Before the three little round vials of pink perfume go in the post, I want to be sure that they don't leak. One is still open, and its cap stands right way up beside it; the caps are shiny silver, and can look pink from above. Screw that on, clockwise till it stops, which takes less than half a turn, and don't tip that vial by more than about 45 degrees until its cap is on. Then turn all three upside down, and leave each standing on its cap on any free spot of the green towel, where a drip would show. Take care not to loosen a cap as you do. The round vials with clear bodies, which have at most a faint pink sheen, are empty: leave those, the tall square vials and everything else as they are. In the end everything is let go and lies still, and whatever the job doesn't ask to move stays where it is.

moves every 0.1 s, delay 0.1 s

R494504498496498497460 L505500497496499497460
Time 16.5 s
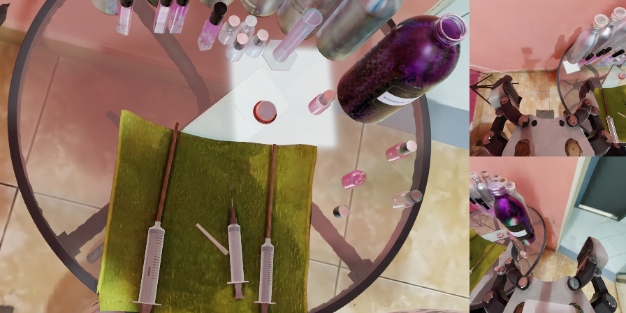C573 R635665309470531590595499532115e630645177 L461660325517560578598500479114e470651206

R489508496493495494460 L510501494493498493460
R482511494490492492460 L517499494491497490460
R479514492488492490460 L520500492488496488460
R477513492488491489460 L522498491488496487469e486495508
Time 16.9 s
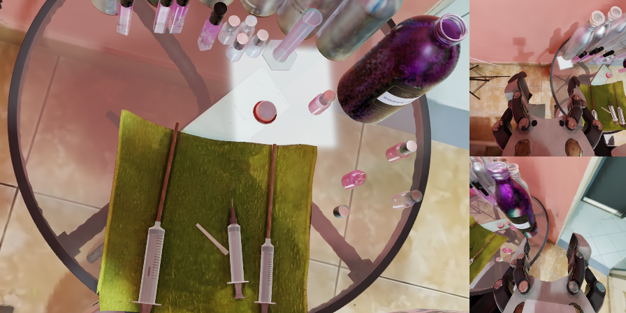C573 R629669307467546583592494540062e634644178 L466661322522567570598485484063e470650208

R477514492487490489474 L522498491488496487483e480493505
R478513494487490489490 L519501489487497489495
R477511495488491490500 L521500490487497488500
R476511494488491490500 L521499491487496487500e485493508
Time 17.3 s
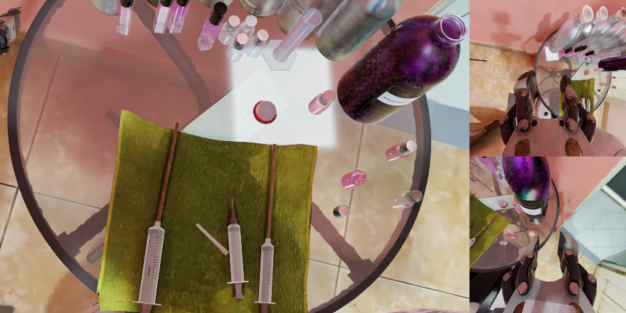C573 R621676303467567567584488553037e642644183 L475661318532574559593464495046e465649211

R476512493488490490500 L522500491487496486500e472487503
R476512494488490490500 L517503490487496489500
R476512495488490489500 L518503490487496489500
R476512495488490489500 L521501490486497487500e479488504
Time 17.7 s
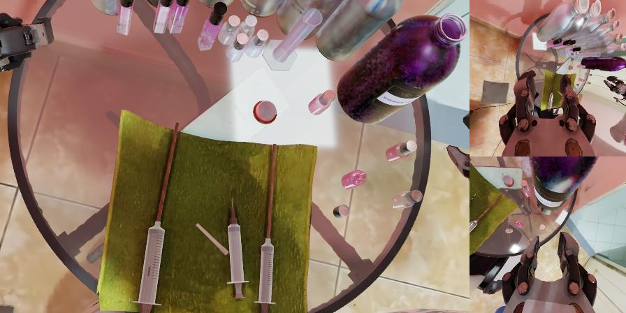C573 R610683299472585546573487568037e649646197 L486661313546576545582444512046e457645213

R477512495488490490500e521500544 L519502489486497488500e480488504
R477512495487490490500e521497548 L517503490487496489500
R480514494487490488500 L519502490487496488500
R478513495488490489500 L520501490486496487500e493495503
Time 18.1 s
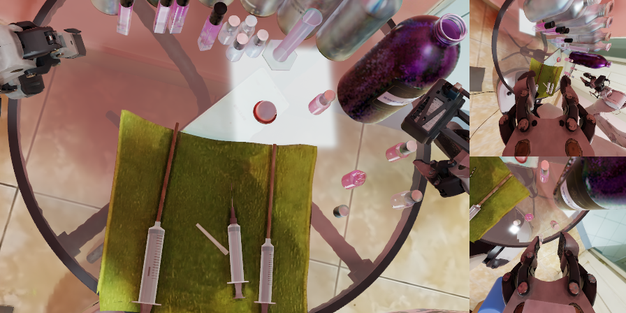C573 R602689296480594528563491577037e656644214 L493661309557575535571434526046e453642214

R481513495488490489500e538459578 L519502490486496488500e493495502
R493507499494494492500e524468553 L509502494492498493500
R496505502496495492500 L509502495494498494500
R490507497493494493500 L511501494492497493500e493495499
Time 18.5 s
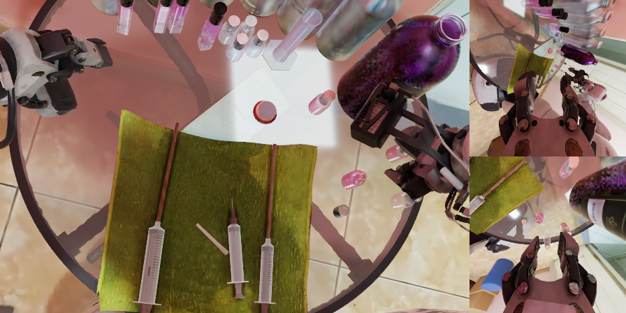C573 R596693293489598513555495584037e664634237 L499662306565571527560430538046e452641215

R490507498493494493500e498478545 L512500493492498492500e490493498
R495504501496496495500e498482532 L505503495495499496500
R498502502498497496500 L505503496495498496500
R497502500498498497500 L506502497495498496500e493495499
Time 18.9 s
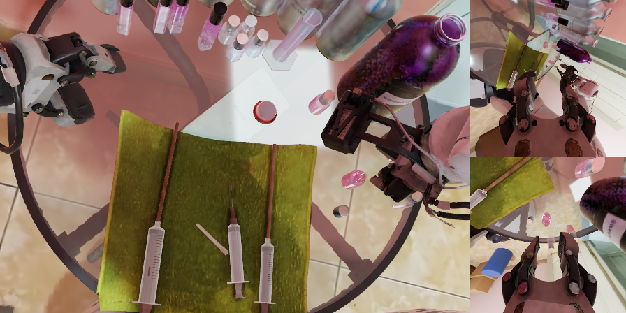C573 R593695292496600505549497587037e663629249 L503661304571567523552428546046e450640215

R495503499497498498500 L507501497495499496500e490492499
R496502500497499498500 L504503496495499497500
R497502500498499497500e496490516 L506501497496499496500
R497502499498498497500 L506501497496498496500e494495499
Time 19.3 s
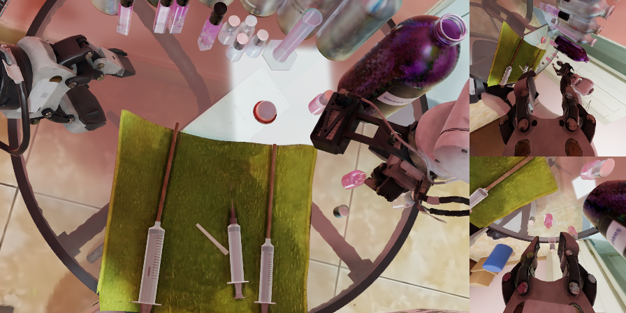C573 R591696291499600501547499588037e661627254 L506662303574564521547428551046e448638214

R498501500 L504501497497499497500e489491499
L499503497
Re501494505
Re501494505
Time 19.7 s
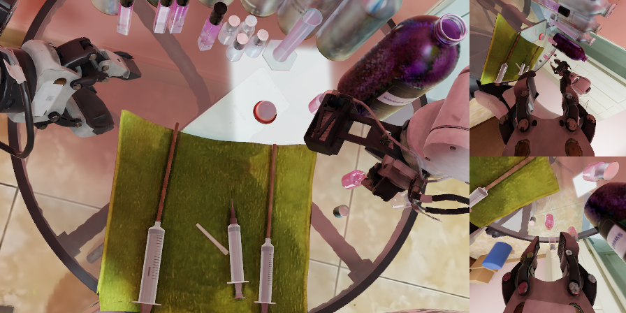C573 R590697291500600500546500589037e660625257 L507662302576562520545428554046e446637214

hold
hold
hold
hold
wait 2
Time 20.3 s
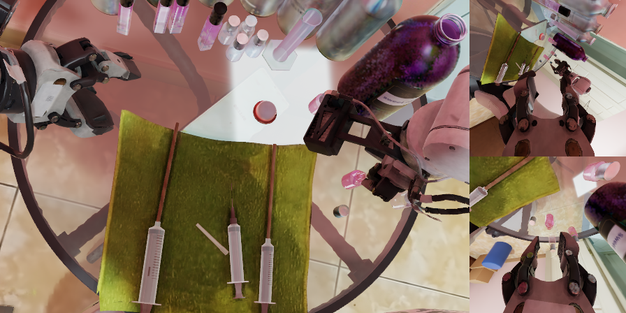C573 R591697291500600500546500589037e661624258 L507662302576562520545428554046e445636214

hold
hold
R500509500 L500500500482485496500
R501517500 L500500500465471492500
R501521499 L496506497453465492500e443422514
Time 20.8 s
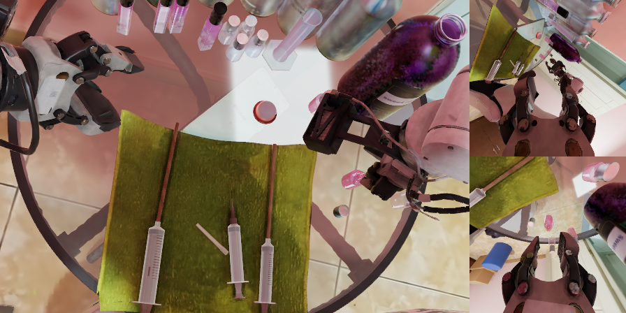C573 R591700292500600501546499589037e660624258 L508659304578559522533432566046e441632214

R500521498e498495506 L494509494442458491500e453428515
R500517498e499492509 L490514491429450489500e460431514
R502510501 L487518487418444488500e465433514
R500505501500500500463 L493521479426455486500e472445508
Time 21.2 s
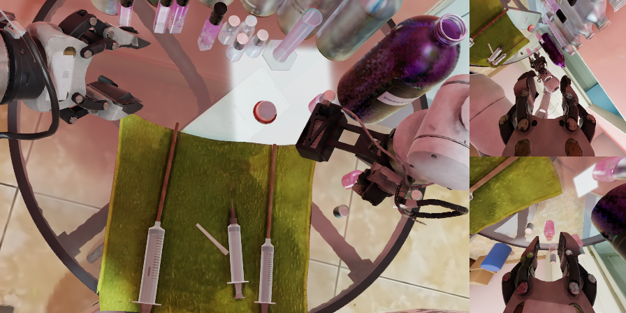C573 R592706291500600500546500589037e660623259 L511656308580553526506449586046e432620217

R499503500500500500463 L500524471436465485500e479458502
R499502499500499500477e500492507 L512526462448476482500e487474495
R499501499500499500489e500490508 L525524458463487479500e494491490
R501501499500499500489 L520518468480495486500e498497493
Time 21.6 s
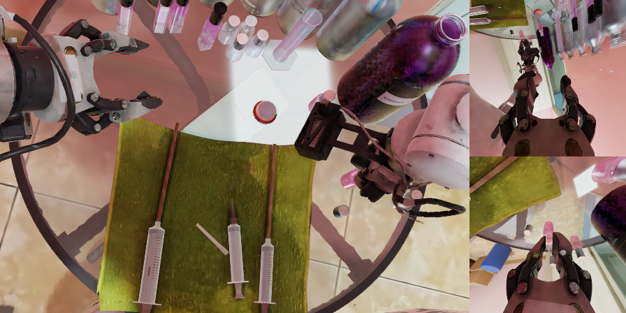C573 R591707292500600500546500589012e660622261 L516660301586545524476495597046e429614217

R501501499499500500489 L521509479497501489500
L527499487507502486500
Re499492506 L521501488504502490500
R500491499e502487507 L521501488503502489500
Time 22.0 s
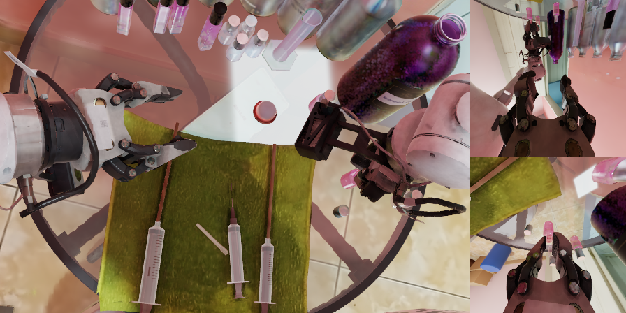C573 R591707292499600500546500589012e660620262 L525662294592531522478498597046e430618214

R500482499 L528500487506503485500e512519500
R498485501 L521502489503502489500e507511502
R493479501502497503490 L520502489504502490500
R488470499502495506490e508483502 L527499488507502486500
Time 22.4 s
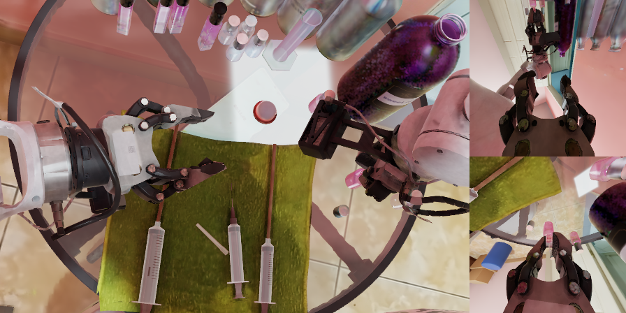C573 R591701291499600500545501589012e661616263 L533662290597514521480493598046e434624214

R489476501502496505490e505483504 L522501488503502490500
R487479502502495506490 L515501492502501493500
R480476498502492509490 L515499493504501492500
R481477500503493509490 L514500493502502493500
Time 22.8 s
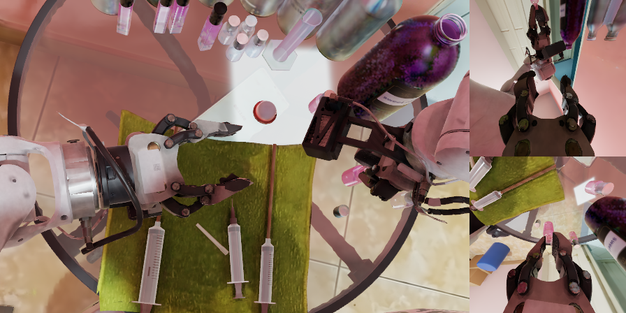C573 R584690290487599502536503593012e664611263 L542662285598498519481490598046e439630213

R481477500503493509490 L507500497501501497500
R477474499503492511490 L502499500
R480477499502493509490
R481477499502493509490e503490501
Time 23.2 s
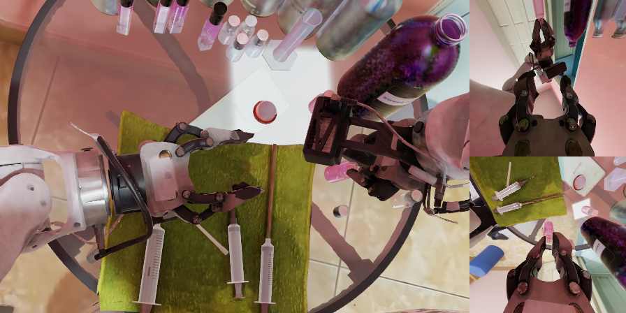C573 R577682289476597502526505596012e665609263 L543662285598497518481490598046e441632213

R477473499503492511490e503490501
R482477499503493508490
R480477499503493509490
R476473498503491511490
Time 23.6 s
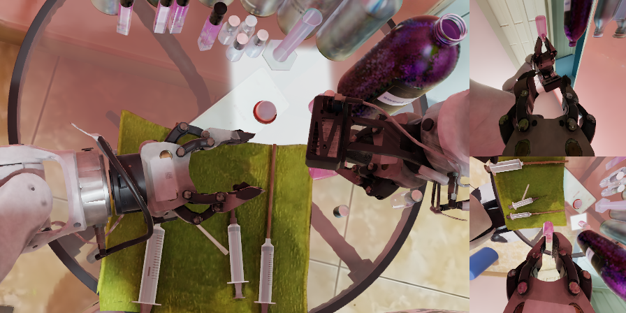C573 R568673288463593502515504599012e666606263 L543662285598496518482490598046e441632214

R481477499502493509490
R483479500502494508490 Le497497504
R483480499502494508490 Le497497504
R484481499502494507490
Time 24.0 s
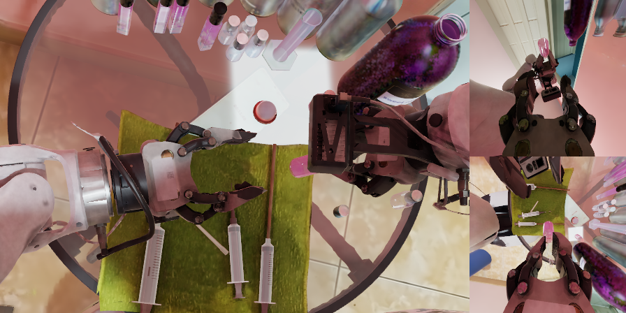C573 R561665287451587499505503600012e666605263 L543662285598496518482489598046e441632214

R487484499502495506490
R491489500502497504490
R493492499501498503490
R493491499501497503490
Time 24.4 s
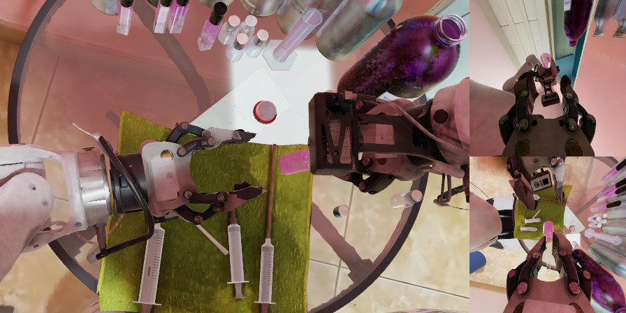C573 R557660287446584498500502600012e666605264 L543662285598496518482490598046e440632214

R493491499501497503490
R493492500501498503490e499505500
R493492499501498503490e499505499
R494494498500498503490
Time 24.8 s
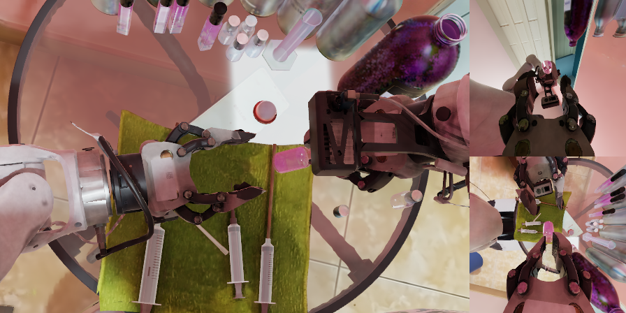C573 R555658287443582498497501600012e665605264 L543662285598496518482490598046e440632214

R494494499500498503490
R495495499
R497497499
R499498499
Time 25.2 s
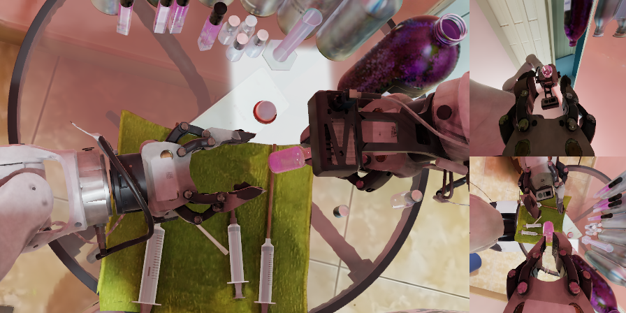C573 R554657287442581497496501600012e665606264 L543662285598496518482490598046e440632214

R499498500
R499498500
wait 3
L507498501499499499500
L514497502498499499500
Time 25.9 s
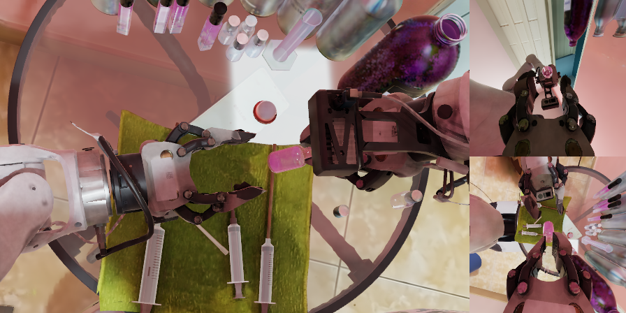C573 R554656287442581497495501600012e665606264 L544662286598496519481490598046e441632214

L518496501498499499500
L518495501498499500500
L515495500
L511496500
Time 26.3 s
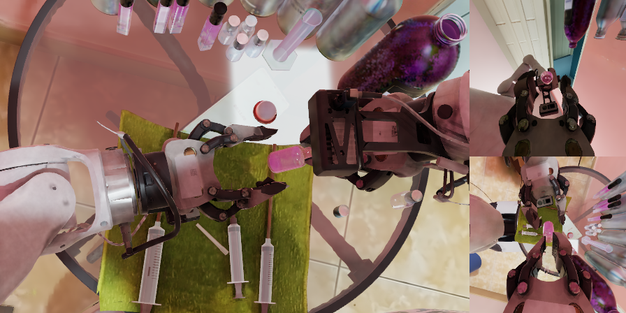C573 R554656287441581497495501600012e665606264 L551660286598496520480493598046e443634215

L507498501500500499460
L504499501500500499460
L502500500500500500467
L501501500500500501477
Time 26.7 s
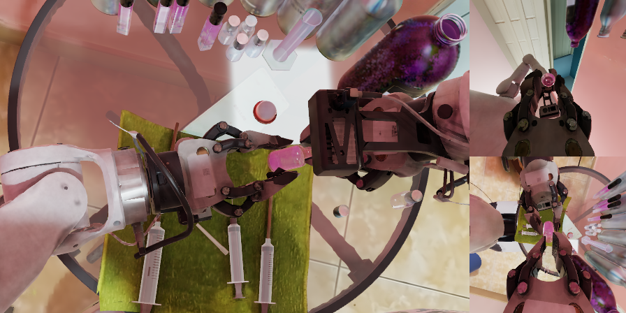C573 R554656287441581497495501600012e665606264 L552659286598495520480493598023e444635215

L501501500500500500477
L500501500500500500477
R499500499500500500525
R500500499500500500525
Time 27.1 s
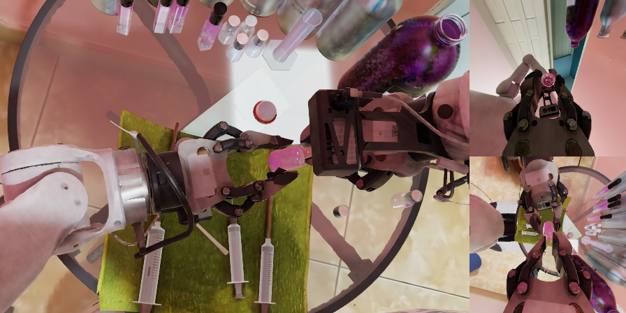C573 R554656287441581497495501600016e665606264 L552659286598496520480493598023e444635215

R500500500500500500519
hold
R506494501
R512489501501499499500
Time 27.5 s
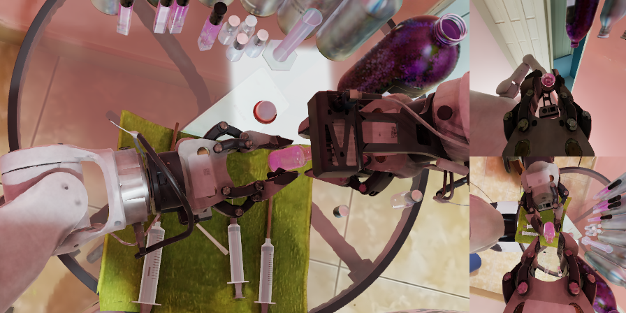C573 R555655286441581496495501600035e667605263 L552660286598496520480493598023e444635215

R521492501502497497500
R527498499503495495500
R530508498504493493500
R531516498504491491500
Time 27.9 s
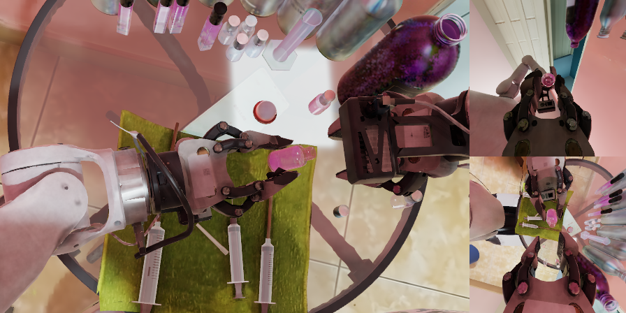C573 R564654286447584495487498599035e670603260 L552660286598496520480493598023e444635215

R525516497502493492500
R524517497502493493500
R528520497504491492500
R525519497503493492500
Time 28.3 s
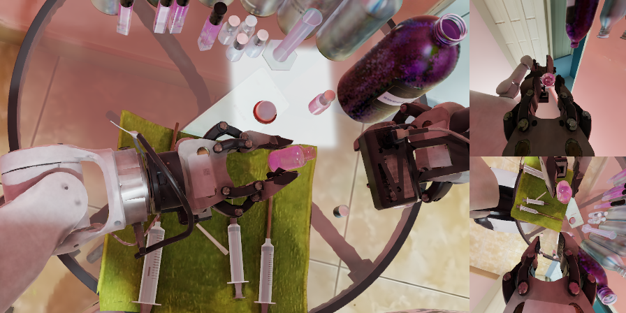C573 R575662285457590494474494596035e672602256 L552660286598496520480493598023e444635215

R520523495502492492500e501509495
R519529495503490491500e498512498
R513524495502493493500
R507526495502493493500
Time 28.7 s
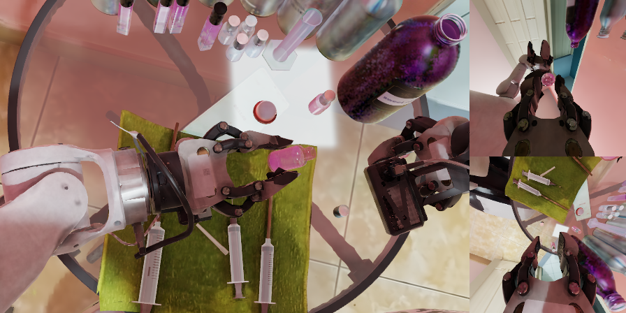C573 R582671283468595493462494592035e672605255 L552660286598496520480493598023e444635215

R506533495503491491500
R504530494501492493500
R503530494501492493500
R504535495503490491500
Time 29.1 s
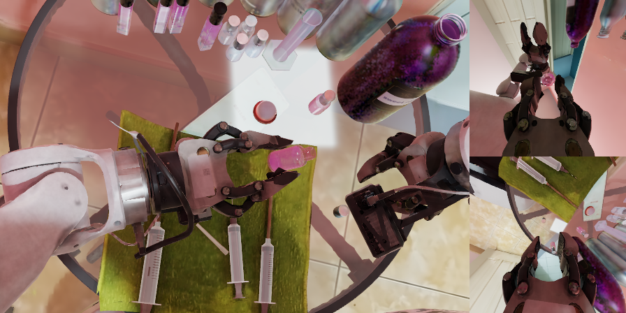C573 R584683283480598495451494587035e669609258 L552660286598496520480493598023e444635215

R503531493502491492500
R503528493501493493500e489505510
R504527496502493494500e490503511
R504523497502493494500
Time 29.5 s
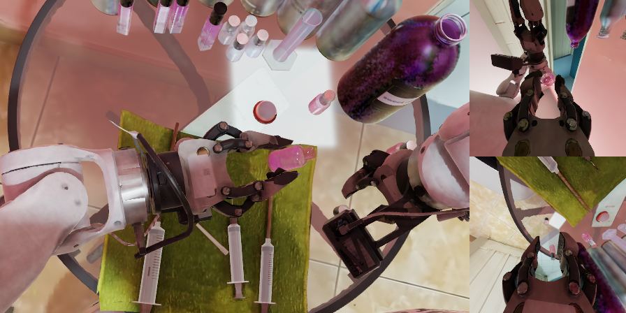C573 R585695281490599497440497580035e665613261 L552660286598496520480493598023e444635215

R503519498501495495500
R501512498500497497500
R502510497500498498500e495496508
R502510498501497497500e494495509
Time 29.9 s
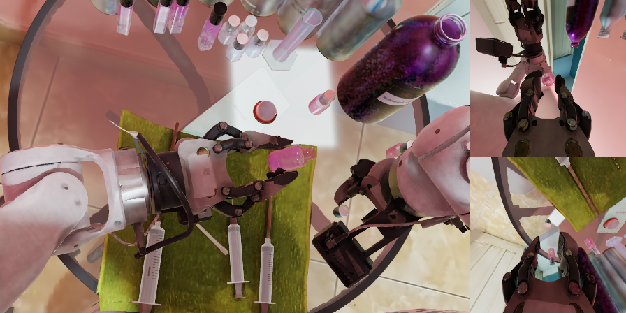C573 R585701280495600497436499577035e662614263 L552660286598496520480493598023e444635215

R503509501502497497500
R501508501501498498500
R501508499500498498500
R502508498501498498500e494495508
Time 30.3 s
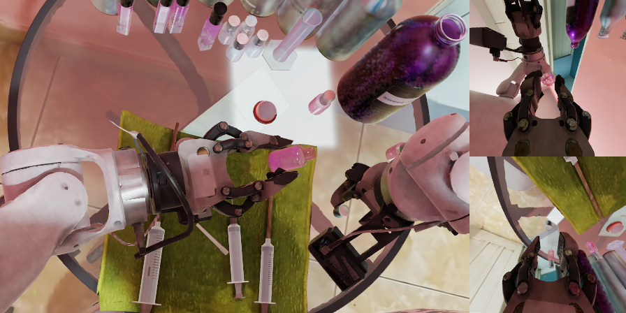C573 R586704280498600499433499574035e660613266 L552660286598496520480493598023e444635215

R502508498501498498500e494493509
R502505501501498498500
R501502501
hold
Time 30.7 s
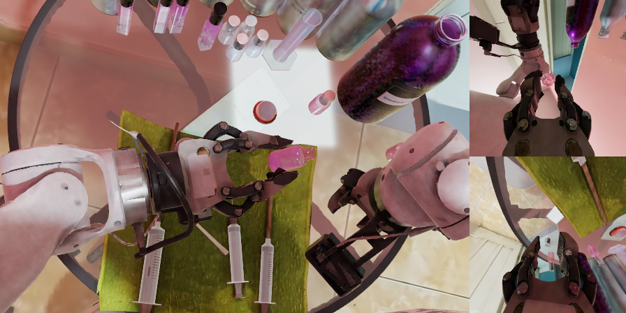C573 R586706279500600500432500573035e658613268 L552660286598496520480493598023e444635215

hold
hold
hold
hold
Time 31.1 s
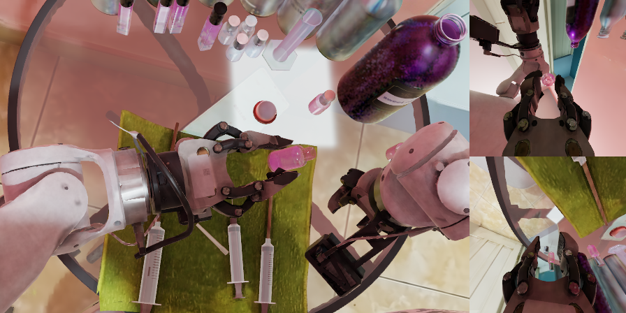C573 R586706279500600500432500573035e658612268 L552660286598496520480493598023e444635215

R504500505500495500500
R506500509500490500500
R510500515500486499500
R512499517500483499500e501483507
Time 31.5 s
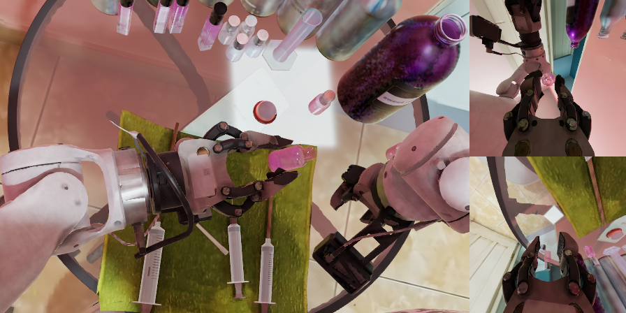C573 R588706282500600499422500562035e659610269 L552660286598496520480493598023e444635215

R513499519501483500500e499473512
R514498520501482499500
R515498519500482498500
R514498518500482499500
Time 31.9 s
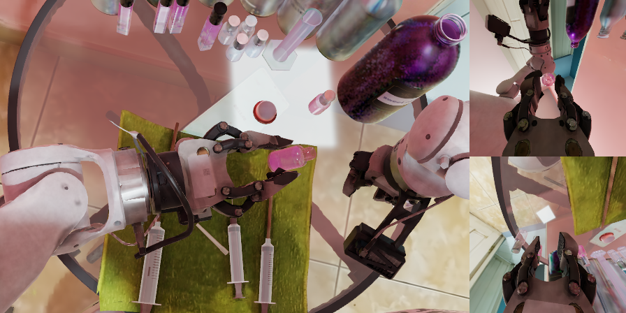C573 R592706289499600499408500540035e658601272 L552660286598496520480493598023e444635215

R517498514501481499500
R518498509501482499500e493466510
R512499505500490499500e490471510
R513497504501492498500
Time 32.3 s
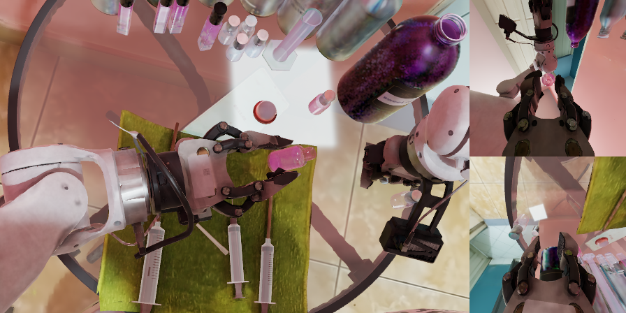C573 R598705293500600500402500517035e656590275 L552660286598496520480493598023e444635215

R512498500500491500500
R511499499500491500500e493480504
R510499500500493499500e491481505
R507499500500495498500
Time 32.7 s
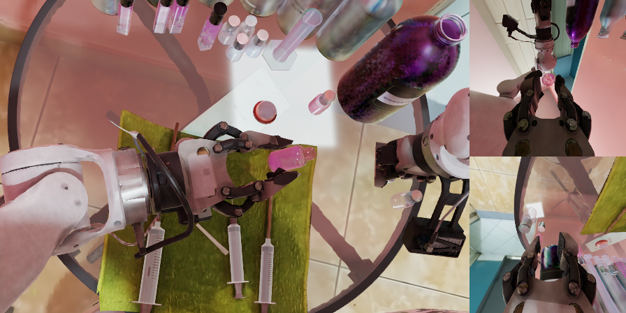C573 R602705294500600500400500505035e654584277 L552660286598496520480493598023e444635215

R506499499500496500500
R506499499500494500500
R508499499500494500500e494488502
R506500499500495500500e493489503
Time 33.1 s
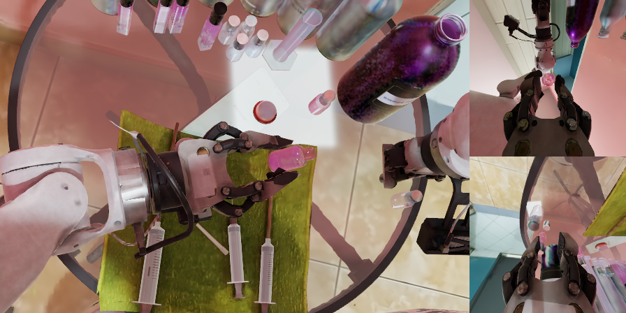C573 R604704294500600501400500497035e652580277 L552660286598496520480493598023e444635215

R505500499499497499500
hold
hold
hold
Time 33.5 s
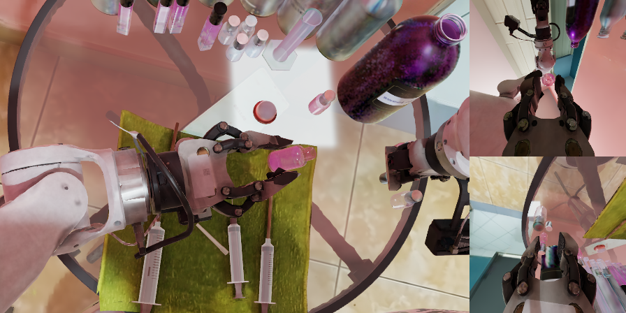C573 R605704293500600500400500495035e651579278 L552660286598496520480493598023e444635215

hold
R500508501
R500516501
R500520499
R500520498
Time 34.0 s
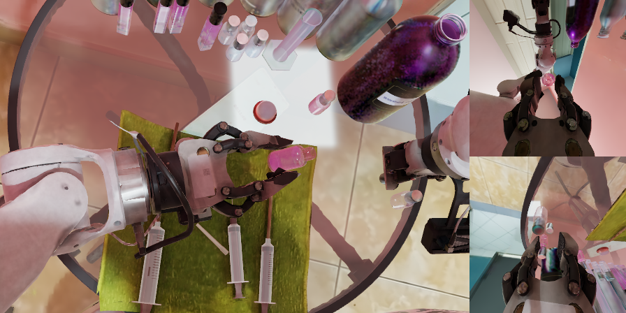C573 R605709294500600500400500495035e650581279 L552660286598496520480493598023e444635215

R499516499
R499512499
R498507500500500500465
R498504499500500500465
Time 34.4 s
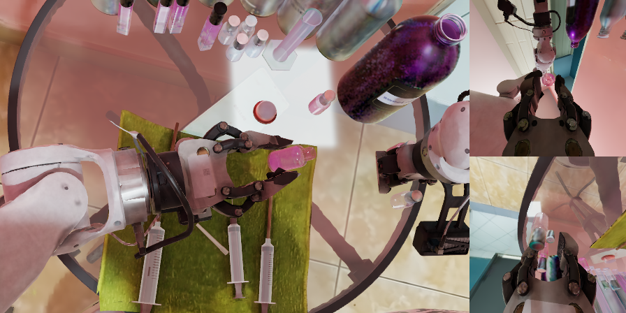C573 R606714294501600500400501495022e648585280 L552660286598496520480493598023e444635215

R498501499500500500478
R499501499500500500485
R499501499500500500485
R499501499500500500485
R499488499
R499476499
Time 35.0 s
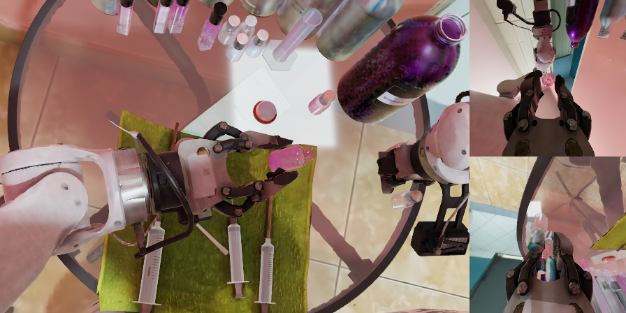C573 R605713293501600500400501494016e649583280 L552660286598496520480493598023e444635215

R495463501500501502490
R492457500500502504490
R482454499500502508490
R473454498499503510490
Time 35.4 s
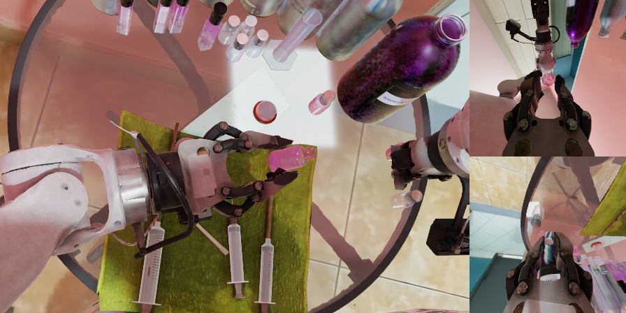C573 R602697292495600499400495496016e653575275 L552660286598496520480493598023e444635215

R467454498499503512490
R466454499499503513490
R465454498498503514490
R465454498499503514490
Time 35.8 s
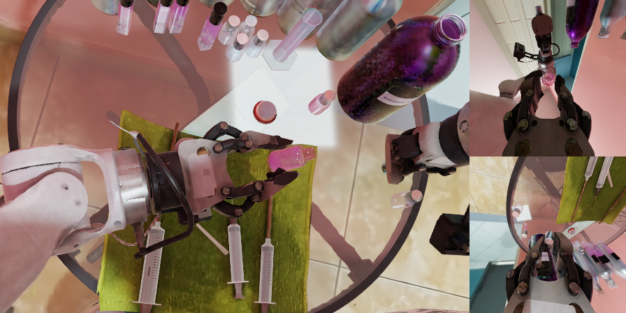C573 R588679290477597496403478502016e659568269 L552660286598496520480493598023e444635215

R465454497499504513490
R465453496498504514490
R466454497499503514490
R466454498499503513490
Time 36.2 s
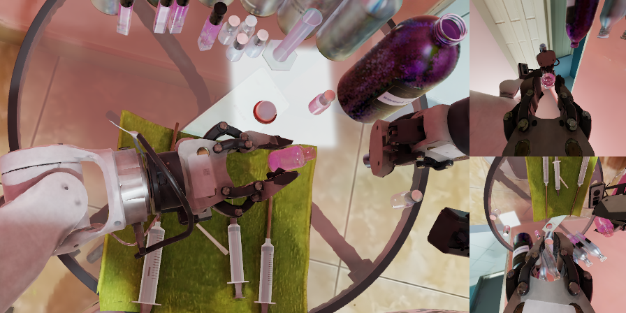C573 R574661288459591494409459509016e663565264 L552660286598496520480493598023e444635215

R466459497499503512490
R468464497499502511490
R479479497500501507490
R489491500501501504490e501505501
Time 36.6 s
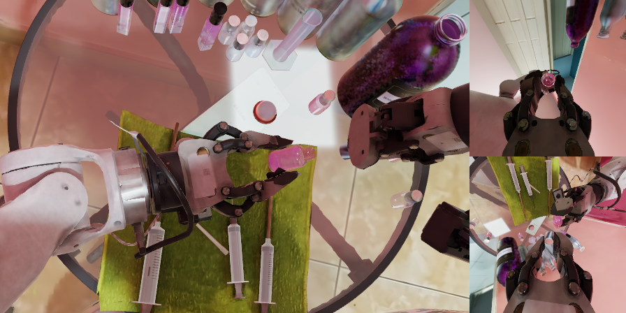C573 R562647287446584495416447512016e664565263 L552660286598496520480493598023e444635215

R492497498e500505502
R492498498499500502490
R495498498
R498499499
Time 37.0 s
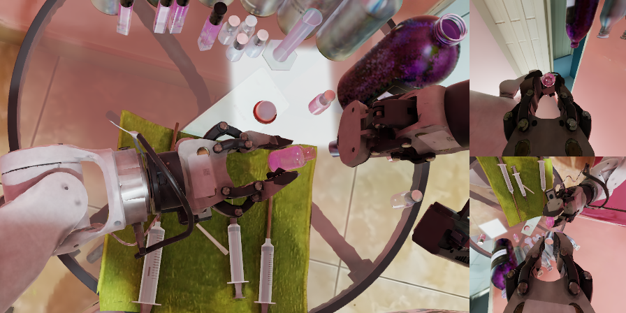C573 R560646287444583495418445513016e664565263 L552660286598496520480493598023e444635215

hold
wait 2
R498502500
R497505501499500498490
R498506501
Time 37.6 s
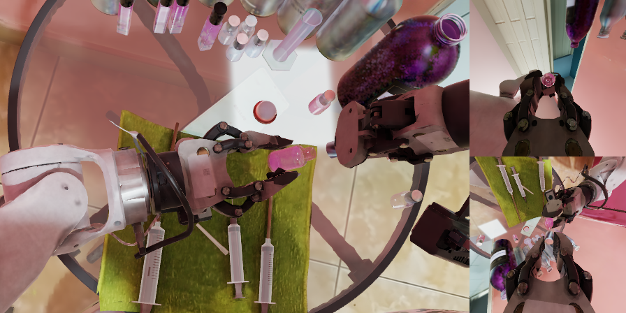C573 R559647287445583494417446513016e664566264 L552660286598496520480493598023e444635215

R497505501
R496506500
R496506500
R496505500
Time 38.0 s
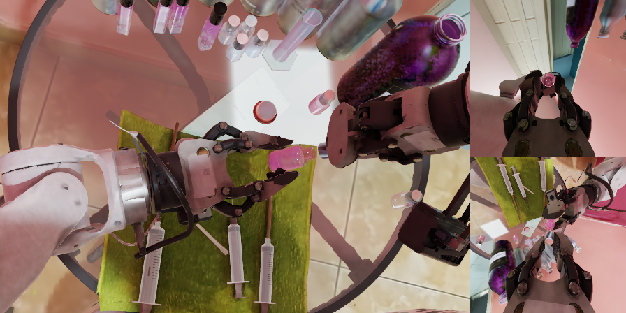C573 R558650287445584494417446513016e661566266 L552660286598496520480493598023e444635215

R496505500
R496505499
R495505499
R495505499
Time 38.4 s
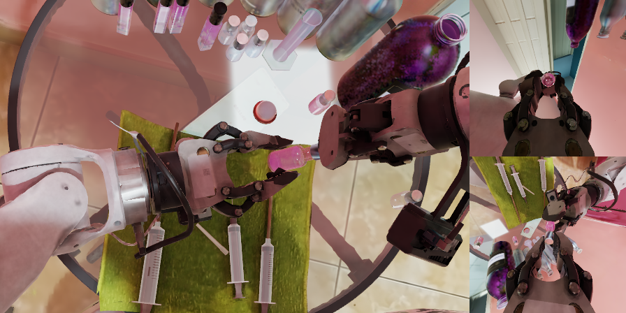C573 R556652287446584494416447513016e660566268 L552660286598496520480493598023e444635215

R496504499
R496504499
R496504499
R496504499
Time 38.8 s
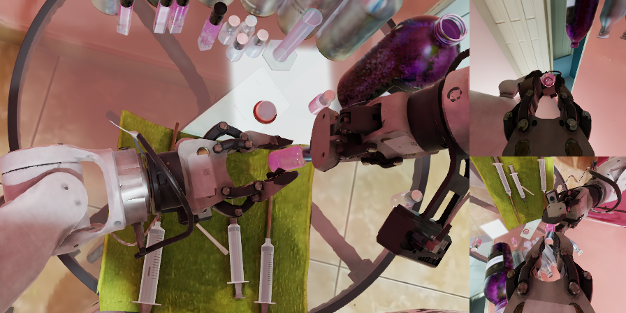C573 R555654287446584494416447513016e658567270 L552660286598496520480493598023e444635215

R496504499
R495505498
R500500500 L501497500
R500500500500500500490 L502495500
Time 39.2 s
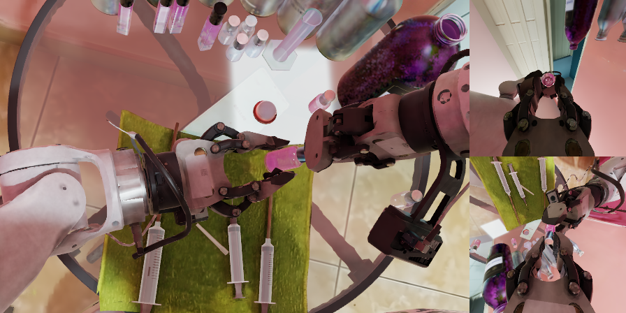C573 R554655287446584494416447513016e657568271 L552661286598497520479493598023e444635215

L502495500
L502496500
L502496499
L502496499
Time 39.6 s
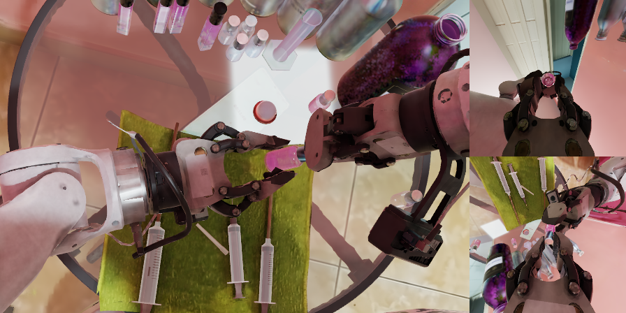C573 R554655287446584494416447514016e658568271 L552661286598497520479493598023e444635215

R500500499498502500490 L502495500
R500500499497505500490 L502496500
R500501499485522499490 L502496499
R500501499473538498490 L502496499
R500501499470541498490 L501497499
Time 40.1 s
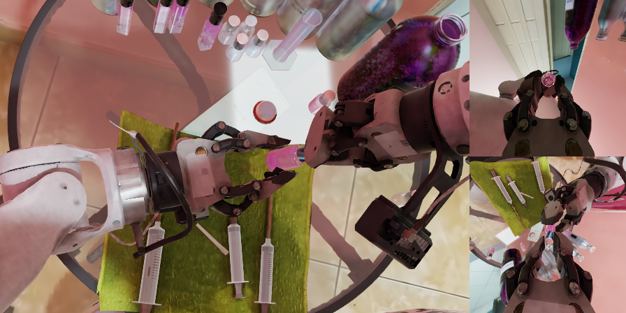C573 R555655287446584493425456550016e658570271 L552661286598497520479493598023e444635215

R501501499469543498490e505511499 L501497500
R501501499469544498490e505511499 L501497500
R500501499469543498490 L501498500
R500501499470542498490 L501498499
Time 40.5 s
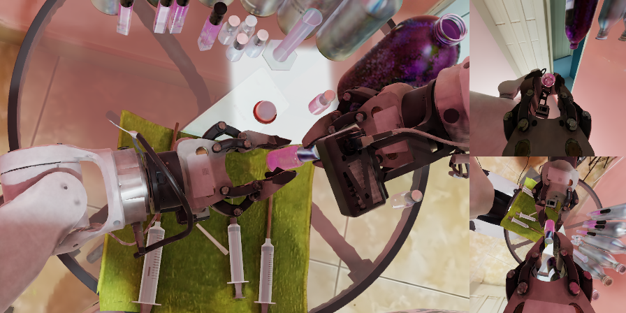C573 R555655287444582491475494597016e660572270 L552660286598497520479493598023e444635215

R500501498470542498490 L501498499
R500500500500500500490 L501498499
R500500500500500500490 L501498499
R500500500491513499490 L501498499
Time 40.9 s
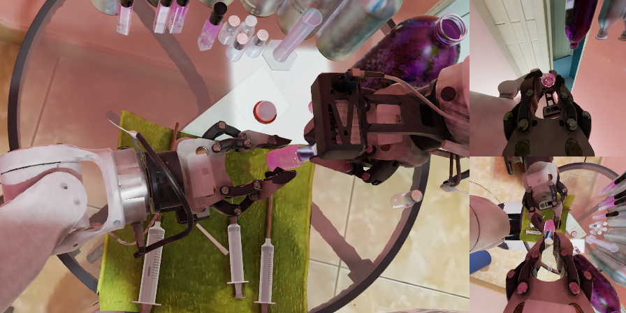C573 R554655287443581491505515599016e660573270 L552660286598496520479493598023e444635215

R501500499497505500490 L501498499
hold
hold
hold
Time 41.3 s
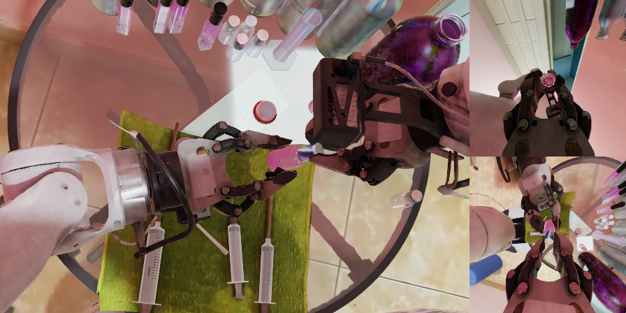C573 R555655287442581491507516598016e661573270 L552660286598496520479493598023e444635215

hold
R502497500495506500490
R504495500491512499490
R503496501490514499490
R502498502491515499490 L498502501
R501500502495509500490 L498503501
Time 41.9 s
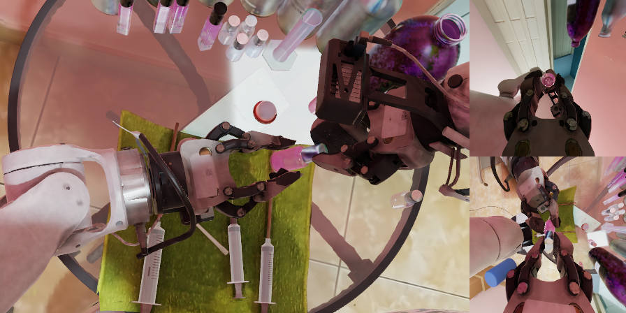C573 R555653286441581491526530592016e662573269 L553659286598495520480493598023e444635215

R501500502 L498503501
R501500502 L499503501
R501500502 L499503501
R501500502 L499503501
L499503501
L499502500
L499502500
R501500501500500499521 L499502500
R501500501500500499521 L499502500
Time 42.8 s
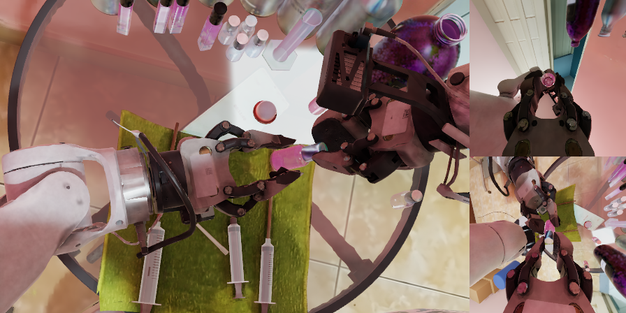C573 R556654287441581491528531591026e662573269 L553659286598495520480493598023e444635215

R501499501500500500516 L499502500
hold
R505492500
R510486500
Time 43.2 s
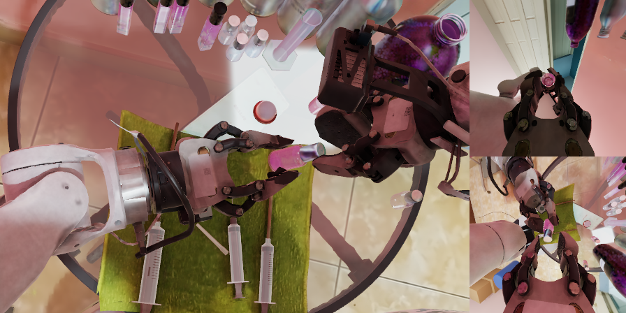C573 R557653287442581491528531591035e663573268 L552660286598496520480493598023e444635215

R514485507502498498500 L500500500523499504490
R517487512502496496500 L500500500545498509490
R518494521504493492500 L500498500551498509490
R518500528505490490500 L501497499551498509490
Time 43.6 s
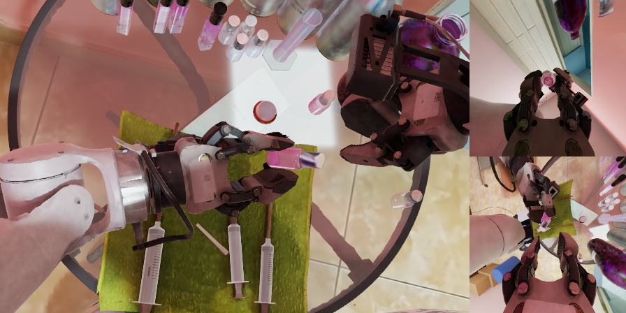C573 R563648291447584489524527593035e663571266 L552660286598496521481441579023e444635215

R516506529505489489500e484497515 L501498499551498509490e503503497
R516510529505489488500e483500516 L501497499551499509490e504504496
R512518522505489488500 L501496501551498508490
R510524519505489488500 L500497501551498508490
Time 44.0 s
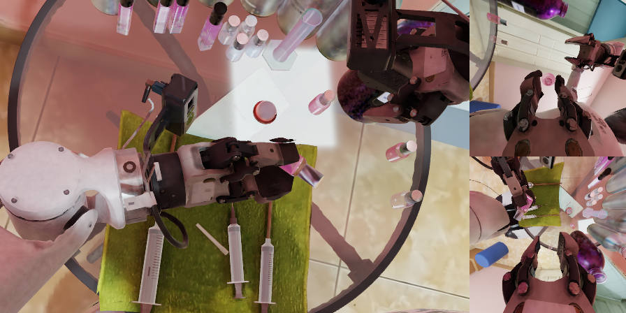C573 R570652303464593490512515598035e656569272 L552660286598496520494401513023e445636215

R509530513504488487500 L500498500550498509490
R509534511504489487500 L500498501550498509490
R508535509504488487500 L501496500551498508490e514512485
R508536509504488487500e477517517 L501496501551498508490e520517480
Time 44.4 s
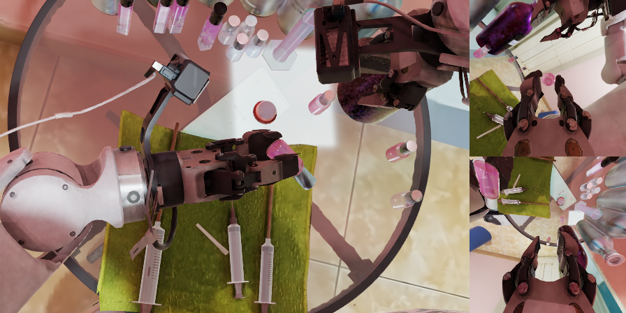C573 R573664309483598493496506600035e647571278 L552661286598498519510421440023e447638212

R508536508503489487500e477519515 L501496502552497508490
R506535507503489488500 L500495502554497508490
R507534509504488487500 L496505502536498510490
R509535509504488487500 L492517502519499512490
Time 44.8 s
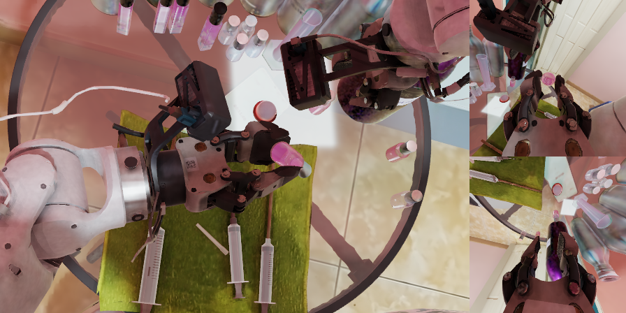C573 R576678314502600499480501598035e637577284 L552663286598500520520473406023e453642207

R508534508504489488500 L489524504504498513490e478486509
R508532507503490488500 L487531505501497516490e472482514
R505522504501493492500e486518505 L491521500501500512490
R504517503501494494500e491517503 L493521501501500511490
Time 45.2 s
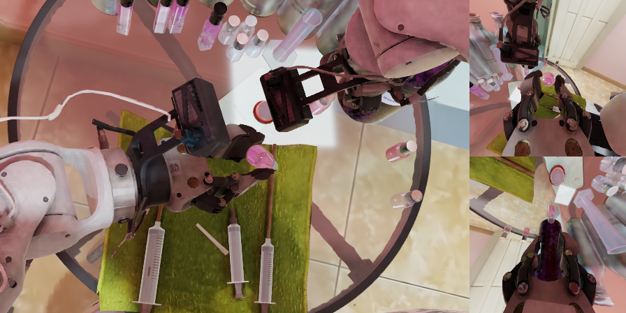C573 R579689318517598506467500594035e627582287 L547673288596518524527480406023e449639207

R503518504502494494500 L490528504501498515490
R502514502501496495500 L492522503500498511490e491493506
R503507499500498497500 L492521502501499511490e491493507
R502502500 L489528503501499515490
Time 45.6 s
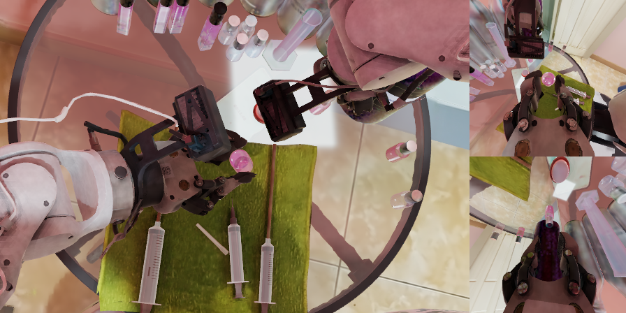C573 R579694319522597509462500592035e624586288 L543684289590535526533487406023e446637208

R501502499 L492521502501499511490
R501502498 L494517502501499509490
R502501499 L493519503501499510490
R502501499 L495517502501499509490
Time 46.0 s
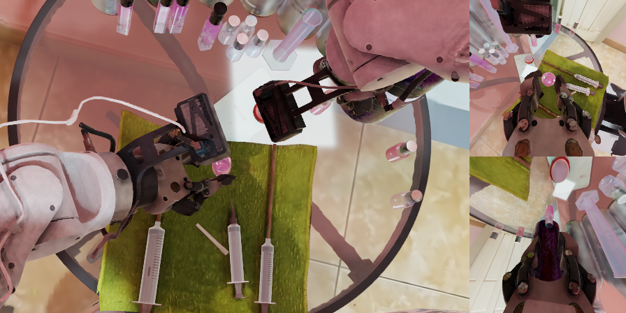C573 R579694319522597509461500592035e624587288 L539693290582549528536493407023e445637209

L496514502500499507490
L499507501500499504490
L498506502501499503490
L499507501501500503490
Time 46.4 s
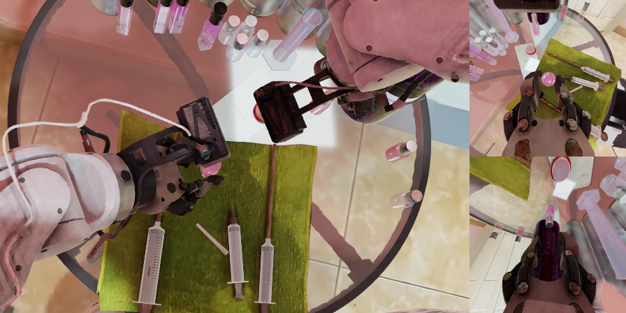C573 R580694319523597509461500592035e624587288 L537698291577556530538497407023e446637210

L499507500500500504490
L499506501500499504490
L500504502
L500505501500500502490
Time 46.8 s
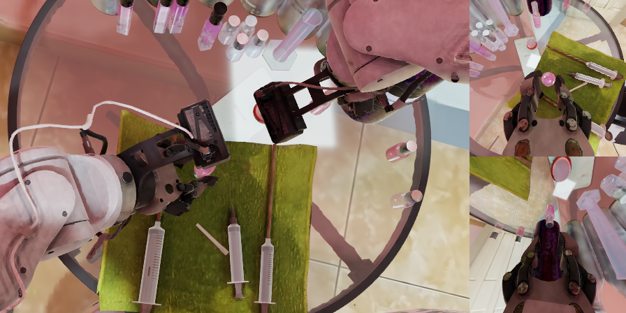C573 R580694319523597509461500592035e624587288 L536701291574560530539499408023e446637210

L499506501500500503490
L500502501
hold
hold
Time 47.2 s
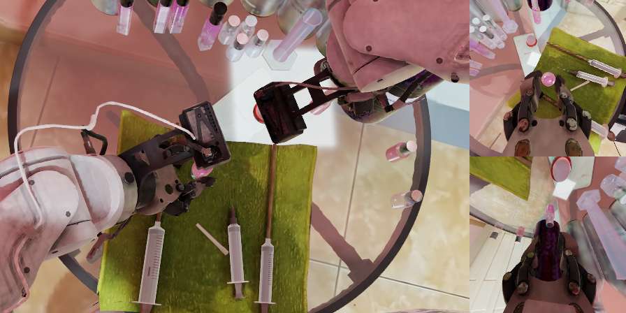C573 R580694319523597509461500592035e624587288 L535702291573562530539500408023e447638210

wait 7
L500503500
L500506500
L500506500
L500505500
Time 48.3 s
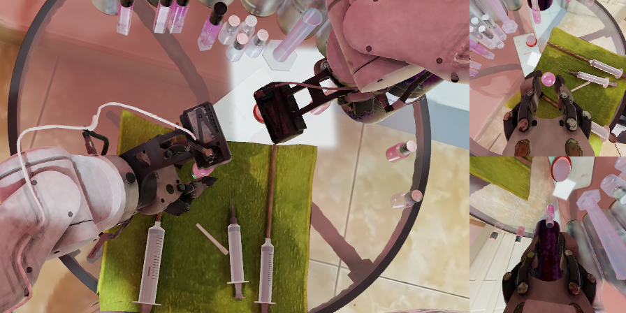C573 R580694319523597509461500592035e624587288 L536703291573561530539500408023e447638211

L499505500
L499506500
L499507500
L500506499
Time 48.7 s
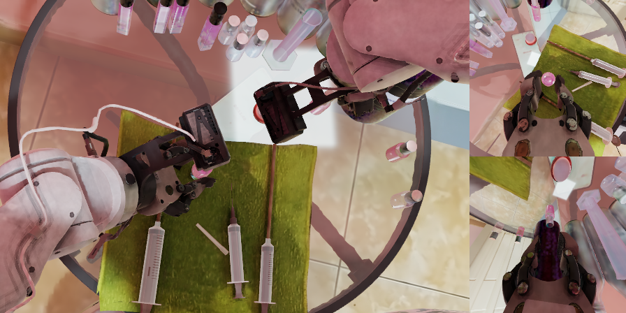C573 R580694319523597509461500592035e624587288 L536705291573561531539500408023e448639211

L499506499
L499506500
L499506500
L500504499
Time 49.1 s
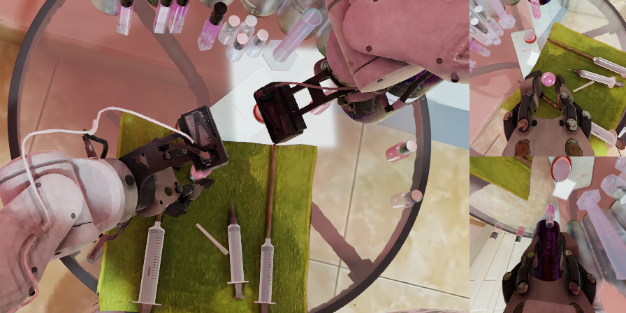C573 R580694319523597509461500592035e624587288 L535707291573561531539500408023e448639211

L500502499
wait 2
L499502500
L499504500
L500504500
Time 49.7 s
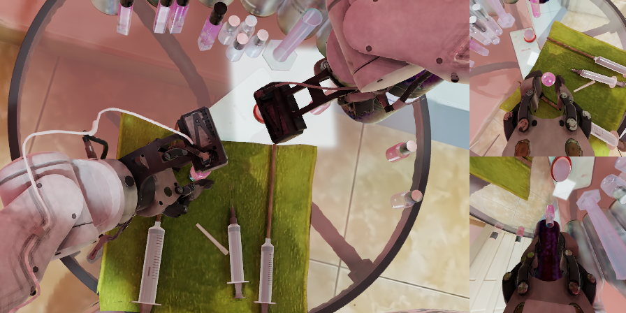C573 R580694319523597509461500592035e624587288 L536708292573561531539500408023e449639211

L500500500
L500500500
hold
hold
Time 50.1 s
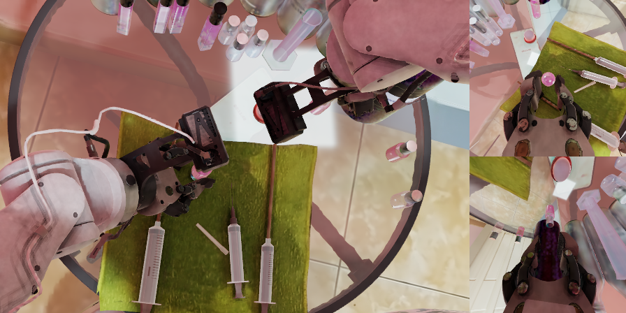C573 R580694319523597509461500592035e624587288 L536708292573561531539500408023e449639211

hold
R500508500 L500500500500500499523
R499516501 L500500500500500499523
R499521500 L499500500500500500519
R499521500 L499499500500500500505
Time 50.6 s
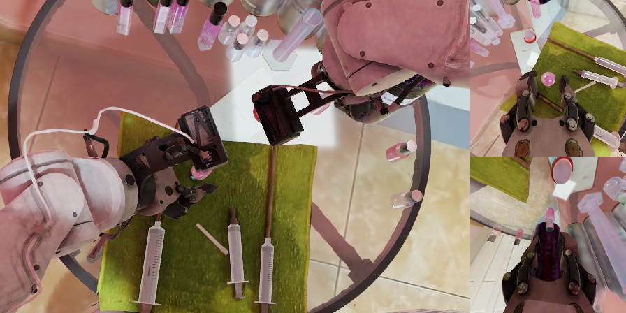C573 R580700319523597509461500592035e622590288 L536708292573561531539500408045e448639211

R499516500 L498495499
R499511500 L496492498
R499506501500501501465 L493488498
R500504501500501501465 L492486497
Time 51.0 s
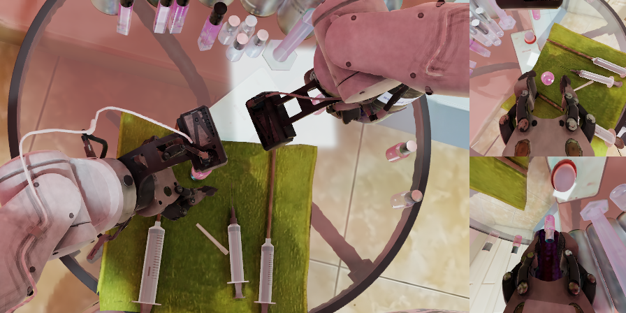C573 R580704319522597509461500592019e621593288 L534704291573561530539500408045e446637210

R500502501500500500478 L492485497501500499500
R500501501500500500485 L493486497501501498500
R500501501500500500485 L496487498501502496500
R500501500500500500485 L498487499501503494500
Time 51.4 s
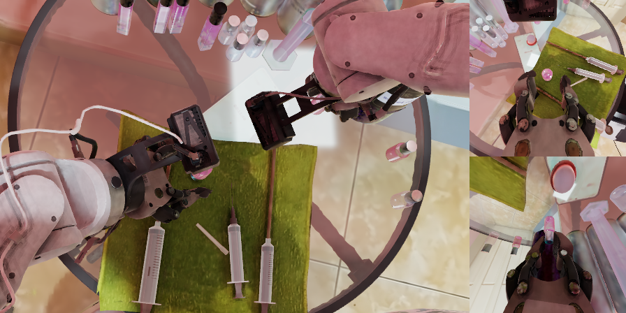C573 R580704319522597509461501592015e621593288 L533699290576558530537499407045e444635209

R500491500 L498488499502504493500
R499481499500501501490 L497490500502504493500
R497474499500502505490e521488497 L497491500502503493500
R494473497500502510490e528489495 L498491500502503493500
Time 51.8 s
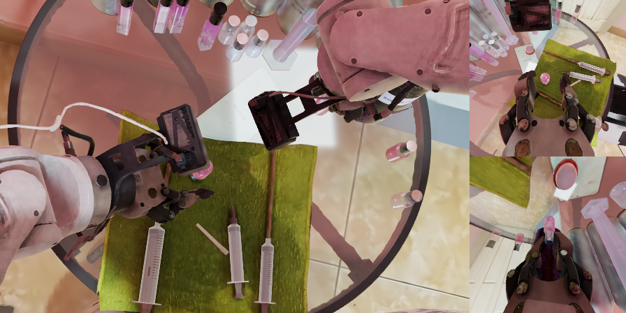C573 R579699318520598508462500593015e625591287 L533694289584548527531498405045e442634209

R492480492498503515490 L498491499502504493500
R490485490497503518490 L498490500502504493500
R491488489497504518490 L498490500501504492500
R491489488497504519490 L498491499501504492500e494494511
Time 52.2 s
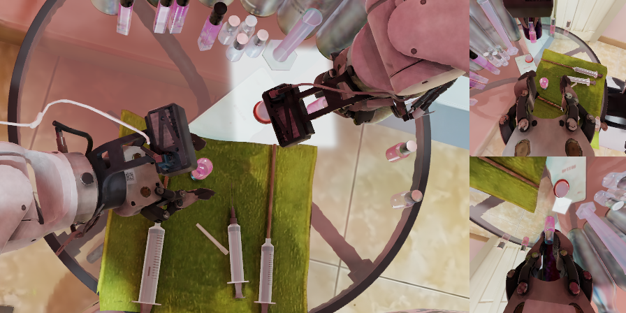C573 R576693313498600503466497594015e639589284 L533689288590537522525497403045e441633211

R490489488497504519490 L498492499502504493500e493492512
R491489488497505519490 L498492499502504494500
R491490487497504519490e534513479 L499491499502504493500
R491491487497504519490e532515477 L499491499502504492500
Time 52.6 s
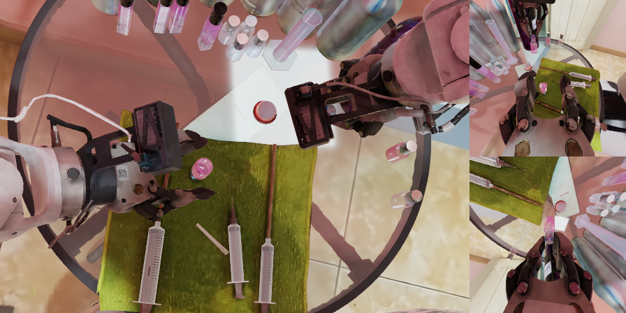C573 R572689308470596499473493596015e652591277 L533685287595526517519497402045e440631215

R490491486496505520490 L500491498501504492500e497496512
R491490487496504519490 L500490498501504493500e496494514
R492490488497504518490 L498491499502504493500
R492490487497504519490 L499491499502504493500
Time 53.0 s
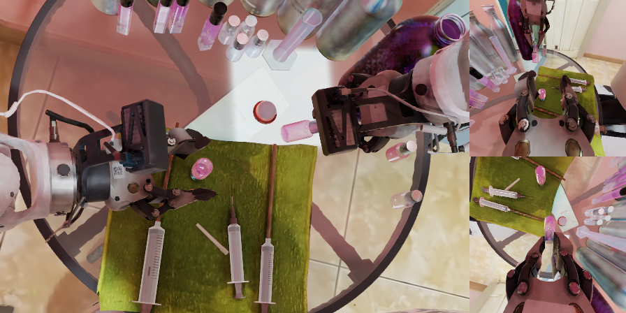C573 R568686302445583496480492598015e663595269 L533680286598514512512498401045e440631219

R492491487496505519490 L500491499501504493500
R492492487496505518490 L500490499502504492500e500497515
R492491487496504519490 L503492499502503493500e500496516
R492491487496504519490e511516480 L504496499501503496500
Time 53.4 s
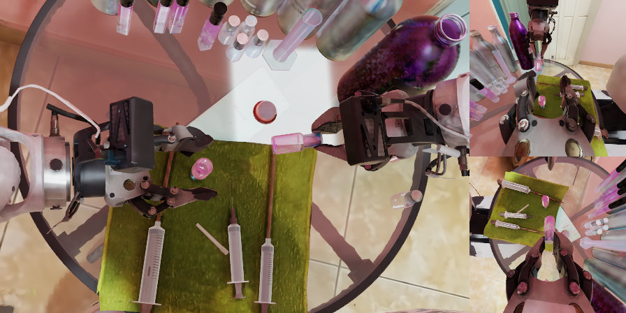C573 R564682296424564495488493599015e669600262 L534676286600502507507499400045e441631222

R493492489497505518490e509517482 L509497500501502497500
R494492489497504517490 L512498500
R497496493498502510490 L509499499
R498497496498503508490 L508499500e499496509
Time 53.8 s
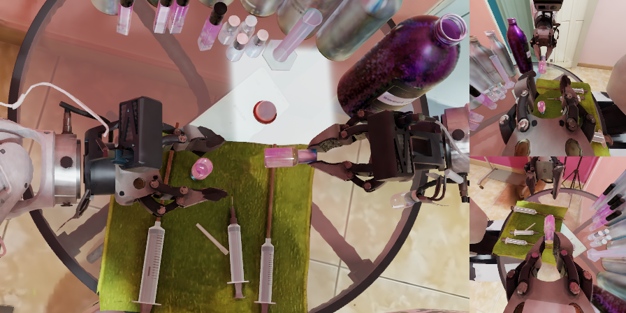C573 R562679291411546496493496600015e672605256 L537675285600500505505500400045e442631225

R496494496498503510490 L509499500e499496510
R497496495498502509490 L508501499
R498497496499502508490 L507500500
R499498499500502504490 L505499501
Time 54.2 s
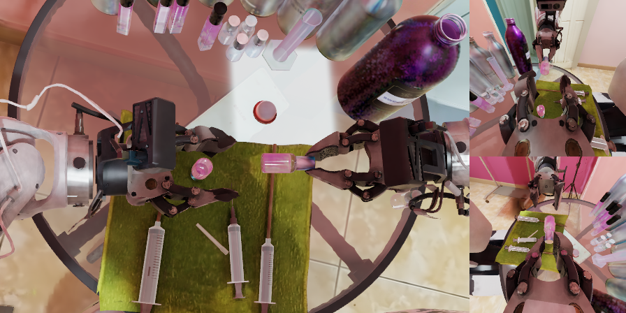C573 R560677288406533497496498600015e672607255 L541675286600500505505500400045e442631227

R499498498499501504490 L505499501
R497496497499501506490 L506499501e500497507
R497497496499502507490 L507499500e500497508
R498498497499501505490 L504500499
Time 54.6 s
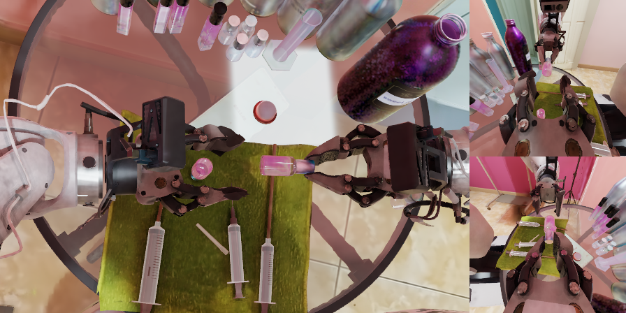C573 R559675287403526499499499600015e672608254 L543675286600499505505500400045e442631228

hold
hold
hold
hold
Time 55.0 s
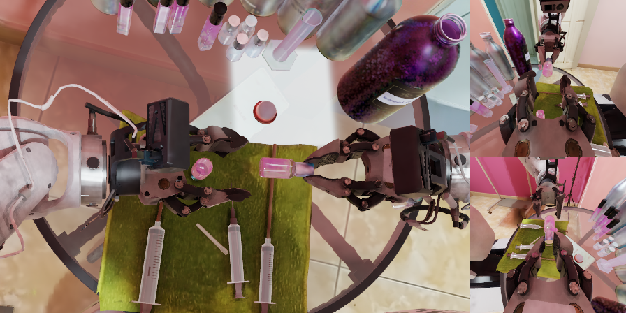C573 R559675287403524499499500600015e672609254 L543675286600500505505500400045e443631230

L508501501500502500500
L515502501500504500500
L519502500500504500500
L518503500500504500500
L515503500
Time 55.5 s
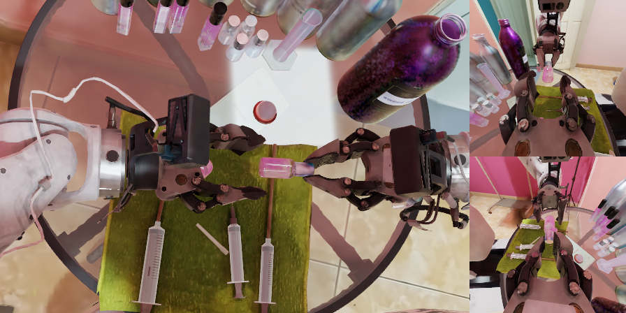C573 R559675287403524499499500600015e672609254 L550676286600499500500500400045e446633233

L511502501e504499510
L506502500500500501460e500496508
L502502500500500501460
L500500500500500500468
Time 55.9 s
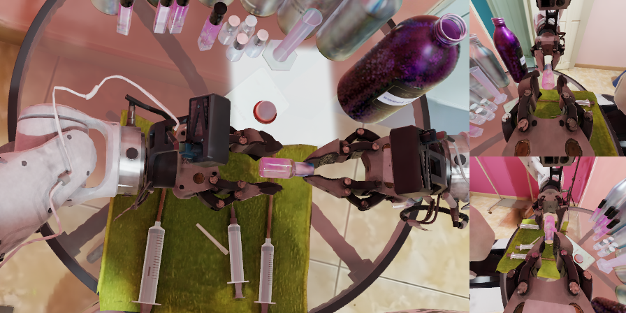C573 R559675287403524499499500600015e672609254 L553676286600500499499500400024e448633235

L500500500500500500476
R500500500498501500490 L500500500500500500476
R500500500496500500490 L500500500500500500476
R500500500497500500521 Le498496506
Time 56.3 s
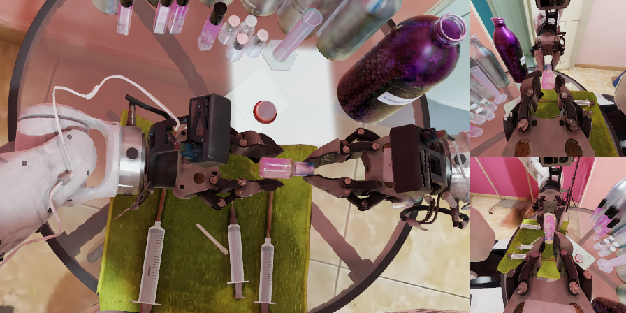C573 R559675287403524498499502600015e672609254 L553676286600500499499500400024e448633236

R500500501499500500521 Le498495507
R500499501500500500517
R501499500
R509498500 L495501501500500501490
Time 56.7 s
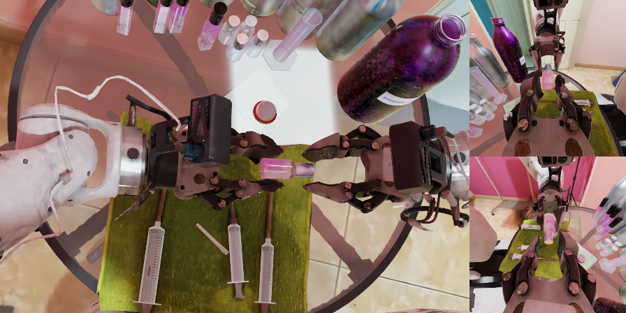C573 R560675287403524498499503600035e672608253 L553676286600500499499500400024e446631237

R517497500501499499500 L492501501500500503490
R522499501503497496500 L487503500500500508490
R523500501505494494500 L484503500500500512490
R521504501508491492500 L482503502500500515490
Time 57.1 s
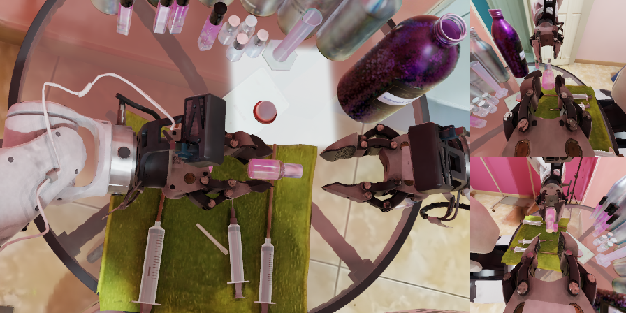C573 R567675286404529493493499600035e674606252 L548678286599511499499499400024e443628236

R519507502509489490500 L482504502500500517490
R518507501509489489500 L482503502501499518490
R518507502510489489500 L482503502501499518490e484475503
R518508501510488489500 L482503502500500517490e487476504
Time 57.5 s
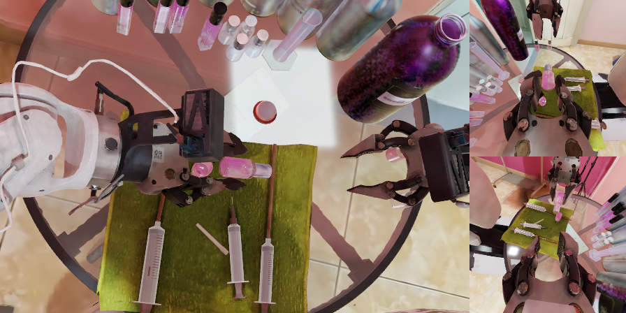C573 R574678286412545482475488596035e675602252 L540681287593537501501499400024e436620234

R518508502510488489500 L482505501500500518490
R517507502510488490500 L482505501500500518490
R516506501510488490500 L482504501500500518490
R516507501510488489500 L482504501500500518490
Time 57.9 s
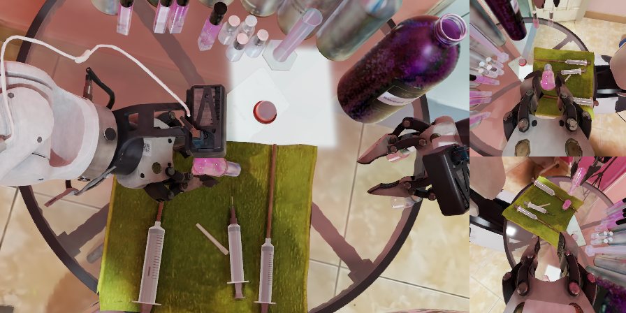C573 R582682286424561476455479587035e675600253 L532684288579561500501498400024e433613236

R516507500509488489500 L482504501500500518490
R515507502509488490500 L484507502500499518490
R514506505510488490500 L485508502501499518490
R514505507510487489500 L490511501500500518490
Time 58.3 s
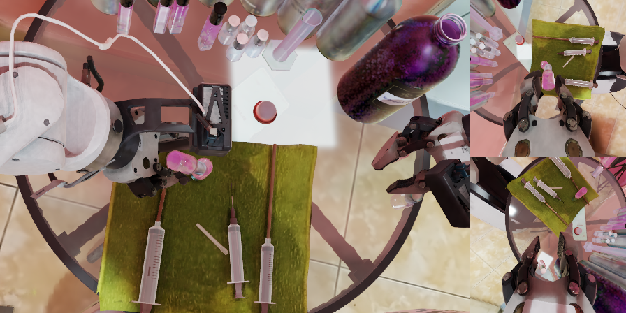C573 R590685288442577473435476572035e674597256 L523688289556583501503499400024e433610239

R513505508509487489500 L494514501499500517490
R512506509509488490500 L496516501500500517490
R513506510509488490500e492484514 L495518501500500518490
R514506509509487489500e491481515 L495518501499499518490
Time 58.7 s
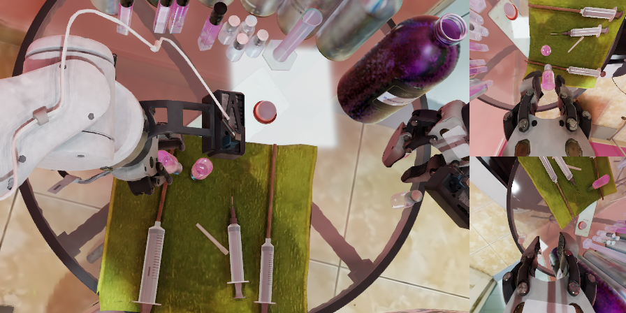C573 R594688291457587475422478558035e672594259 L520694290536593501503500400024e437612245

R515505510510487489500 L495519502499499518490
R514506510510488489500 L495519501499500518490
R514506509510488489500 L494518501499500518490
R513506509509487489500e489484513 L495516501499499516490
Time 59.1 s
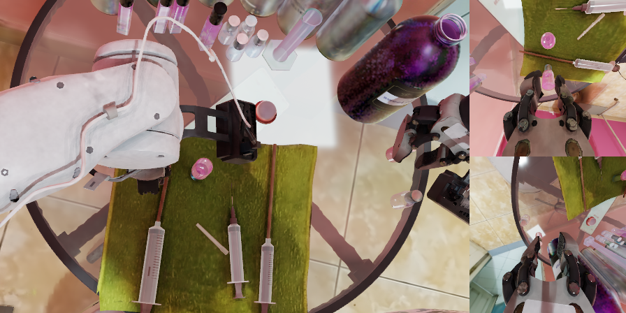C573 R601691296476596483409484539035e668588264 L518701291510600501504500400024e445616253

R513506508508488490500e488482514 L496513500500499512490
R509503506506492493500 L497508499500500507490
R507503504505494495500 L498503499499500503490
R507503505505493494500 L498501500e501488510
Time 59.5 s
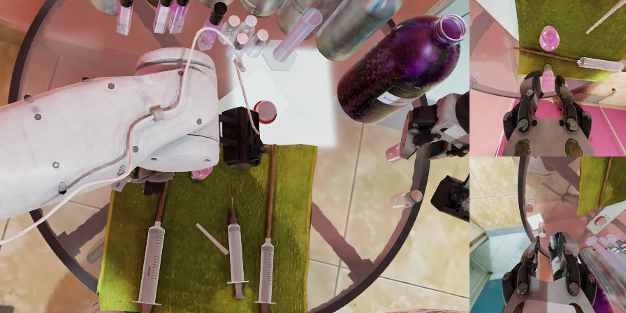C573 R605692299488599491404491526035e664583268 L517704291499600500505500400024e451618257

R507503504504494495500e490487509 L498501499e500486510
R506503503504495496500e489485509 L496500501
R506501502502497496500 L498501499
R504501501502497497500
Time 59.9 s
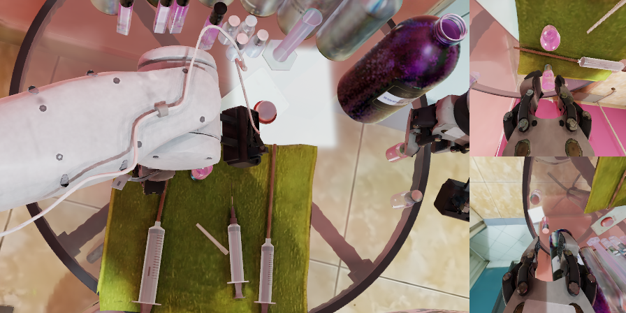C573 R607693301495600496402496518035e661580271 L517704291499600500505500400024e451615260

R505502503503496496500 Le500488508
R506503503503495496500e490490507 Le501487509
R504502502502496497500e489488507 L498499502
R504500500
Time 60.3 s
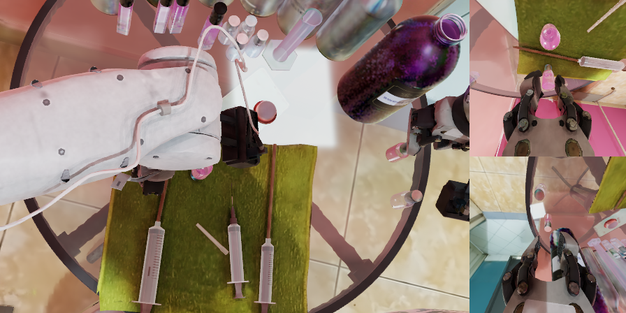C573 R609694302500600500401500513035e659578272 L517704291498600500505500400024e451613261

hold
hold
hold
hold
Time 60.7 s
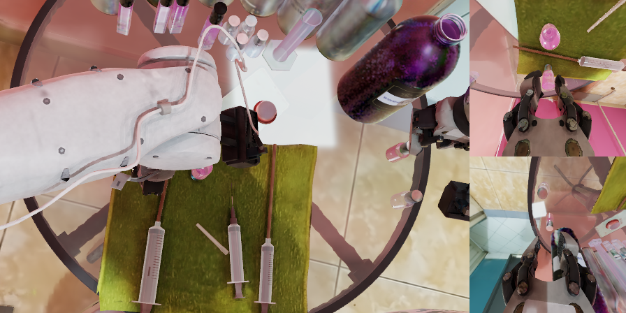C573 R609694302500600500401500512035e658576273 L516704291498600500505500400024e451613261

hold
hold
hold
L500503500
L500506500
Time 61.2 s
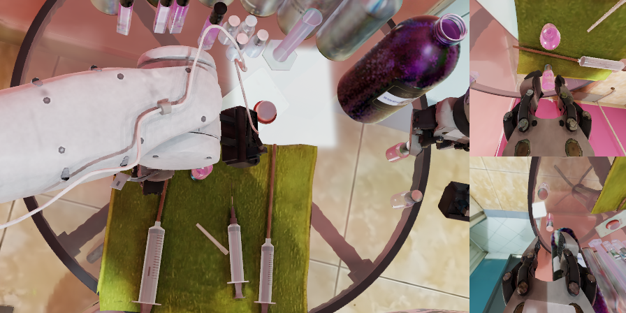C573 R609694302500600500401500512035e658576273 L517705291499600500505500400024e451613261

L500506500
L500506499
L500506500
L500506500e502496504
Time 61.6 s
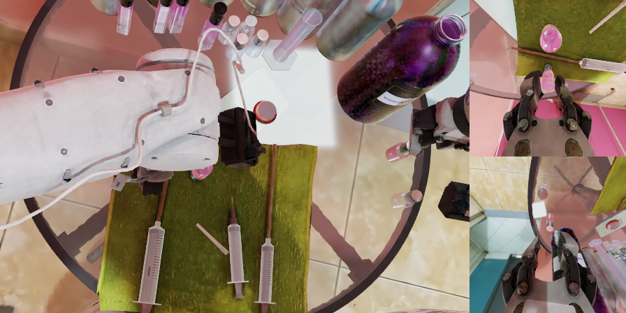C573 R609694302500600500401500512035e658576273 L517707291499600500505500400024e452613261

L500505500e502495505
L500500500
L500500500
hold
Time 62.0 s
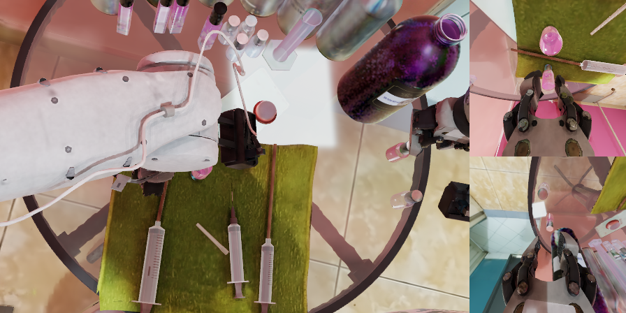C573 R609694302500600500401500512035e658577273 L517708291499600500505500400024e452612262

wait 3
R499509500 L500500500500500500522
R499517500 L500500500500500500522
R499521499 L500500500500500500518
R498521500 L500499500500500500505
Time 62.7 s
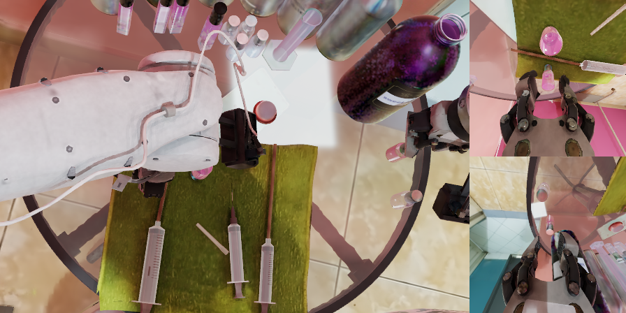C573 R609700302500600500401500512035e656579275 L517708291499600500505500400044e452612263

R498516500e489504508 L500493500
R499512499e490500507 L500486500
R502507500500500499465 L501480501501500498500e493486502
R501504500500500500465 L502478502501500497500e492484502
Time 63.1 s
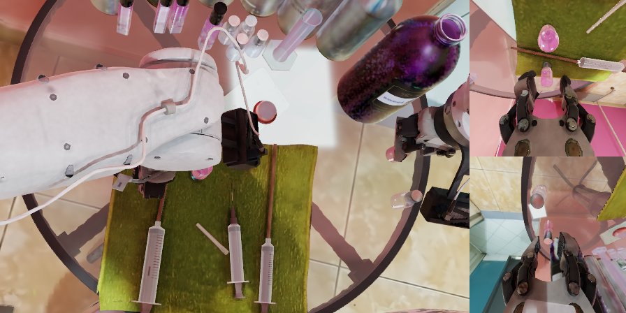C573 R608704302500600500401500513022e654581276 L517703291499600499505499400045e451610262

R500502499500500500478 L502482501501500494500
R500502499500500500485 L503486500501500491500
R501502499500500500485e494496503 L503489499500500488500
R501501499500500500485e493495504 L505490499501500486500
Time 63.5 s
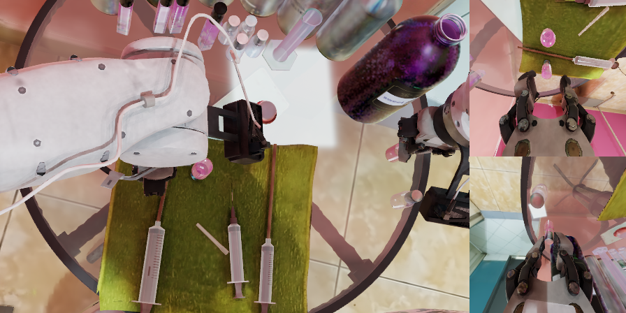C573 R608704302500600500401500513016e653580277 L519697291512599500505499400045e445606260

R501491499 L504492499501500487500
R500482499 L504493498500500487500
R496477499497503503490 L504492499501500486500
R493477496495505506490 L504492498501500486500
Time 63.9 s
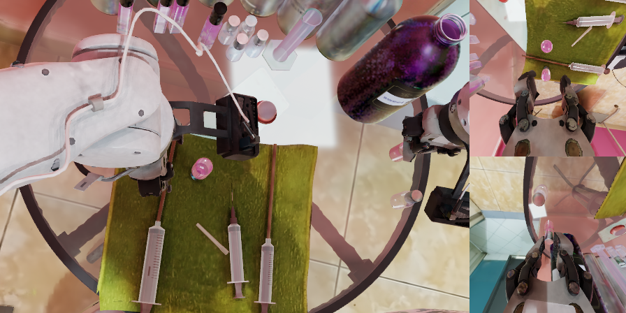C573 R608699301499600497401499514016e654577276 L521694290532595501505500400045e439604253

R489483495493508509490 L504493498501500487500
R485488493491510511490 L504493498501500487500
R485492494491511512490 L504493498500500487500
R484493494491511512490 L503493498500500487500
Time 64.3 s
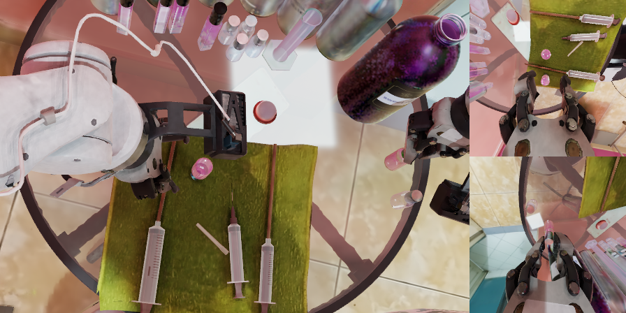C573 R602693298483598486405487528016e658575273 L524691289550587502504499400045e434603246

R485494492490511512490 L502493499501499487500
R484494491490510512490 L502493499501499487500
R485495491490510512490 L503494499500500487500
R484495491489511513490 L502494499500500487500e495506487
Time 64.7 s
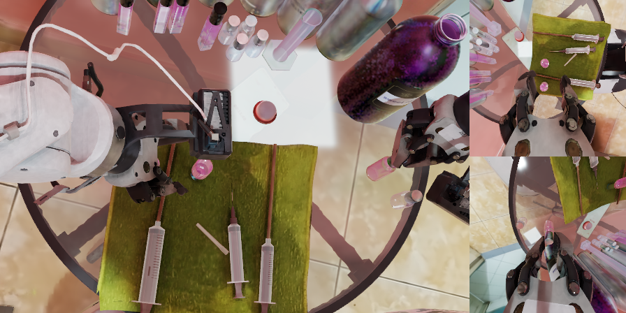C573 R595690294463590476414477544016e661579270 L526688288567575503504500400045e431603241

R485495491489511512490 L502494499501499487500e496506487
R485495492490511512490 L502494498500499487500
R485494491490511512490 L502494498500500487500
R486494491489511512490 L502494499501499487500
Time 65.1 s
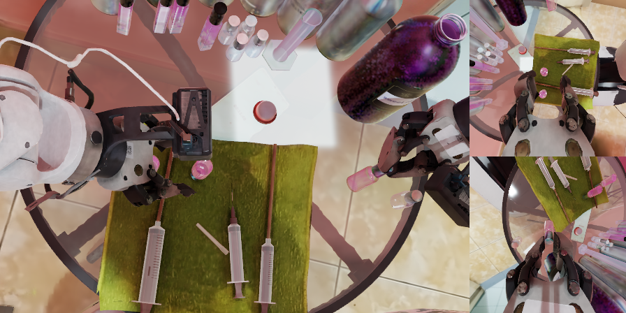C573 R588687289441575469429471564016e665584268 L528684287582557504505500400045e430606237

R485494492489511512490 L502494499500499487500
R485495493490510512490 L502494499500500487500
R484495494490510512490 L503494499501500487500
R483494497489511512490 L504494498501500487500
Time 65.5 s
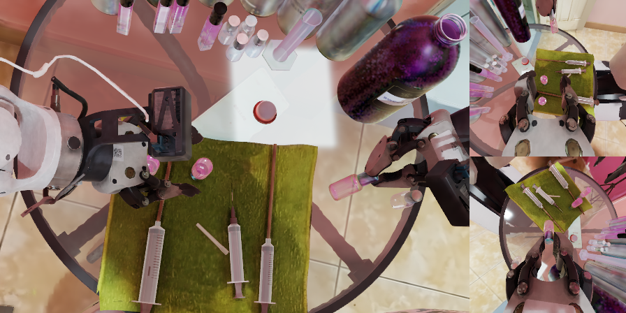C573 R582685287427561469443470577016e666589266 L530682287591542504505500400045e430608236

R483494499489511512490 L504495499500500487500
R483494500490511512490 L504495499500500487500
R483494500490510512490 L504494498501500487500
R483494499489510513490 L504494498501499487500
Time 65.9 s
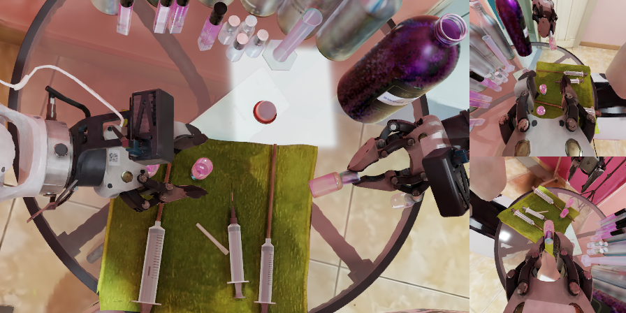C573 R575681287413542474461475589016e666595266 L531678286597523505505500400045e432612237

R482494499489510513490e500522495 L504495498500499487500
R482495499489510512490e500522495 L504495498500500487500
R483494500489511512490 L507496499500500489500e510517499
R483494499489511512490 L511497499500500491500e510517499
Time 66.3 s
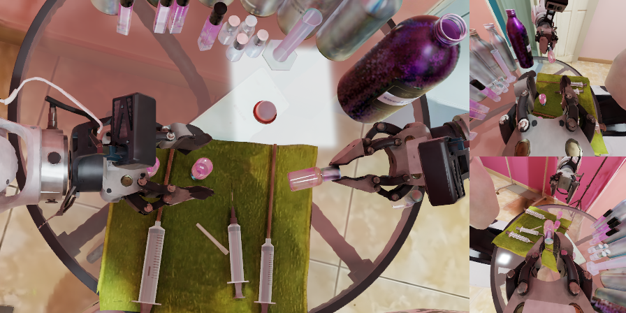C573 R566678287403519485482486597016e666603264 L534676286600503505505500400045e436618237

R485495498491509511490 L514497500500500495500
R488496498493506508490 L514499500
R490497499494505506490 L512498501
R492497500496504505490 L510498500501500498500
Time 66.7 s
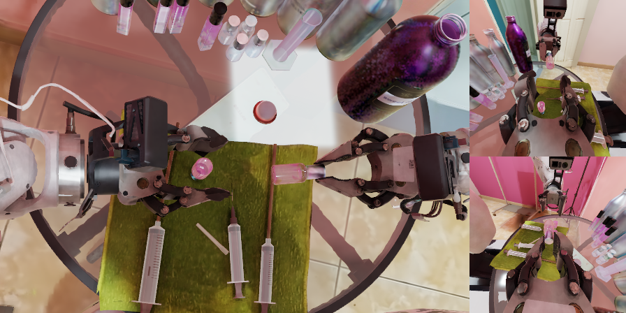C573 R562676287401508493492494600016e665607264 L539676286600501505505500400045e438621238

R494498499497503504490 L509498500
R494497500497503504490 L507499501
R494497500497503504490 L507499501
R494497499497502504490 L507498501
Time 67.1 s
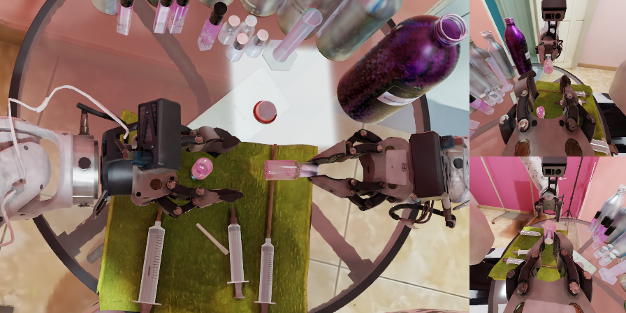C573 R560675287400503497497498600016e664610264 L542676286600500505505500400045e440622238

R495498499497502504490 L507498501
R497499500 L504498501
L502498500
hold
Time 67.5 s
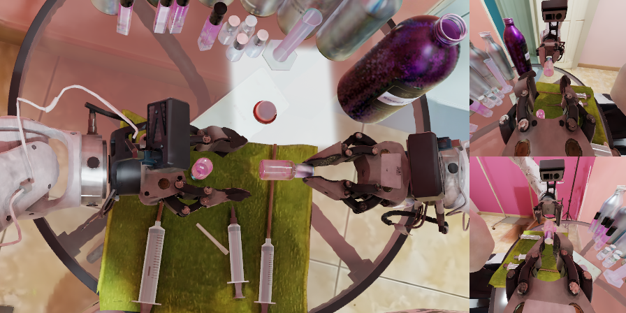C573 R559675287400500499499501600016e663611264 L543676286600500505505500400045e440623239

hold
hold
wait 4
L507501500
L514501500500501500500
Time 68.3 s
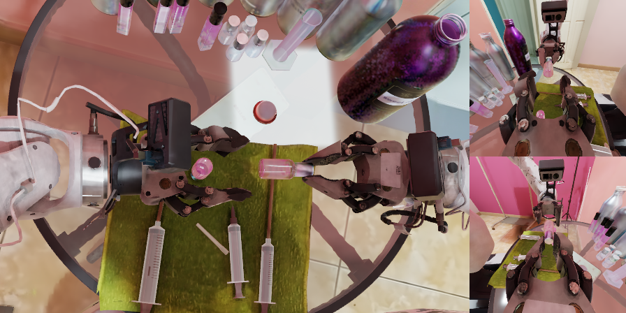C573 R559675287400500499499500600016e663611264 L544676286600500505505500400045e441623239

L518500500500502500500
L518501501500502500500
L514501501
L510501500
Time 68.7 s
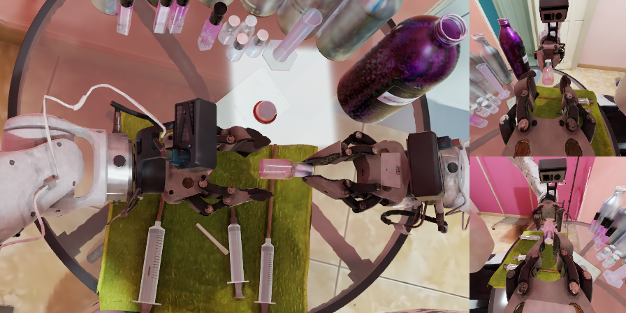C573 R559675287400500499499500600016e663611264 L551676286600500503503500400045e443625241

L505501501500500500460
L503501501500500500460
L501501501500500500468
L501500501500500500477
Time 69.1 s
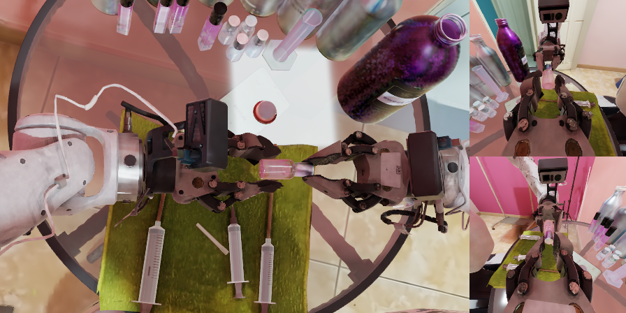C573 R559675287400500499499500600016e663611264 L553676286600499503503500400024e445626242

R500500500498500500490 L501500500500500500477
R500500500496500500490 L501500500500500500477
R500500500498500500521
R500500499499500500521
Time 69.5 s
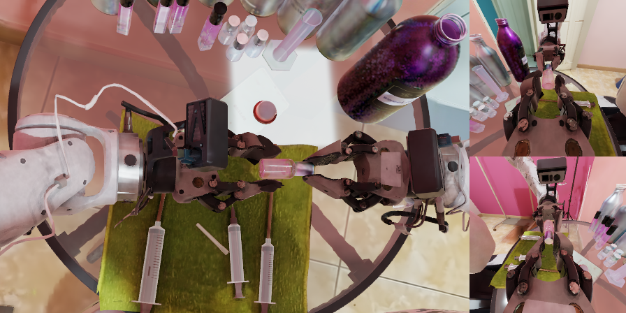C573 R559675287400500499499503600019e663611264 L553676286600500503503500400024e445626242

R500500499499500499516
R501500500
R509500501500500500511 L497501501500500502490
R516501500500500500511 L494502501500500503490
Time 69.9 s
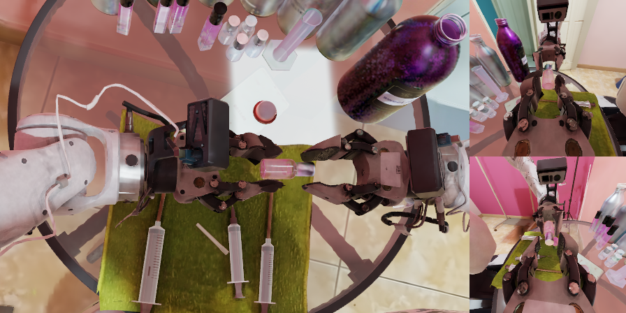C573 R560674287400499499499504600039e664610263 L553676286600501503503500400024e444626242

R525500500500499499507 L493504502499500507490
R531497501 L494507502499500512490
R535494503502499499500 L496507503500500514490
R536492503503498499500 L497507504500500515490
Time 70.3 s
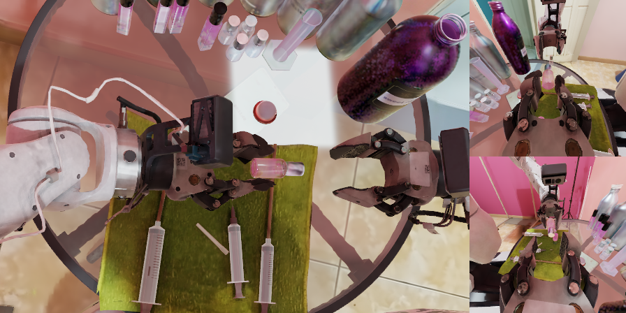C573 R571673287400499497497503600045e668608260 L551680287599517504504500400024e442623242

R525494503e512495486 L499503502500501510490
R520495503e510497487 L499503502500501511490
R522494502501499500500 L498509503500500516490
R515496502 L498508504500500517490e498496501
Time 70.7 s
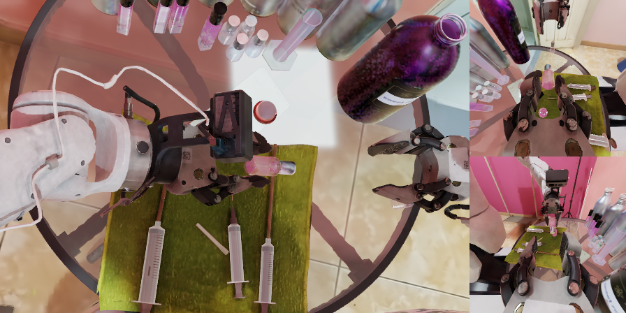C573 R581670288400499495495500600045e672605256 L550685289591540503504500400024e440619243

R506500502 L499508504500500517490e500498503
L499508504500500517490
L500508504500500517490
L501507504500501517490
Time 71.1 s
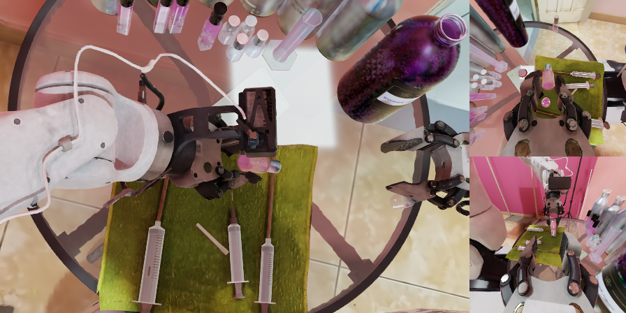C573 R582670288400499495495500600045e673605255 L548689291579561504505500400024e441618246

L501508502500501517490
L501509503500500517490
L500510503499501518490
L500509503500501518490
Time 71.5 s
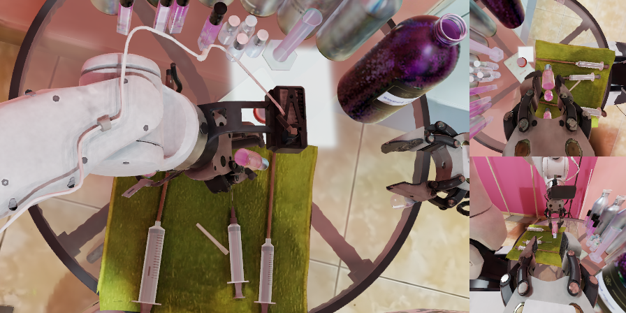C573 R582670288400500495495500600045e673605255 L547694292560580502504499400024e446618252

L500509505500500517490e521505516
L499510503499500517490e523507516
L500510505500500517490
L500510505500500518490
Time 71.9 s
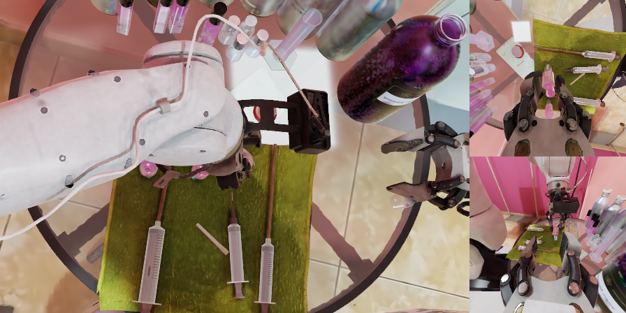C573 R582670288400500495495500600045e673605255 L546699294534594502505500400024e456619260

L500510504500500517490
L500506503500501510490
L499505502499501508490
L497507502499500510490
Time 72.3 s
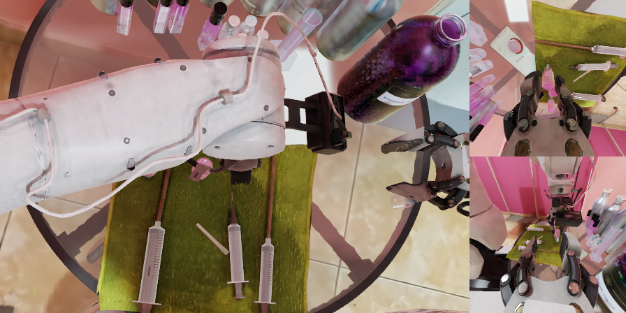C573 R582670288400500495495500600045e673605255 L545701295519598501505500400024e464620265

L500507502500500511490
L499505502500500508490
L500505502500500507490
L498506502500500509490e520491512
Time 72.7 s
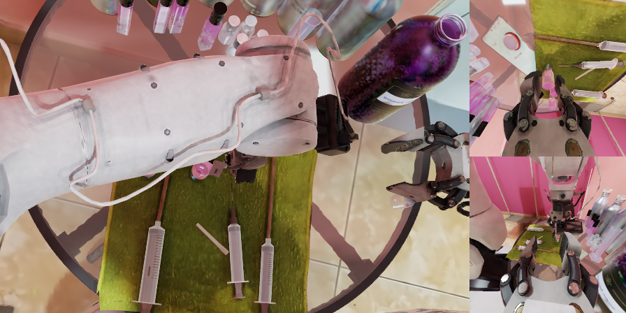C573 R582670288400500495495500600045e673605255 L545703296506600501505500400024e471619269

L500504501500500507490e516488513
L498501503501500504490
L498501502
hold
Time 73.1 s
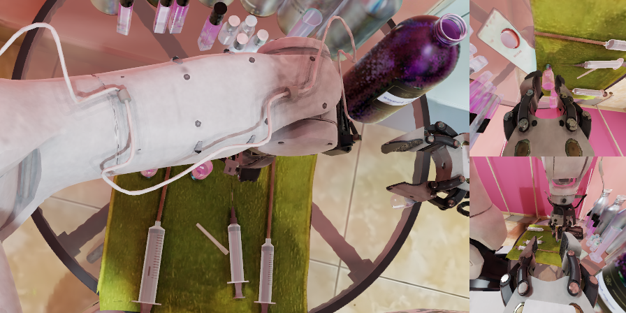C573 R582670288400500495495500600045e673605255 L545704296500600501505501400024e475617271

hold
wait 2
L499503500
L500506500
L500507499
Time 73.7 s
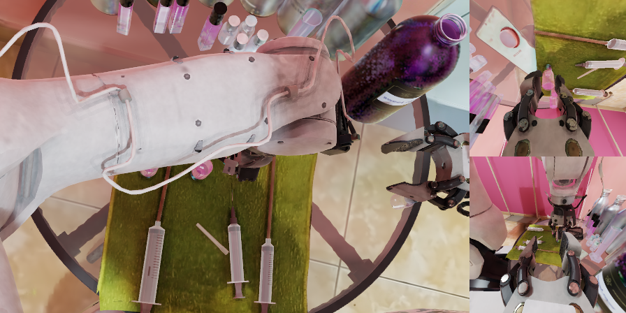C573 R582670288400500495495500600045e673605255 L545705297500600501506501400024e475617272

L500506499e502493504
L500506500e502491505
L499504502
L499505501
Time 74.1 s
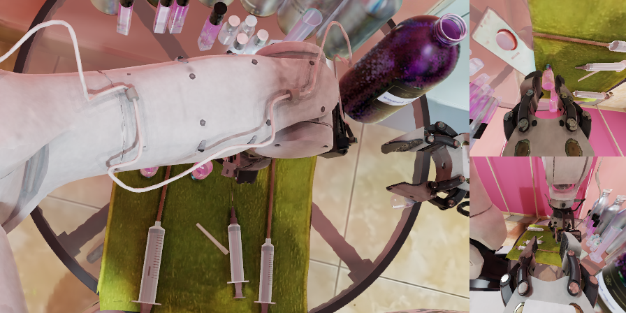C573 R582670288400500495495500600045e673605255 L545707296500600501505501400024e476615273

L500500500
L500500500
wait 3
L500500500500500500523
L500500500500500500523
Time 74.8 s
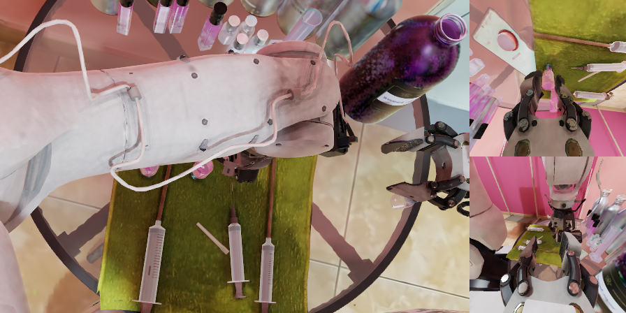C573 R582670288400500495495500600045e673605255 L545707297500600501505501400026e477615273

L500500500500500500519
L500500500500500500505
L500491500e499488506
L500483500e497483508
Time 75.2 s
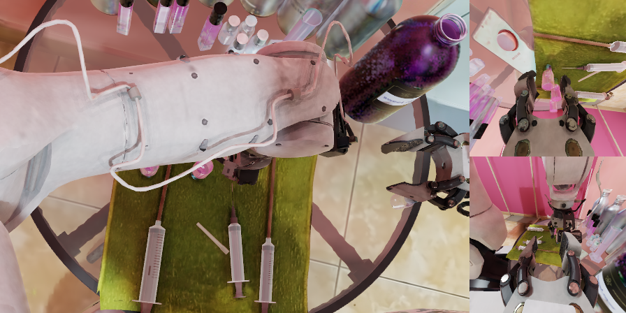C573 R582670288400500495495500600045e673605255 L546705296500600500505500400045e475613274

L495472503
L488468501
L480463502
L474461501
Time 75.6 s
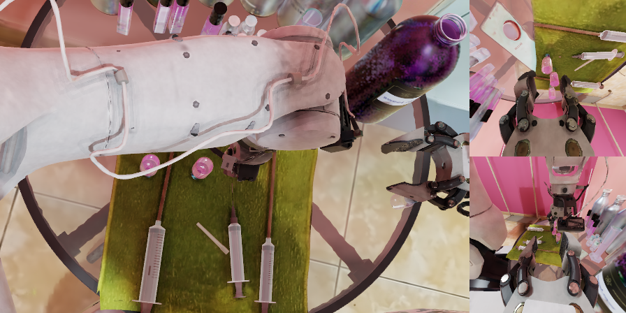C573 R582670288400500495495500600045e673605255 L541694296499600500505500400045e470606275

L470461501e467465497
L469461501e468462496
L471466503
L476472501
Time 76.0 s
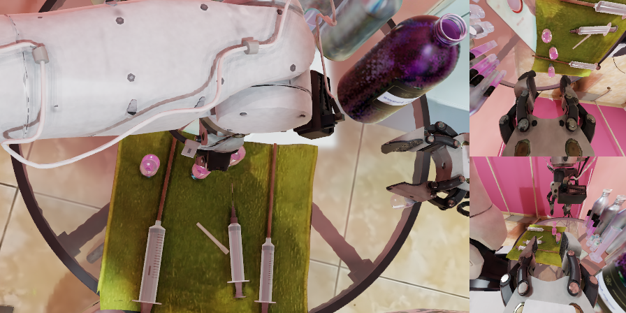C573 R582670288400500495495500600045e673605255 L528680296499600500505500400045e459595273

L489485500
L497494501e497489500
Le500492501
hold
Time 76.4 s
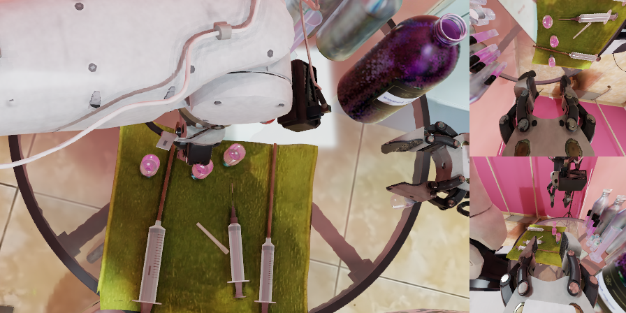C573 R582670288400500495495500600045e673605255 L525676296499600500505501400045e454591271

hold
hold
hold
hold
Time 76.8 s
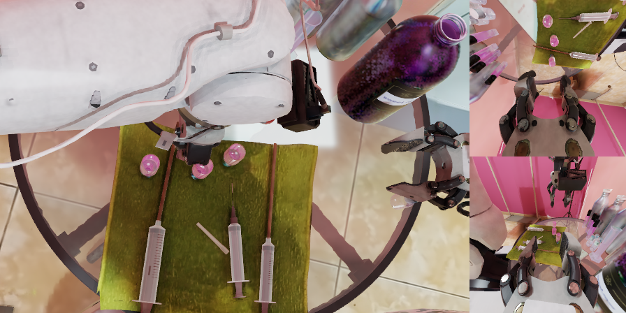C573 R582670288400500495495500600045e673605255 L525676295499600500505500400045e454590271

hold
hold
hold
hold
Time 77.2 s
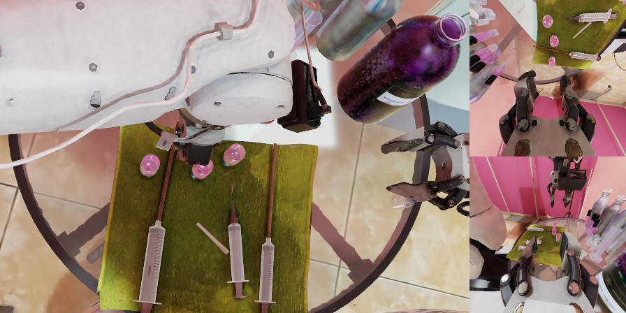C573 R582670288400500495495500600045e673605255 L525676295500600501505501400045e454590271

hold
hold
hold
hold
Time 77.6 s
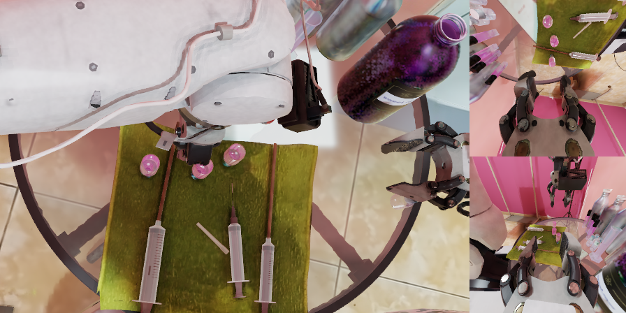C573 R582670288400500495495500600045e673605255 L525676295500600501505501400045e454590271

done
